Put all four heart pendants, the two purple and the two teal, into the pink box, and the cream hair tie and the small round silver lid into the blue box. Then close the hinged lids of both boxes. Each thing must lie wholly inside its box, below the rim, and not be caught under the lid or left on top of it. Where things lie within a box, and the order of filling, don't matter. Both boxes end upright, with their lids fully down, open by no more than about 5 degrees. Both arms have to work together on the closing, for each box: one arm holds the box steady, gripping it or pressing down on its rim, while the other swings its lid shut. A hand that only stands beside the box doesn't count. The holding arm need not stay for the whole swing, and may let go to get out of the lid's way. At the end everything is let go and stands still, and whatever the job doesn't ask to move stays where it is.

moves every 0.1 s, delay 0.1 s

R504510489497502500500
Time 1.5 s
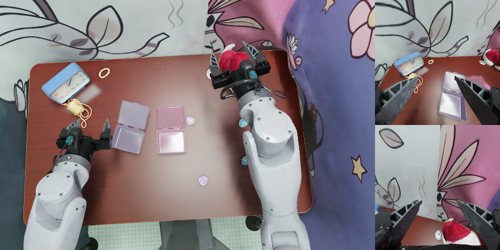C580 R521663330471528591595499531079e560687206 L429698287500560580600498501079e408679162

R507518477495503500500
R507520475494503500500
R508522475494504500493
R508522473494504500493
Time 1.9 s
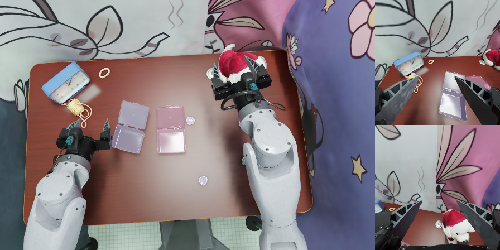C580 R524671321475535590597500526076e560689198 L429698287500560580600498501079e408679162

R508525471493504500495e504501472
R509524472493504499495e506500472
R509524471492504498500
R508524471493504500500
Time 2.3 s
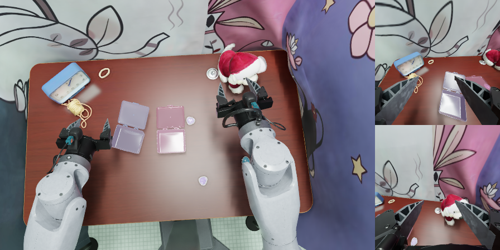C580 R528680309481545587598501520068e560689187 L429698287500560580600498501079e408679162

R508523472493504500500
R509525471493504500500e504495471
R509523472493504500500e506494471
R510525471492504499492
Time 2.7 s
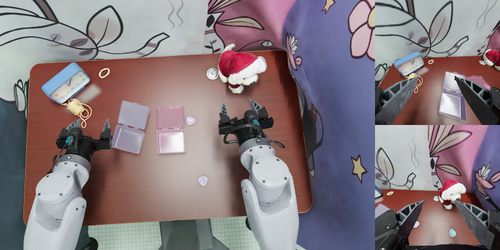C580 R532690298486553584599503514068e560688175 L429698287500560580600498501079e408679162

R509523471493504499492
R509524471493504500495
R509524471493504500495
R509524471493505499500e506488474
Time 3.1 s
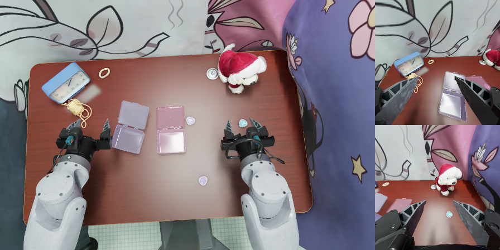C580 R535698288491560579600503509060e560685165 L429698287500560580600498501079e408679162

R509523471493505499500e508487476
R507524471493503499500
R508524471493503500500
R508524471492504500500
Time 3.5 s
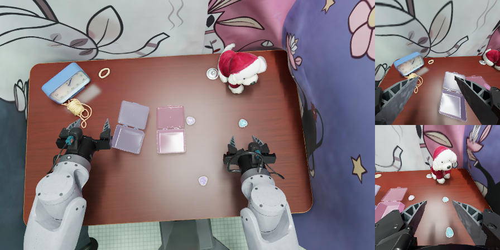C580 R539708277496567574600503503057e562680155 L429698287500560580600498501079e408679162

R509523471492504499492
R509523471493504500492e508484481
R509523471493504500500e511483482
R509525471493503498500
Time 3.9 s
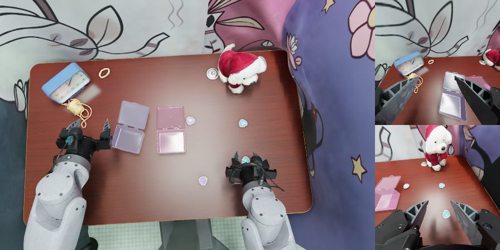C580 R543717266501575567600503496050e562675147 L429698287500560580600498501079e408679162

R507524475494503499500
R506521478494503500500
R505516483495503500500
R503509491497502500500e510495499
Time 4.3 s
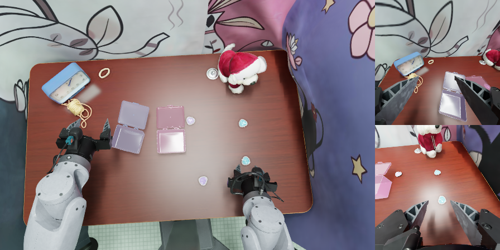C580 R546726256505580560600501491050e564670142 L429698287500560580600498501079e408679162

R503509497499501500495e514498504
R502511501499499499495
R502512500
R501508501
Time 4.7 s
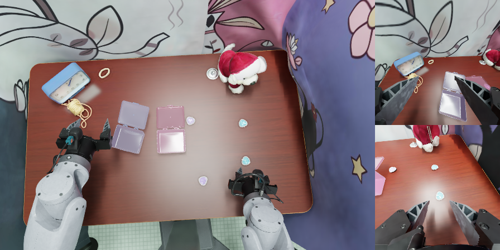C580 R547730255505581558599501490045e566670142 L429698287500560580600498501079e408679162

R501507501499500500500
R501507501
R501507502e510501506
R501507501500501500500e512500506
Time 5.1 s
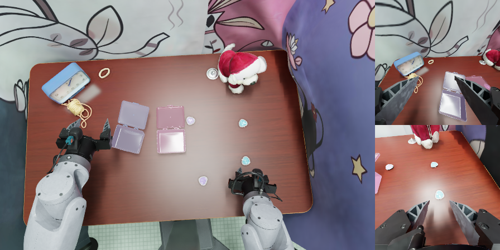C580 R547733255505582557599501489045e567670144 L429698287500560580600498501079e408679162

R501504501
hold
hold
hold
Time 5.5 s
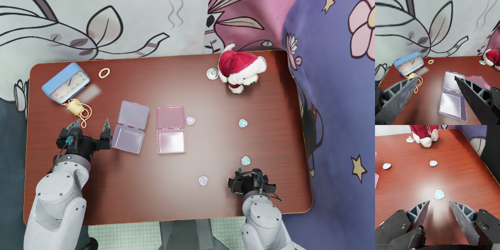C580 R548734255506582557599500489045e569671146 L429698287500560580600498501079e409679163

hold
R501508506 L499505506500499500500
R501516510 L498510512500498500500
R501521514 L498515518500496500500
R501522515 L498517521500496500500e496499520
R502517513 L499518522499496500495e494497522
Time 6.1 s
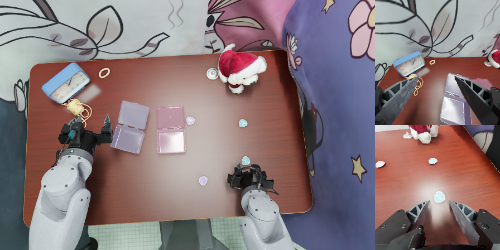C580 R548742260506582557599501489045e569674150 L429704293497560580600497506079e410680168

R501512510 L495518522499496502495
R500506506500500500460 L498518522500496500494
R500502502500500500460e506501505 L498518522500496500500
R499500500500500500470e507499503 L498518522500496500500
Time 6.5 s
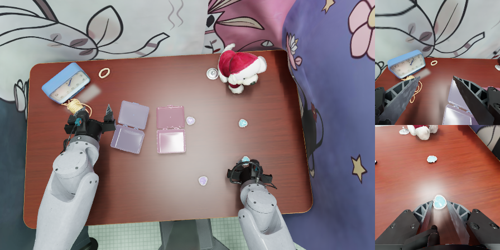C580 R548745263506582557599501488028e569676153 L426711302491561579599499512071e410681176

R500500500500499499473 L499518523500496500500
R495486499499499500473 L499518522499496500495e507501523
R490472498499498500473 L499518522499496500495e507500523
R492478500 L498510514
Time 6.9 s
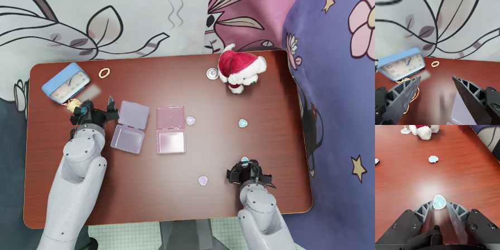C580 R546740262506583556600500491028e570676154 L425719310486561578598500518067e414682183

R483489504500498500490 L500508510500498500500
R472493507498496500490 L499509513500497500500
R463489513498495501490e493515522 L500512514
R477491510e502509518 L500506510
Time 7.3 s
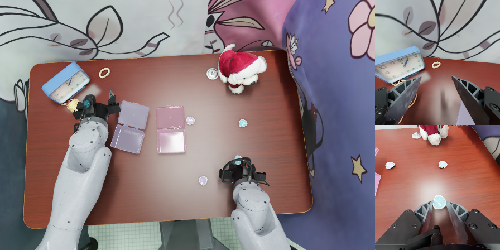C580 R539737263504584554600499494028e567679155 L424722314484561577598500521067e416682188

R477492511500496500490 L499507510500498500500
R471494511499495500490 L499509513500497500500
R463494513498495501490 L500512514500497500500
R475495509499497501490e498509522 L500507510
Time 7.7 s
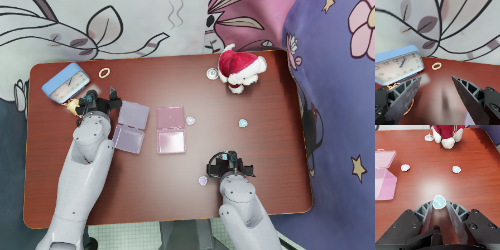C580 R527735267501586552600498501028e564684164 L423726320480561577597500525067e419682193

R474495510499497501490e501508524 L501508509500499500494
R473495511498495499490 L500509512500498500494
R464493514498494500490 L500511514
R474495510499497501490 L500506510500499500500
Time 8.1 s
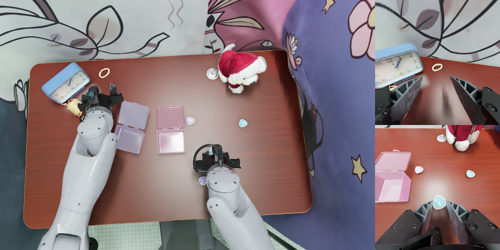C580 R517733270498587549600498506028e560687172 L423730323479561576596500527061e421681197

R474495509499497501490e496505523 L499507510500498500500
R470495510498496500490e495505529 L499509512
R467493514499494499490 L499510513500498500500
R477494510499496500490 L499506509
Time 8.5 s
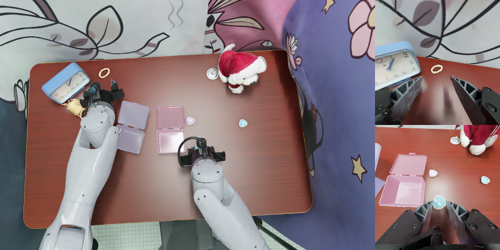C580 R504732274495589546599499513028e554690182 L422734328476561575595500530061e424680203

R475495509499496501490e493502524 L501506509
R472495510499496500490e492501528 L499508511
R472494511499496500490 L499508511500499500500
R476494510499496500490 L499506509
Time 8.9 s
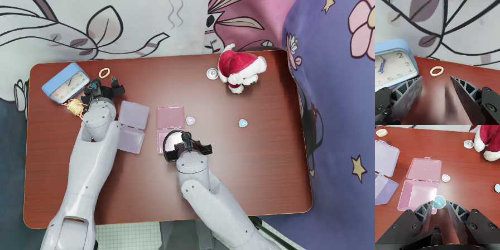C580 R493730277492590544598500518028e551691192 L421737332476561575595500531061e426679207

R486497506e500498519 L501503505
R489499505e505498520 L500502504
R492501505500499499490 L500503505
R490501504499498499490 L500502505
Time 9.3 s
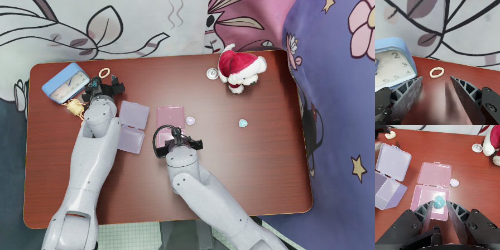C580 R488729279491590543598501520028e549690198 L421738333475561575595500531061e427678209

R491501504e505496519 L500502504
R491500503499498500490e510495522 L501501503
R497500505 L501501503
R497500504 L501501503
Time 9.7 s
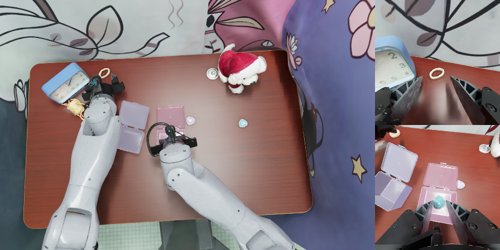C580 R484730280490591541597501523028e550689205 L420739334475561575595500531061e428677211

R494501502e507495517 L500501503
R494501502500499500490e511493521 L501501503
R502500504 L501500502
R503500502 L501500501
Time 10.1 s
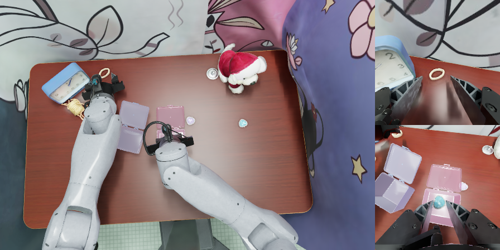C580 R482730281489591541597501524028e552688210 L420740335475561575595500531061e429676212

hold
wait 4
R500513500 L498507507
R499526500 L496514513
R501533498 L495514513
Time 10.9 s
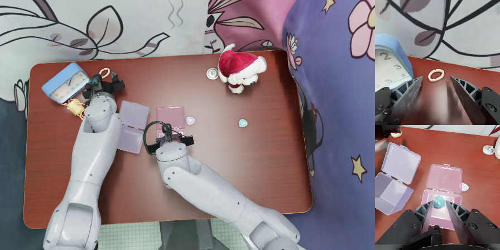C580 R481733281489590541597501524028e553687211 L420742337476561576595500531061e430675215

R501533498e509496508 L496510511
R501519498499499499514e508496509 L497505506499499500460
R503505501500499498509 L499502502499499500460
R501484502500500500506 L500500501500500500460
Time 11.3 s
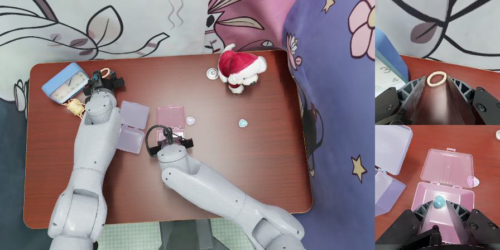C580 R481743280490591540597500524033e555686212 L418745341475562575595500531044e434669222

R500470500 L500500500500500500461
R498476502 L500500500500500500461
R504483490499500501500e511497503 L500500499500500500461
R514482479497500499500e520496500
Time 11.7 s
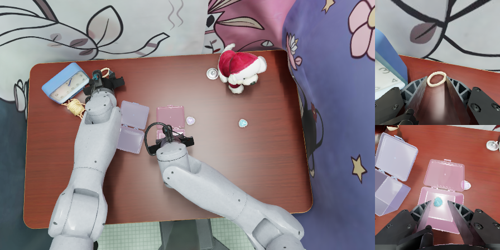C580 R482735279490591539597501524036e556686213 L418745341476561575595500531040e434669222

R517480481498499499500
R518491478497499500500 L499492496
R522499474496500499500 L501483494
R525503470495500498500e536485505 L502477494
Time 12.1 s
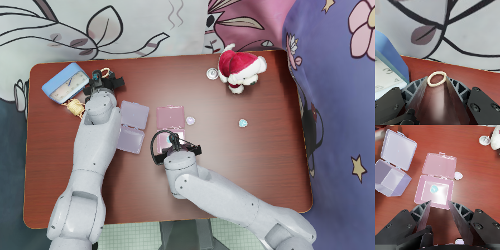C580 R489729270490593535597501525036e563685212 L419743340475562574595501531039e433671220

R517502482 L502485496
R519501486499500498505 L501481495
R520501476497500499505 L502474491
R524503470495500498500e531483501 L503466492
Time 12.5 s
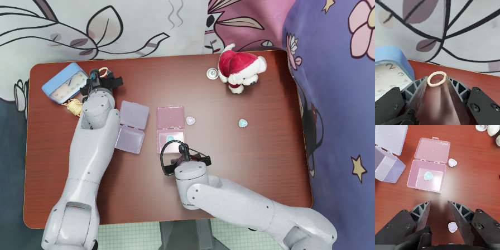C580 R497730260492595530597501524040e575680212 L419733337475562574595501531039e428675213

R517502482497500498500e521485505 L502478495
R517501484498499498500 L505484488499503500490
R519502476497499499500 L509485478496506500490
R523505470495500499500 L510480476497507500490
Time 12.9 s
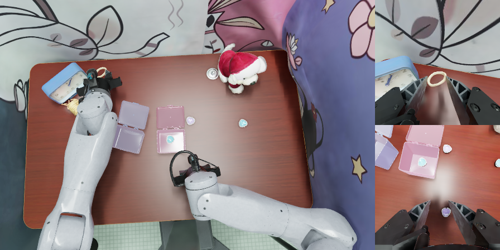C580 R504731251494597525597500524040e583674212 L422726332479564574596501527039e424677207

R515504480496500499500e518485501 L505487485499504500490
R510511489e513487505 L507495481497506500490
R510519494499499499500 L513500471494510501490
R511521491 L512499473496510501490
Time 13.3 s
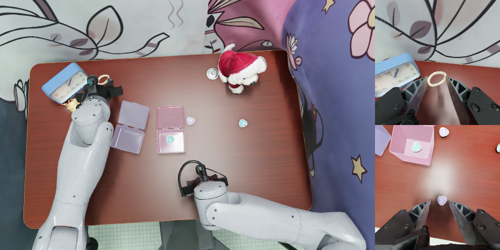C580 R509734245494597522597501525040e589670211 L426723324485568572598502519039e419679201

R507511494 L513499472495510500490
R503504497 L515500468493512500490
Re502495507 L513498473495510500490e476491487
Re502494508 L512499472495510501490e474488488
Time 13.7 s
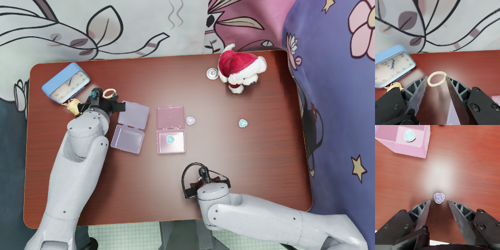C580 R511738243495598520597500525040e591669210 L432723311497574567600502502039e412678193

L513499469494512502490
L513498473495511501490
L513500472495510500490
L515500468494512500490e475481492
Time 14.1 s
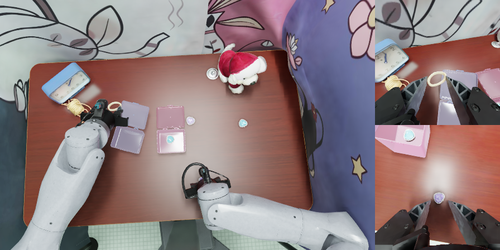C580 R511738243495598520597500525040e591668212 L438722300506579561599503486039e404673189

Re501494509 L514500471495510500490e474478496
Re501494510 L509499475496510502490
R501499502 L511500475495510501490
L510501477496509501490
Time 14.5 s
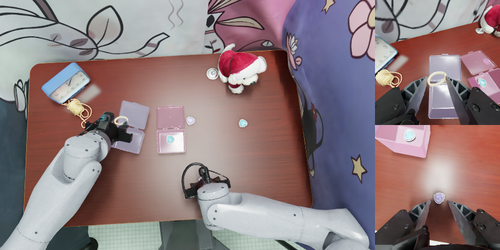C580 R511738244495598520597500525040e591667214 L443723288514584552596502472039e396667187

L509501482497507500490e485483502
L506506487497504500490e487482505
Re501494509 L501507494499503502490
Re501493509 L502507495
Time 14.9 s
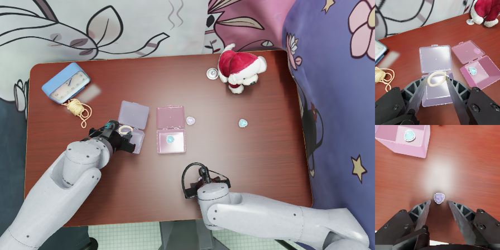C580 R511738243495598520597500525040e591667214 L446725283517586548594501465039e392662187

R501499502 L502507495499502500490
L503507495e493488506
L502507496e492486507
L499505497500502501490
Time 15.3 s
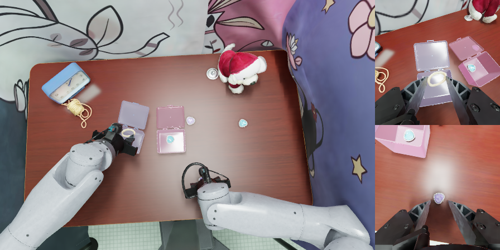C580 R511738244495598520597500525040e592665216 L447728281519586547593500464039e391660188

L500505497
Re500495507 L500503498
Re500495507
hold
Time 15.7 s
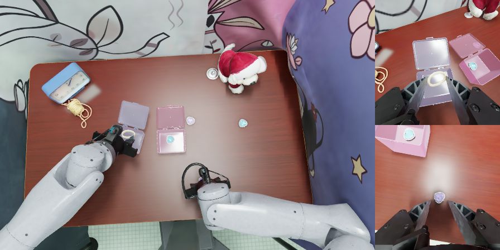C580 R511738244495598520597500525040e592665217 L447730281519586547593500462039e390659189

hold
hold
hold
hold
hold
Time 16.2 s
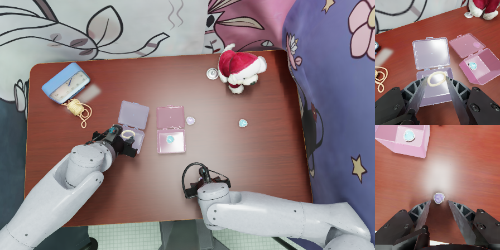C580 R511738244495598520597500525040e592664218 L447730281519586547593500462039e390659189

hold
hold
R499509500 L500512500500501500490
R499518500 L499524499500502500490
R499520499 L498531498499502501490
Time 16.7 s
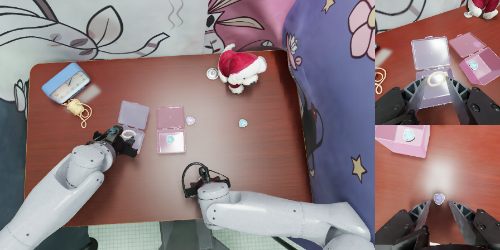C580 R511741244495598521597500525040e591665218 L447734281520586547592500461039e390659189

R499517500 L499530498499502501490
R499509500499500500460 L500517499499502500514e501499506
R499504499499500500460 L500505500499500500509e499495505
R498501499500500500473 L498485503500500500507
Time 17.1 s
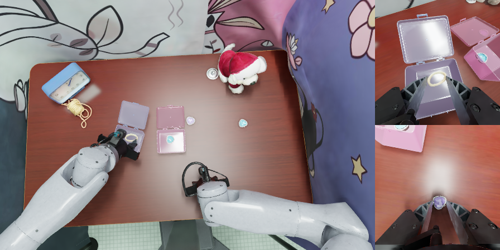C580 R511746244495598520597500525028e590666218 L447742280521587545591500459047e390659190

R499500499500500500473 L497472503
R497486502501501500473e500495507 L489464509503506499493
R495472505e500493510 L481462514505511497493
R486473518506502501490 L474475515505511497487
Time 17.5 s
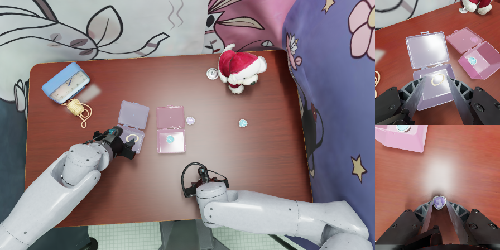C580 R510742244496598520597500524028e590666219 L446731280526586545588498452043e388655190

R480481528510503502490 L475488514504510498490
R476486528509503502490 L477494511503509498495
R484491518505502502490 L485495508502505499500
R483492518506502502490 L484496508502505500492
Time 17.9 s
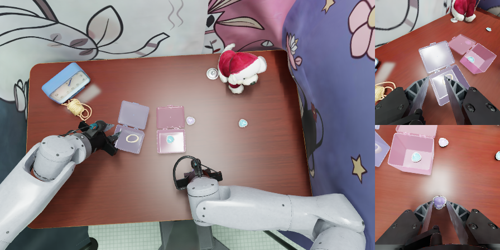C580 R504735253495595530598499520028e585667223 L438726285537582544580497439032e384647190

R481492525509504501490e482504515 L485495509503509498492
R475491529509504502490e477505518 L478494512504509498495
R483493519506502501490 L484495509502505499500
R484494519506502501490 L485495508502505499491
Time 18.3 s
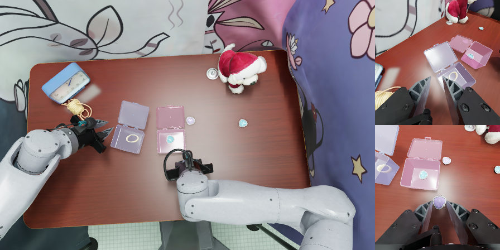C580 R496732263495591541599499515028e577669227 L431724287544579542571498430025e383645191

R480493524508503501490 L485494509503509497491
R476491528509504502490 L480494512503509497495
R483494517506502501490 L487496510502505499500
R486498514505501501490 L487495510503505499493
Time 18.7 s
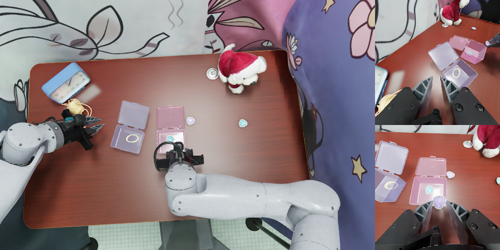C580 R489729272495586551599500510028e570671230 L425723290552576539562498422016e384644194

R486500516505502501490e485500509 L488494509503509497493
R486500516505502501490e484500509 L483495511502507498500
R487498514505501501490 L487495510502505498500
R492499506 L490495508502505498492
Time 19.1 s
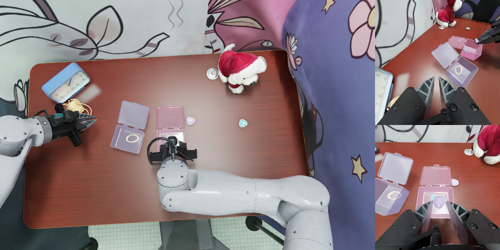C580 R484730278496582557600500508028e566672232 L421721292559572535552498415008e385645198

R497500501 L491497507502504499492
L493497507502503499500
L494497506502503499500
L494497506501504499500
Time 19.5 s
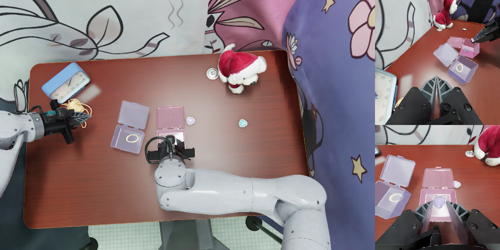C580 R484730278495582557600500508028e565672233 L418720294563571533547499412000e387645202

Re498496505 L494496506501504499500
Re498496506 L494496507502502499500
R500499502 L496498505
L499498503
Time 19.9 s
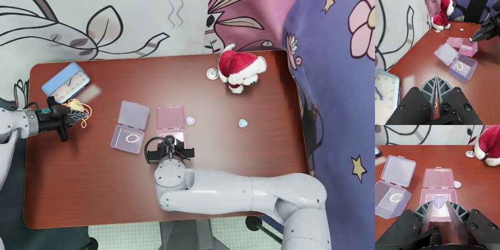C580 R483730278495582557600501508028e565671234 L415719295565570531544500410000e389645204

L501498502
L501498502
L501498502
L501498502
L500498502
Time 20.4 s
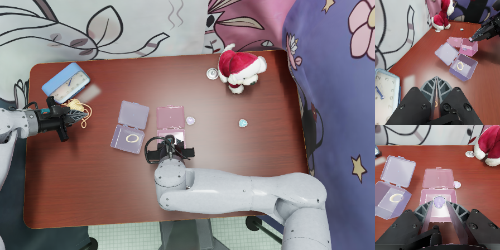C580 R483729278495582557600501508028e565671234 L416719295565569531543500410000e389646205

L500499502
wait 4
R500511501
R500523503
R500528501
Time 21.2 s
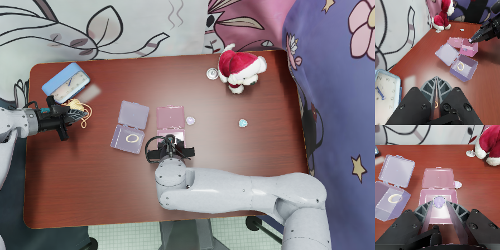C580 R484734279495582558600501508028e564671234 L416719295565569532544500410000e389645205

R499528498
R499516497499500499514
R499505497499500499509
R498484499500500500506
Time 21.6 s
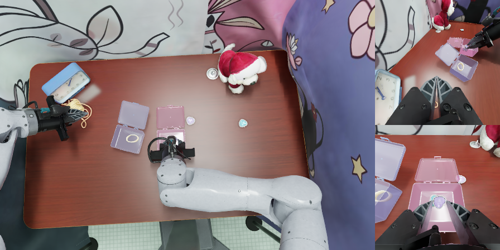C580 R484741279496582557600500508037e564672233 L416719295565569532544500410000e389645205

R500469500
R513471505500505501500
R527481507499509501500
R532487507499510501500
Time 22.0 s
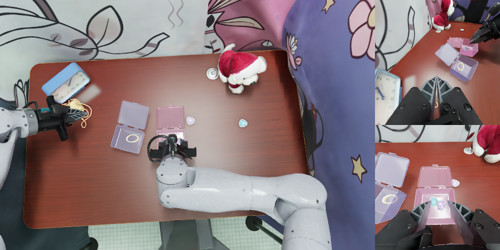C580 R489731280499583556600500501037e567670233 L416719295565569532544500410000e389645205

R534493507499511501500
R536500506499512500500
R538502506499512500500
R524501503499508500500
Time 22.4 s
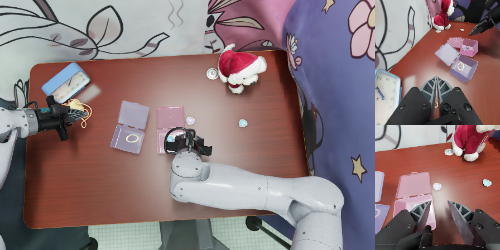C580 R503730283507584554599501485037e574668231 L416719295565569532544500410000e389645205

R525501504499508500505
R530502504498510500505
R538502507499512500500
R524501504499508500500
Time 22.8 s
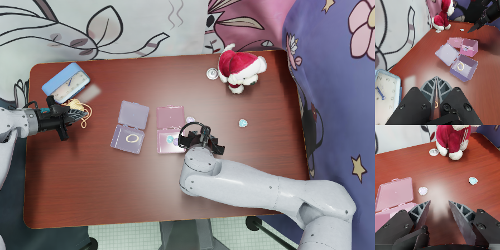C580 R514731285514585551596501471041e579667229 L416719295565569532544500410000e389645205

R524501504499508500500
R531502505499511500500
R539502506499513500500
R525501504499508500500
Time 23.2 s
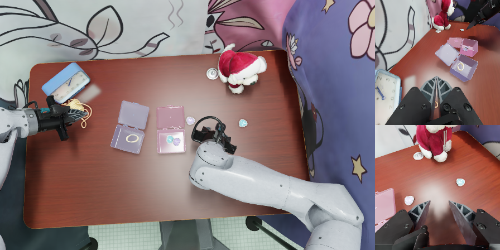C580 R525731287521586547591501458041e584664228 L416719295565569532544500410000e389645205

R525503505499507500505
R528505505499509500505e510490500
R531504506499510499500e510489501
R524502507500507499500
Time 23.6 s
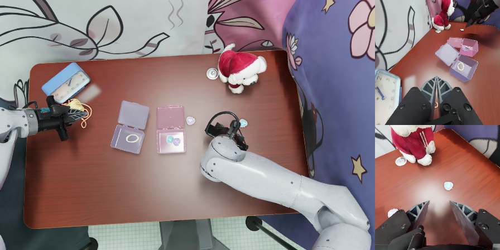C580 R536733289526587543585500448045e587662227 L416719295565569532544500410000e389645205

R516505507500504500500
R511508506
R509508504500502500500
R507507502
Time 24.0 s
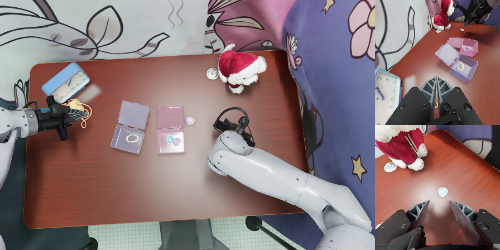C580 R540735291527586542583500445045e589660226 L416719295565569532544500410000e389645205

R506506502499502500500e501495504
R505505502e501494505
R506503505
R505504504
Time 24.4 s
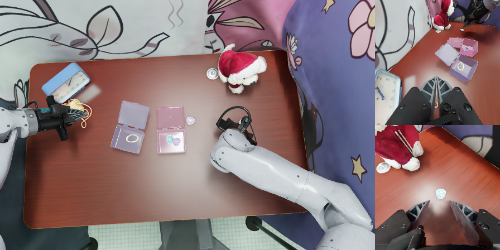C580 R542738292528587541582500443045e589659227 L416719295565569532544500410000e389645205

R504504502500501500500
R502502500
hold
hold
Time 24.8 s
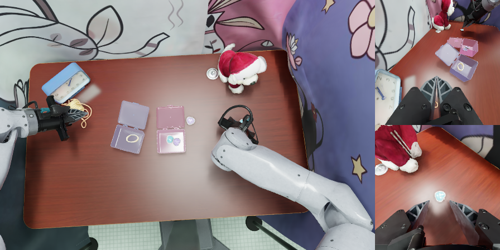C580 R544739293529587541582500442045e589659227 L416719295565569532544500410000e389645205

hold
R503508503
R507515508
R508517507
R505515505
R502509502499500500460
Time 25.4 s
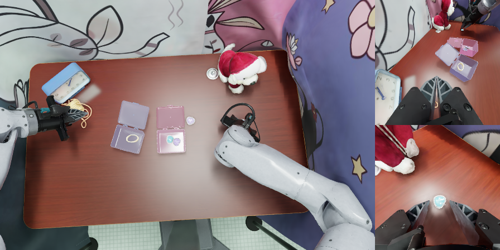C580 R547744296529587541581501442045e589660227 L416719295565569532544500410000e389645205

R499504500499500500460
R498501500500500500469
R498500500500500500472
R494488497500498500472
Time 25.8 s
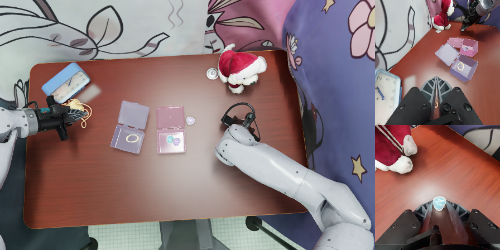C580 R547745296529587541581500442029e588660227 L416719295565569532544500410000e389645205

R489475494500497500472
R478475495501494500490
R470483496502491500490e496496509
R466488494502490500490e493498510
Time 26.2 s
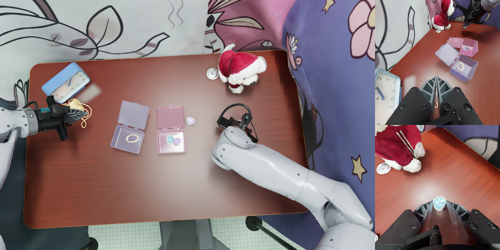C580 R541738294527587542585500447028e588659228 L416719295565569532544500410000e389645205

R464490494502489500490
R462492494502488500490
R462495493501488500490
R462495493501488500490
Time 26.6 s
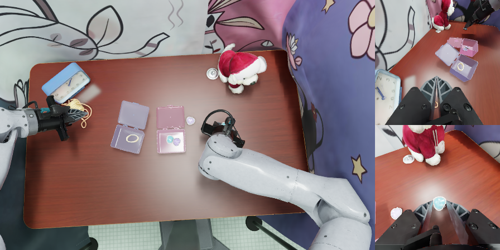C580 R526735291519585549593500462028e584660232 L416719295565569532544500410000e389645205

R461494493501488500490
R461494493501489500490
R461493493502489500490
R461493493502488500490
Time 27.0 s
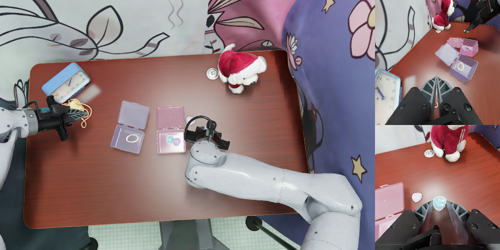C580 R511733288512584553597500477028e578662235 L416719295565569532544500410000e389645205

R462494493501488500490
R462494493501489500490
R465494494502490500490
R470495495502491500490
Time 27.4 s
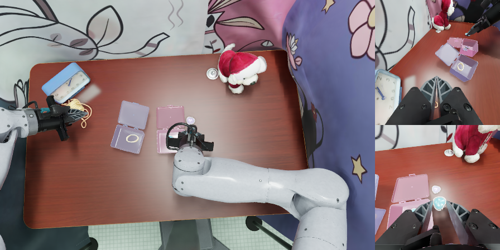C580 R499731285504583555600500491028e573664237 L416719295565569532544500410000e389645205

R476496496501493500490
R486498498500496500490e493495508
R489499498501496500490e494494508
R489499500502496500490
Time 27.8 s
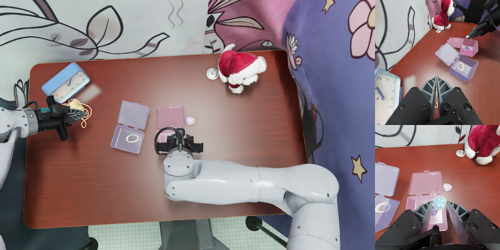C580 R491730283500583556600500501028e568664239 L416719295565569532544500410000e389645205

R488500499501496500490
R489500499
R491500499500498500490
R491500499500497500490
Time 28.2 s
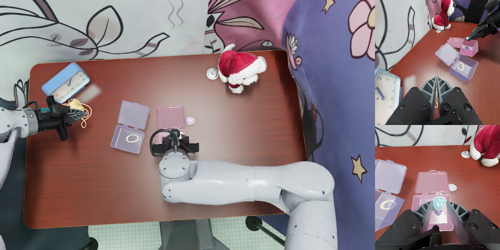C580 R486730282497582557600500505028e566664241 L416719295565569532544500410000e389645205

R492500499
R492500499501498500490
R494500499e496494507
R497500499e498493506
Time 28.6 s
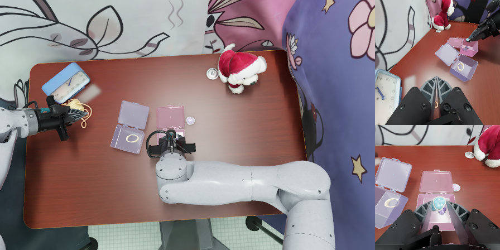C580 R484731281496582556600500507028e564663241 L416719295565569532544500410000e389645205

R498498502
R499499501
hold
hold
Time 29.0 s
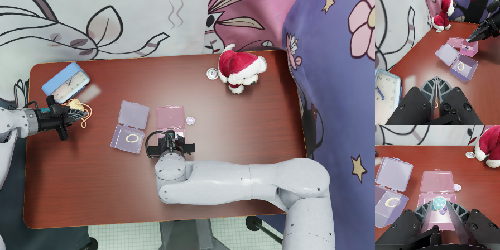C580 R484731282496582557600500507028e563663242 L416719295565569532544500410000e389645205

hold
R499509499
R499519497
R501524496
R501524497
R501514499499500500514
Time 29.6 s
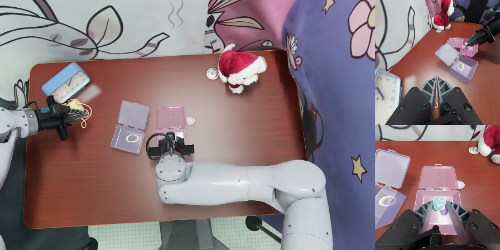C580 R483738282495582557600500508028e563664241 L416719295565569532544500410000e389645205

R501505498499500500509
R502486500500498499507
R503472502499496499500
R506473508498489498500
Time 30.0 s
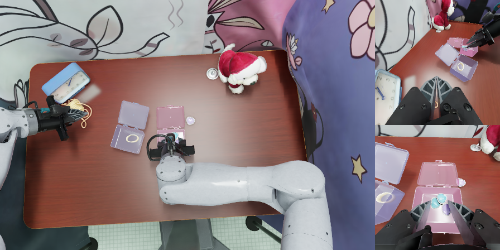C580 R483735280494583555599500511037e564663242 L416719295565569532544500410000e389645205

R510482512497484496500
R514490513497483496500
R514494512497483496500
R515498511497483495500
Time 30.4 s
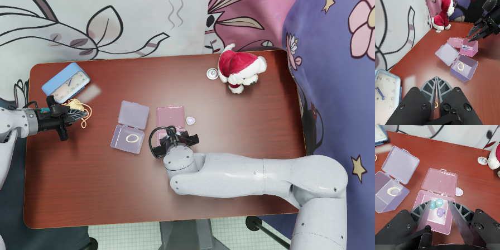C580 R486730284485587548593496537037e571655244 L416719295565569532544500410000e389645205

R514499512497483495500
R515499512497483495500
R514499513497483495500
R514500512496483496500
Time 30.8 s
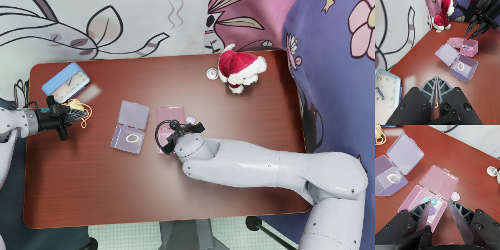C580 R489730286478590537578494562037e576647246 L416719295565569532544500410000e389645205

R514500512496483496500
R515500513497483495500
R513500513497483495500
R512500512497483495505
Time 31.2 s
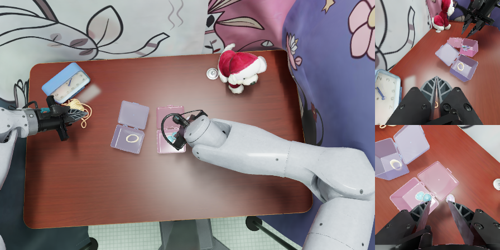C580 R494731290475594525558494581037e578641248 L416719295565569532544500410000e389645205

R512500512497483495505
R511501511497483495500
R510502512497482495500
R509504512496482496500e480476515
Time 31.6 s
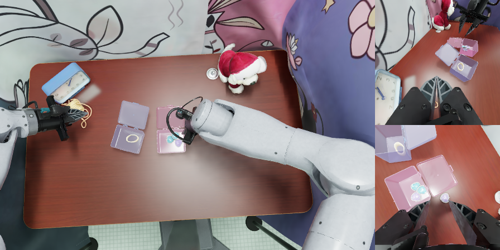C580 R497732292475596514537496593041e575635251 L416719295565569532544500410000e389645205

R509504512497483496500e478480514
R507502511499489496500
R502504507500495498500
R500506504500496499500
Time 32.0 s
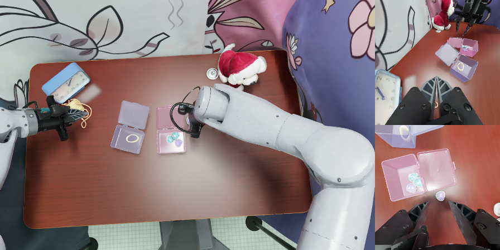C580 R500734296478597505518499598041e568629255 L416719295565569532544500410000e389645205

R501508502499496499500
R501508502499496499500
R501508501499497499500
R501508501499497499500
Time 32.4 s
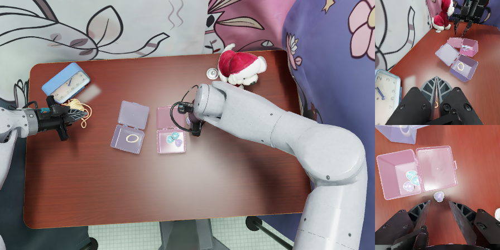C580 R500737297479598503512500599041e565629256 L416719295565569532544500410000e389645205

R500506501
R500503501
hold
hold
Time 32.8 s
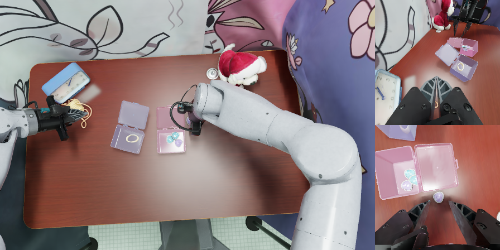C580 R500738297479598502511500599041e563630256 L416719295565569532544500410000e389645205

hold
R499510499
R497518498
R497520498
R497517499
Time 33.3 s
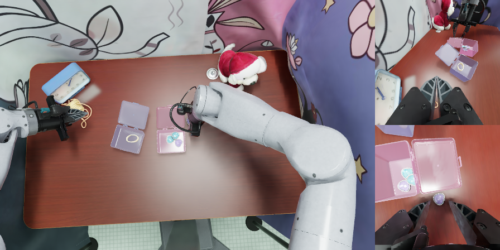C580 R499743297479598502510501599041e561633256 L416719295565569532544500410000e389645205

R499510500500499500460
R500504499500499500460
R500500500500500500473
R500500500500500499473
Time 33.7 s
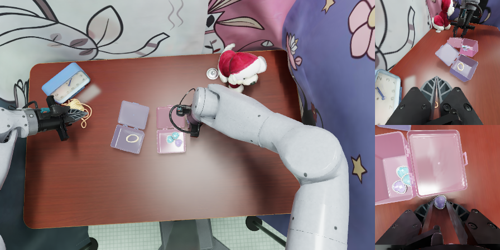C580 R499746297479598502510500600027e560634257 L416719295565569532544500410000e389645205

R501487500500500499473
R502474499
R500460499501501501490
R498452498
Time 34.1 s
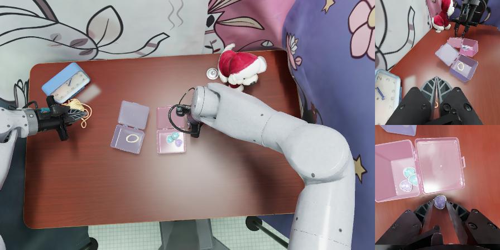C580 R499738295480598501510501600027e563630256 L416719295565569532544500410000e389645205

R487465491501500504490
R478481483501500506490e514501495
R480492479500500505490e510507496
R480497479500500505490
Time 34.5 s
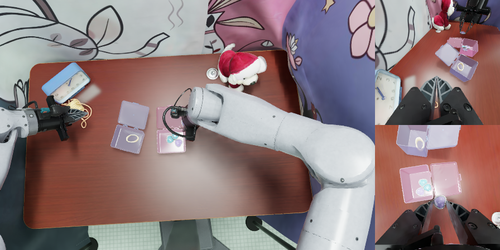C580 R493728289474597502509500600027e568627255 L416719295565569532544500410000e389645205

R481499481501500504490
R482500481500500504490
R485500485500500503490
R492500492
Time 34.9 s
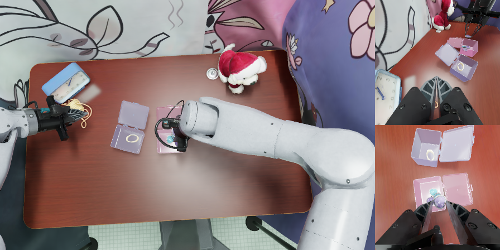C580 R486728283470595503509500600027e569629255 L416719295565569532544500410000e389645205

R494501494
R493503494500501502490
R492504493
R494503494e496497502
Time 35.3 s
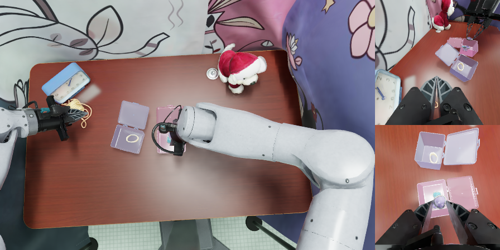C580 R484729280468595503510500599027e569631255 L416719295565569532544500410000e389645205

R494502495e495496503
R495502496501499501490
R494502496
R497503496
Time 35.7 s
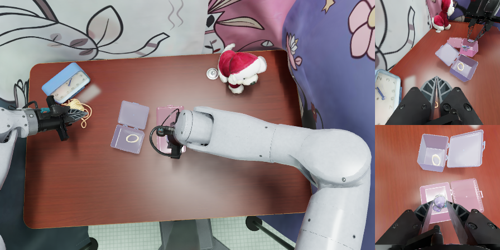C580 R481730278467594503510500599027e568631255 L416719295565569532544500410000e389645205

R498501498
hold
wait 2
R499508499
R499517499
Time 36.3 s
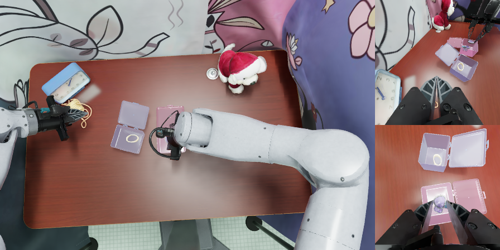C580 R481731278466594503510500600027e567632255 L416719295565569532544500410000e389645205

R500522499
R501523498
R501513498500499500514
R501505499500499500509
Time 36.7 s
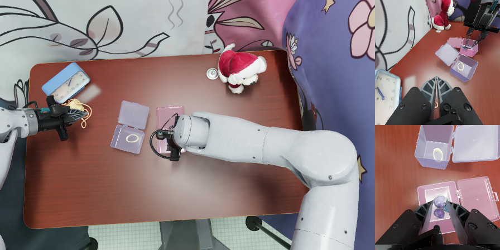C580 R480739277466594503509500600028e566635255 L416719295565569532544500410000e389645205

R502485503500502500506
R504470505501504500500
R507471516503511502500
R512482523504517502500
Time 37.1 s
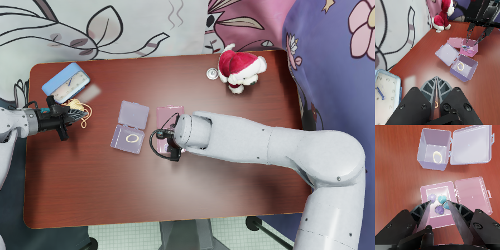C580 R481731279466594507517499599036e569634254 L416719295565569532544500410000e389645205

R516494523504519502500
R515500521504519503500
R515503519503520502500
R514503519503520502500
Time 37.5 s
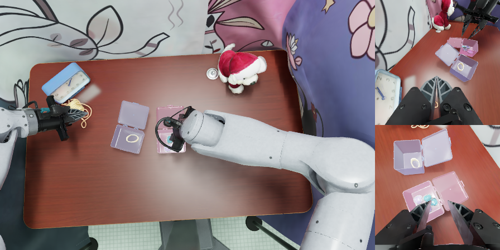C580 R487729289468592523544494589036e575637251 L416719295565569532544500410000e389645205

R512502518504519502495
R513502518504519502495
R512502517503519503500
R513503517503519502500
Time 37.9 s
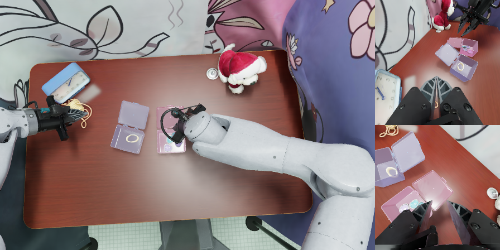C580 R491730296472589535565491576032e577641248 L416719295565569532544500410000e389645205

R514503518503519502500
R512503518504519502500
R511502517504519502500
R510503516503518502500
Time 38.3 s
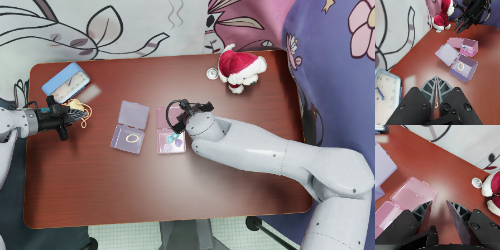C580 R497730305482586548586489550032e576646247 L416719295565569532544500410000e389645205

R510502517504518502495
R510502518504519502495
R510503517503519503500
R510502517504519502500e489516497
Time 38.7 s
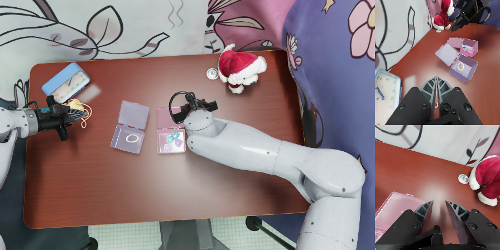C580 R501731313494583556597491524027e572650246 L416719295565569532544500410000e389645205

R511502518504519502500e487517497
R509504516503519503500
R511504517503519502500
R510503518504519502500
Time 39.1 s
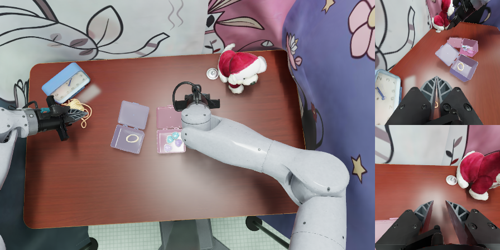C580 R506731320509579561600493496027e567655246 L416719295565569532544500410000e389645205

R510502520504519502495
R510503520503519502495
R511504521504518502500
R511506520504516502500
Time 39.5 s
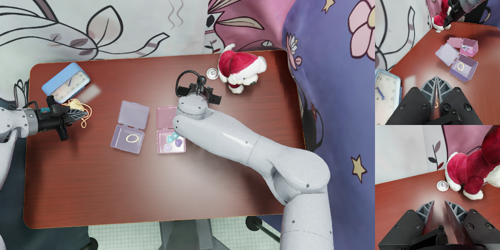C580 R511732328522576561596496471023e559658247 L416719295565569532544500410000e389645205

R508505514502511501500
R505506511501507501500
R504507510501504501500
R505507509501503501500
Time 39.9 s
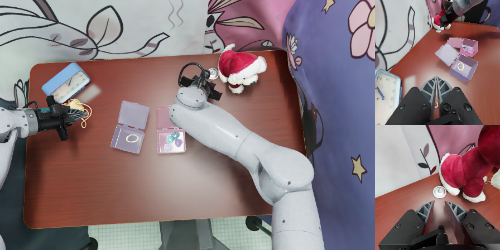C580 R514735334529575559591499458023e552659247 L416719295565569532544500410000e389645205

R504506507500503501500
R504505505
R502504505501502500500
R503504506
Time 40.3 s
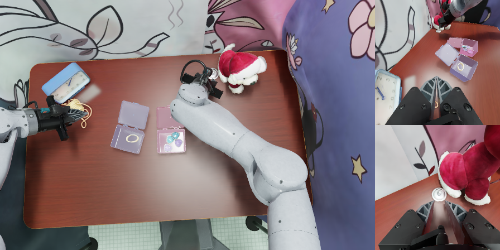C580 R516737336531575559589500454023e549660248 L416719295565569532544500410000e389645205

R502505506500502500500
R503504504
R500501502
hold
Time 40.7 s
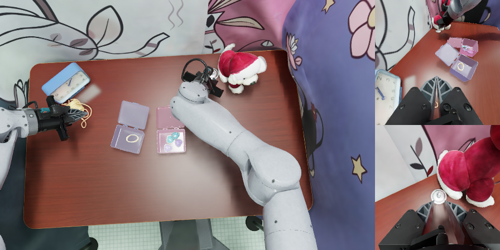C580 R517739338532575558588499452023e546660248 L416719295565569532544500410000e389645205

hold
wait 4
R504507507
R508514515
R509514513
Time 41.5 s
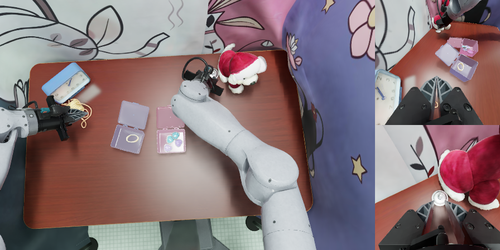C580 R518742341531575558588500453023e542660247 L416719295565569532544500410000e389645205

R505512510
R501507505500500500477
R500502500500501500477
R499501499500500500491
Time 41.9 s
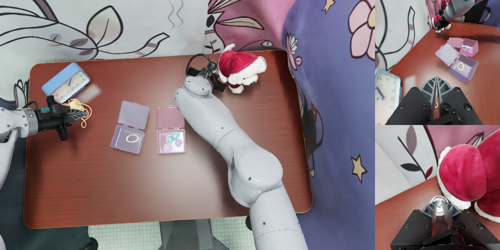C580 R520744344532575559588500452005e537660247 L416719295565569532544500410000e389645205

hold
R496488489
R493474479
R491463475
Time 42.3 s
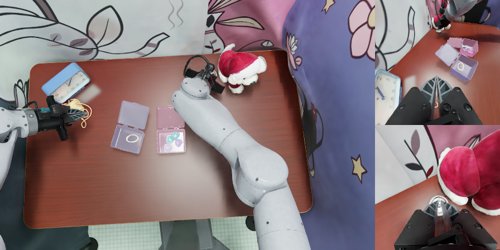C580 R517739340532575558588500452005e543659248 L416719295565569532544500410000e389645205

R494458472
R486459470500496500496
R480463470500492500496e527497496
R476478474499486500496e520500495
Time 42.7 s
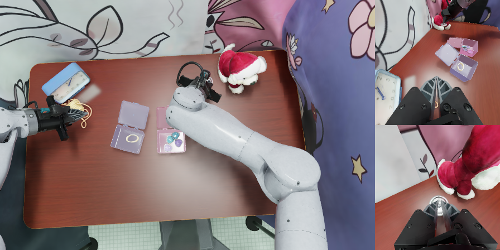C580 R511723327530575559590499457005e556657248 L416719295565569532544500410000e389645205

R473493477498482500496
R475500480498481499496
R475501481498481499496
R477501482498482498496
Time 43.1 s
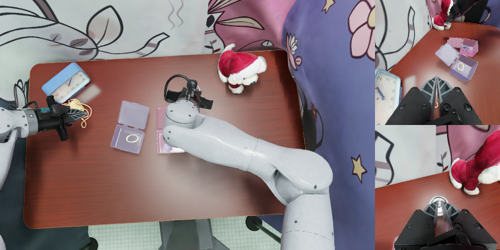C580 R500721319515577563598498480005e561657247 L416719295565569532544500410000e389645205

R477500483498482498496
R477499484498481499496
R477499484498481499496
R479500485498482499496
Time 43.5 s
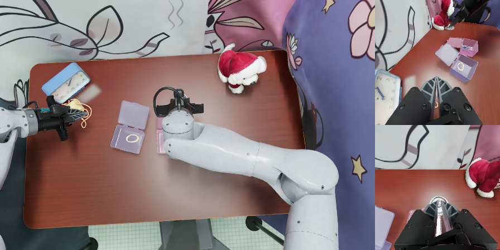C580 R489721311497579561599496511005e564656247 L416719295565569532544500410000e389645205

R478499485498482499496
R479499485498482498496
R478499485499481499496
R478499485499481499496
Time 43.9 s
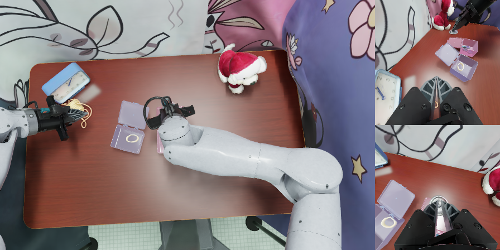C580 R479721304483581556594496535005e565654248 L416719295565569532544500410000e389645205

R479500484498482498496
R478499485498482499496
R476499484498481499496e496498502
R476499484498481499496e494499503
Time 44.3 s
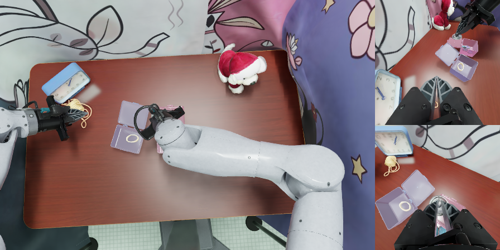C580 R469721296468583545578495563005e564651250 L416719295565569532544500410000e389645205

R475499484498482499496
R476499485499482499496
R475499484498482499496
R475500484498482499496
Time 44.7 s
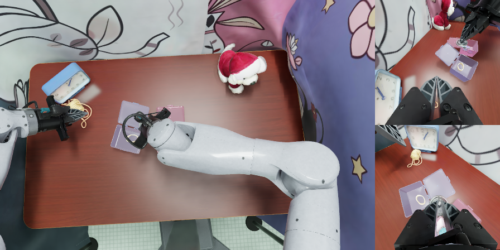C580 R458721289458585532558498581005e560649252 L416719295565569532544500410000e389645205

R473499484499481499496
R475502484499483498496
R478503487499486499496
R482504489499488499496
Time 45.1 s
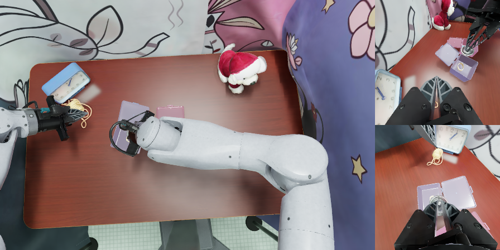C580 R448722281453586518536500593005e554645254 L416719295565569532544500410000e389645205

R491502495500494499496
R495505498501497500496e492492504
R496510498500497500496e492493503
R497510498500497499496
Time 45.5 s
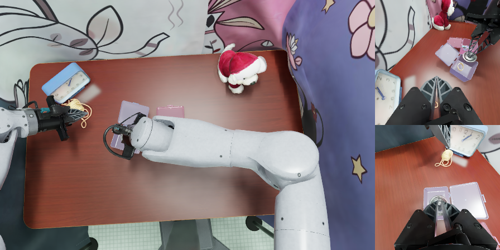C580 R445724279452586514529500596005e549643256 L416719295565569532544500410000e389645205

R497508499500498499496
R497507498500498499496
R497507498500498500496
R497508497500498500496
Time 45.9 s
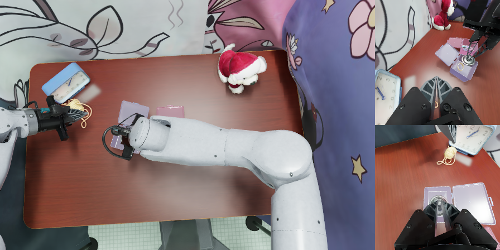C580 R444727279452587513526500596005e547643256 L416719295565569532544500410000e389645205

R498509498500498500496
R499505498
R500503499
R500501500
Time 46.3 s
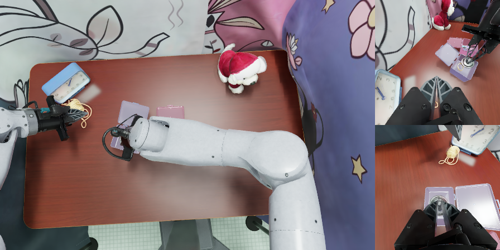C580 R443729278451587512525500597005e545644256 L416719295565569532544500410000e389646205

R501501500
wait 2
R500512500500499499496 L504502503
R500522500 L508505506
R500527499500498500496 L514508510
R499526499 L517511512
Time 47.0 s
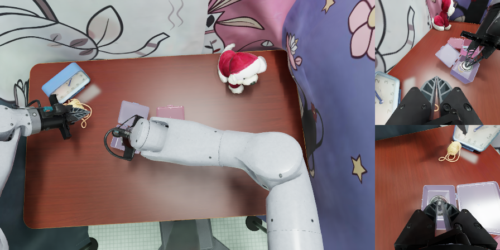C580 R443734279451587512523500597005e544645255 L418720297565569532544500410000e391646207

R500516499500499499514 L520512514
R499505498500499499513 L520513515
R499487498500500501509 L520515514
R501474499 L519516512
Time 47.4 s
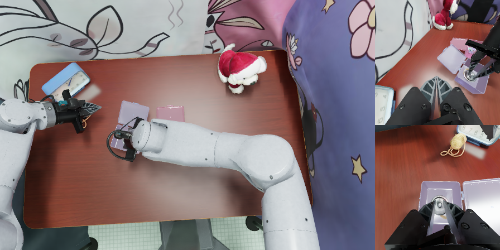C580 R443738278452587511522500598016e543647254 L426726303565569532544500410000e397650213

R500480501 L511510506
R503487495502500505506 L508509503
R506491486502500508506 L506511503
R508493484501500508500e528510493 L508513502
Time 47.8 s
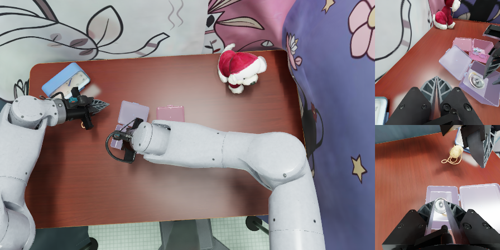C580 R443731275446583512521500598022e548646255 L431730306565569532544500410000e401652216

R507494488501501506500e522510493 L506511501
R505499490500501505500 L504509500
R504503492501500504500 L503507499
R504505494501500503500 L502506499
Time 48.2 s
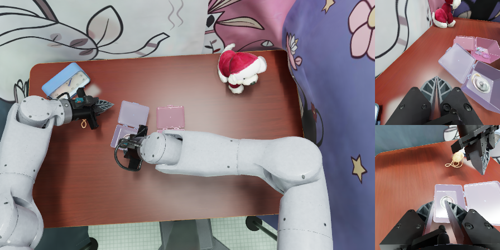C580 R444730271440579513522500598022e555648253 L432733306565569532544500410000e404653218

R504506493500500503500 L502506499
R504505494500501503500 L501506499
R505505493500501503500 L501506499
R504505494 L501506499
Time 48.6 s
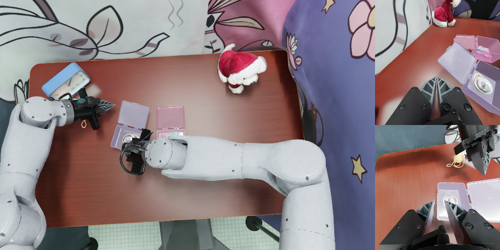C580 R445731268435575514522500598022e558650252 L433735306565569532544500410000e405654219

R503504497 L501504499
L500502499
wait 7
R499506500 L503503499
R497513499501501500500 L506506498
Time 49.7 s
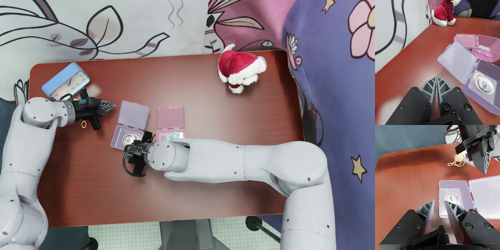C580 R446733268435575515522500597022e558652251 L434736306565569532544501410000e405655219

R497514498500501500496 L508507497
R498512497 L508506497
R499506499500500500479 L511504497
R499502499500500500481 L513503496
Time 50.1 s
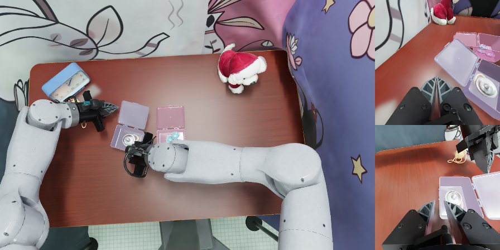C580 R446737268435575516524500597013e557653250 L436738305565569532544501410000e405655218

R498499499500500500494 L513499496
R498500499 L511496497
L509488499
L507483499
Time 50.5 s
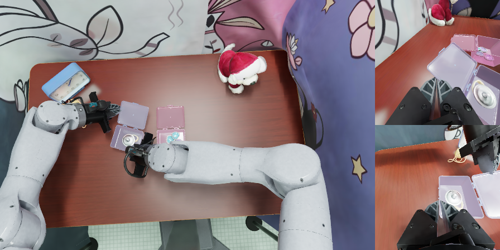C580 R446737268435575516524500597002e557654250 L441737304564570532544500410000e403655216

L506476498
L504472497
L502472494
L500473491
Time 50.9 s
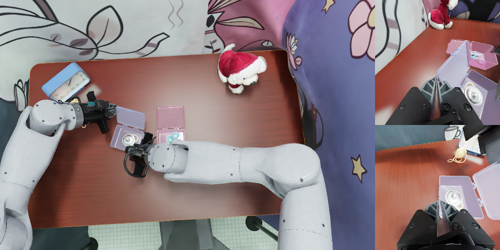C580 R446737268435575516524500597002e557654250 L441730302564570531544500410000e397652212

L499477486
L496480483
L496486479
L496490477
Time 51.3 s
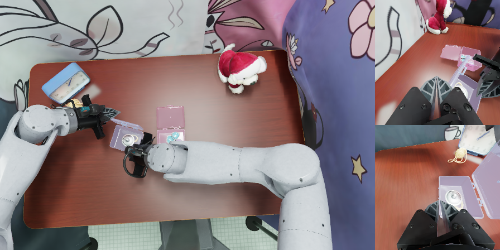C580 R445737267435575516524500597002e557654250 L441721295565569532544500410000e390648203

L496495475
L496498475
R500500500500499500514 L496502480
R500499500500499500513 L496503486
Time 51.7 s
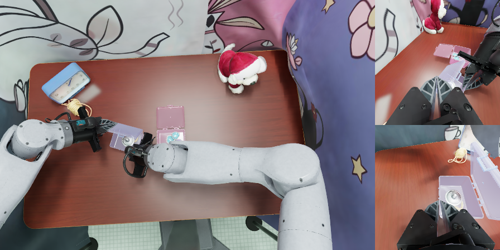C580 R445737267435575515523500597005e557653250 L439720286565569532544500410000e385645196

R508491499500500500508 L496504488
R515483498 L496505487
R521476498 L497508487
R524472499 L497510487
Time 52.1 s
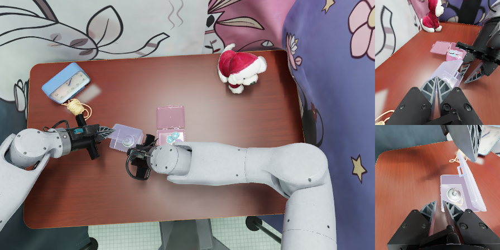C580 R450733265436575514523501597013e562651250 L438722281565569532544501410000e383645192

R521475500 L498509489
R517487517501499500500e518492497 L497511491
R515496531501497500500e509492499 L498513492
R513499530 L497511493
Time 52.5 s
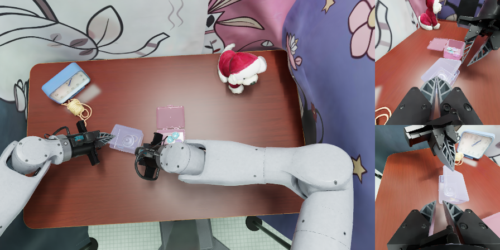C580 R457727269435575512519501598013e569647250 L437727277565569532543501410000e383645190

R513499530501498500500 L498508496
R514499532501495500500 L498508498
R517499540502496499500 L498510497
R511499527 L500507498
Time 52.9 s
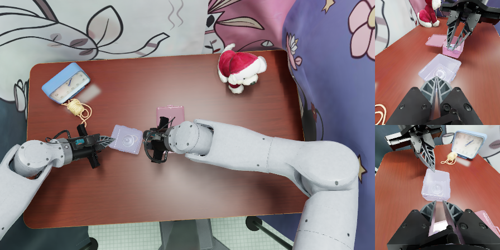C580 R461727278434575509515501599013e570644251 L437730276565569532544501410000e383646189

R511499525501498499500 L500504499
R514499527500495500500 L501503501
R519499537501495499500 L500504501
R513499525502497499500 L501503500
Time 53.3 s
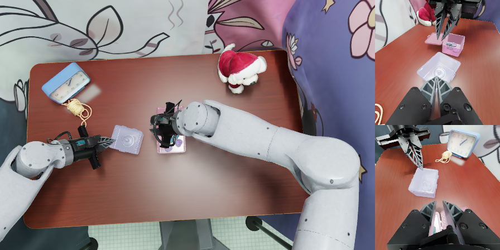C580 R467727291434575504508501600013e568641252 L437732275565569532544500410000e383647189

R515499521502496499494e499500500 L500502500
R522500520500493500494 L501502500
R528500529500495500500 L500503500
R518500520501497499500 L500502500
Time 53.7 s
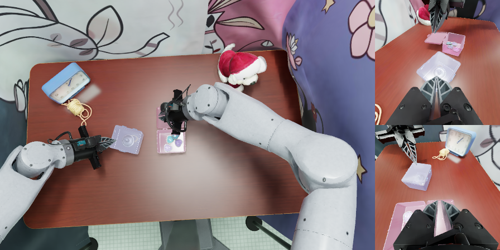C580 R474727298434575500501501600006e567641253 L437732275565569532544500410000e384647190

R521499509501496499500
R529499501500492499500
R540501506501493499500 L500502500
R527500506501496499500
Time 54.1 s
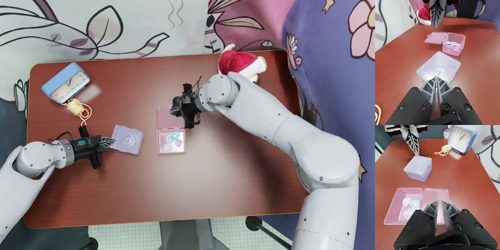C580 R483727301435576494492501600006e568640253 L437733276565569532544501410000e384647190

R525509502500497499494 L505494499499501501514
R527515497500494499494 L510487497499503501506
R531520497500495498500 L513483497500504500500e498499496
R519522499 L521489497501505501500e501503500
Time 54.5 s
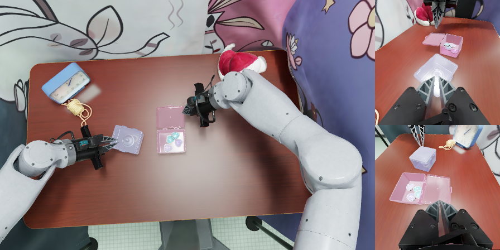C580 R495732301436576490484500599000e568641252 L440729274565570529541500409004e384647190

R510526500 L532496494500507501506
R504528498500499500500 L537498492500509500507
R502517497 L537498494500510500511
R501506498 L537499494500509501508
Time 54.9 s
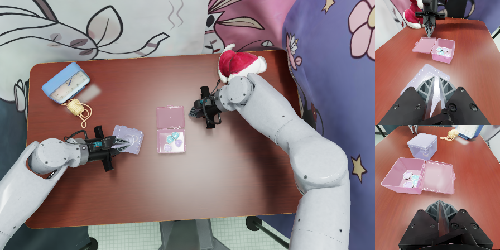C580 R498741301437577490484500599000e566646251 L452729272566572521531500405011e385649193

L538499494500509501500
L537499493500509501507
L534499494500508501507
L529498495500507500500
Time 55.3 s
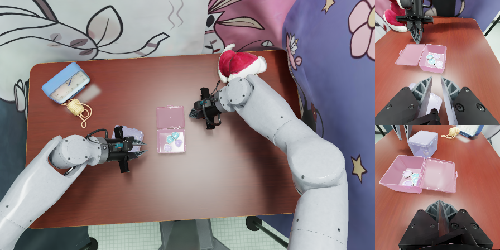C580 R498741301437577490484500599000e565646251 L464730270566573514521500402019e388652197

L523498496500506500500
L513498498500504500500
L511500498500503500500
L511501499500503501500
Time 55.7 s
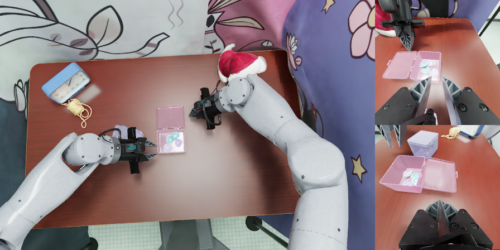C580 R498741301437577489484500599000e565646251 L472730268567574509514500401022e391653201

L511502499
L509501500500502500500
L507501500
L507500500501502500500
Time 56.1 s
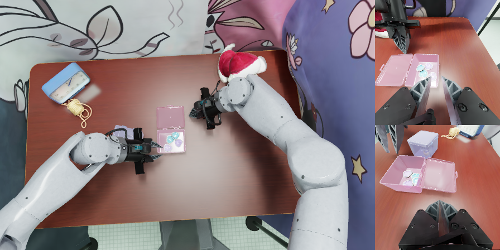C580 R498741301437577489484500599000e565646251 L476732267567574507511500401022e393655203

L507501500
L508501500500502500500
L505500500
L502498501
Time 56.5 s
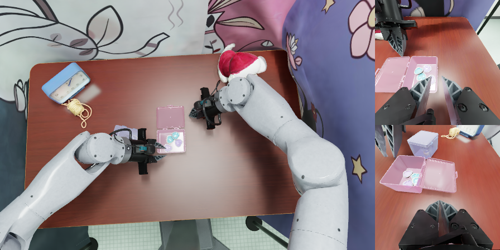C580 R498741301437577489484500599000e565646251 L479733267567574505508500400022e394656204

L500498501
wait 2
R497502499 L499505499500502500500
R495503499 L498512497
R494504499 L498514498
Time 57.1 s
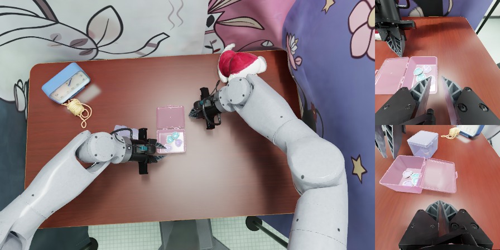C580 R497741301437577489483500599000e565646251 L479734267567574505506500400022e395656205

R494505499 L500513498
R490504499 L501507499500501500478
R487504499 L501502499500501500478
R486500500 L500500500500500500491
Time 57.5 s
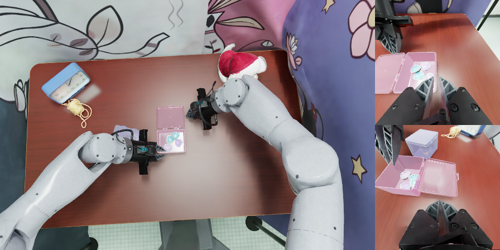C580 R494743300437577489483500599000e563647252 L479737266567574504505500400002e396657205

R487496501
R489489504
R489483507
R491476506
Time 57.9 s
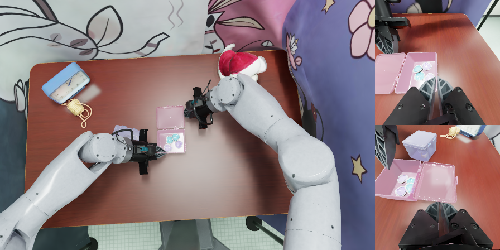C580 R491740302438578490484500599000e562646252 L478737266567574504506500400002e396657205

R493473504
R496471500
R497472497
R499474493500495501500
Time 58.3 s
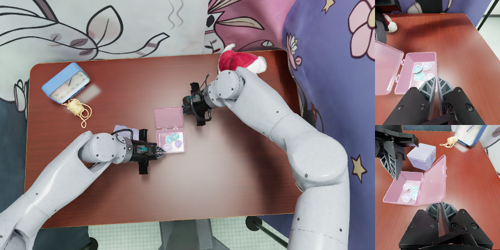C580 R489730301437577489483500599000e565641253 L478737266567574504506500400002e396657205

R501476489500490500500
R501480486501489500500
R500483483501488500500e507494499
R500488479500488500500e506497498
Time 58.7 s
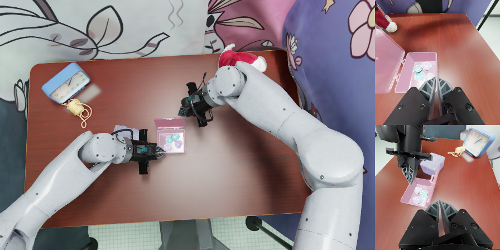C580 R489723296439577481469500595000e568636254 L478737266567574504506500400002e396657205

R497490478499489501500
R499496476499489500500
R499499477500489500500
R500502480500488500500 L500501499500500500514
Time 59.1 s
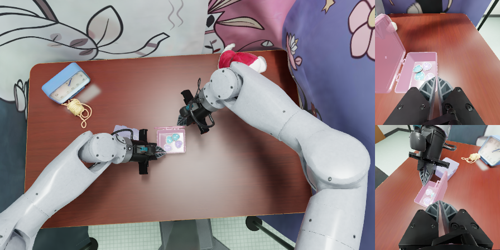C580 R488720286444577469452500588000e568635254 L478737266567574504506500400002e396657205

R501504485500488500500 L500500499500500500513
R500506488500489500500 L493491500500500500509
R500507487500489500500 L485483502
R500510486500494500500 L478475504
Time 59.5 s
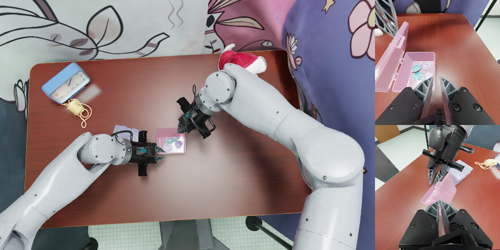C580 R489721280450577460437499578000e567635254 L476735265567575503505499400013e394655204

R500512486 L475471503
R501511488 L478475503
R502513490 L486480504501500500516
R502515489 L492481503501500500516
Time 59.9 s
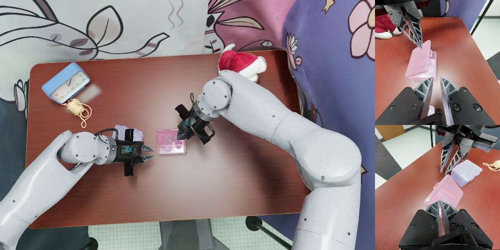C580 R489725277450577460436499577000e567637254 L469727265567575503505499400017e389650201

R502517489 L493480504501500500526
R502516492 L493479503501500500518
R501512496 L493480503501499500525
R500509498 L493481502501499500517
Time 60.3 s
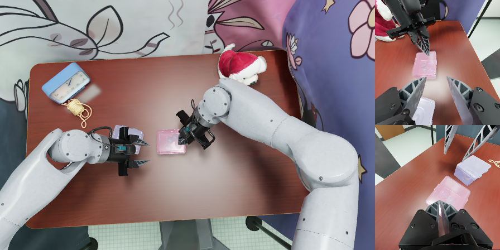C580 R489731273450577460437500577000e567639253 L466719265567574503505499400052e387647199

R500506499 L494483502501500500520
R500505499 L495484503501500500512
R500504499 L496487503501500500513
R500503499 L496489503501500500508
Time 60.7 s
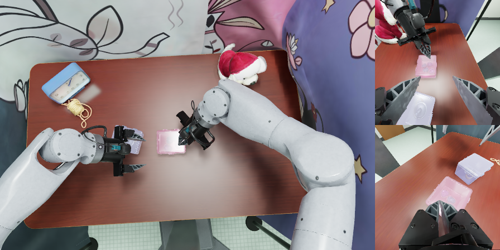C580 R489732273450577460436499577000e566640253 L464714265567575503505499400072e385645198

R499488501499498499518 L497493503
R499476503499497499518 L498496503
R497477506501498501513e503495500 L499497502
R497481508501497501540e499498501 L499497502
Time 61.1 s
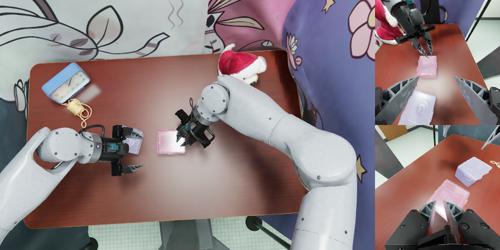C580 R489727274452577458434501575017e566638254 L464713265567575503505500400078e385644197

R498484507500496500540 L499497502
R496485508500496500540 L500498501
R495487506500496501528
R496490505500497501515
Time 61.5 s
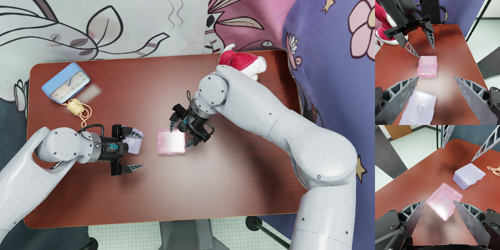C580 R489720277455577454429501571073e564636255 L464712265567574504505500400078e385644197

R497491505500498500505
R497492504
R497492504500498501500
R498493503
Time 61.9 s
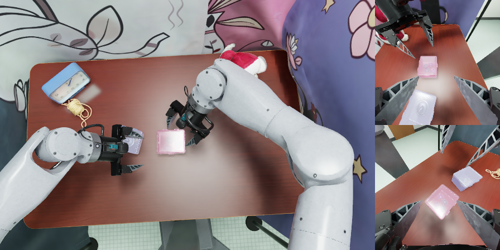C580 R488717278457577453427501568078e562635256 L463712265567574504505500400078e385644197

R497494504501499500500
R498496502
R498498501
hold
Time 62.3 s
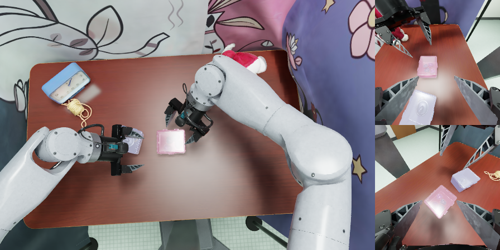C580 R487716279457577453426500568078e561635256 L463712265567574504505500400078e385644197

hold
hold
hold
hold
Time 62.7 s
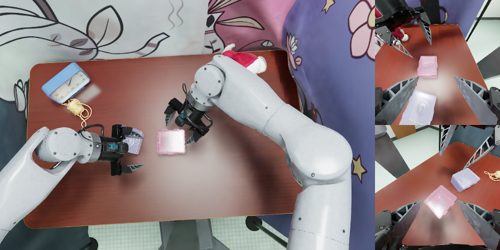C580 R487716279457577453426500568078e561635256 L463712265567574504505500400078e385644197

hold
hold
hold
hold
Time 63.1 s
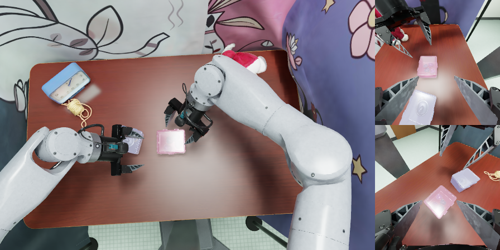C580 R487716279457577453426500568078e561635256 L463712265567574504505500400078e385644197

hold
hold
hold
hold
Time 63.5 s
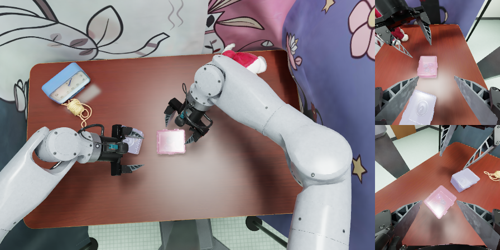C580 R487716279457577453426500568078e561635256 L463712265567574504505500400078e385644197

done
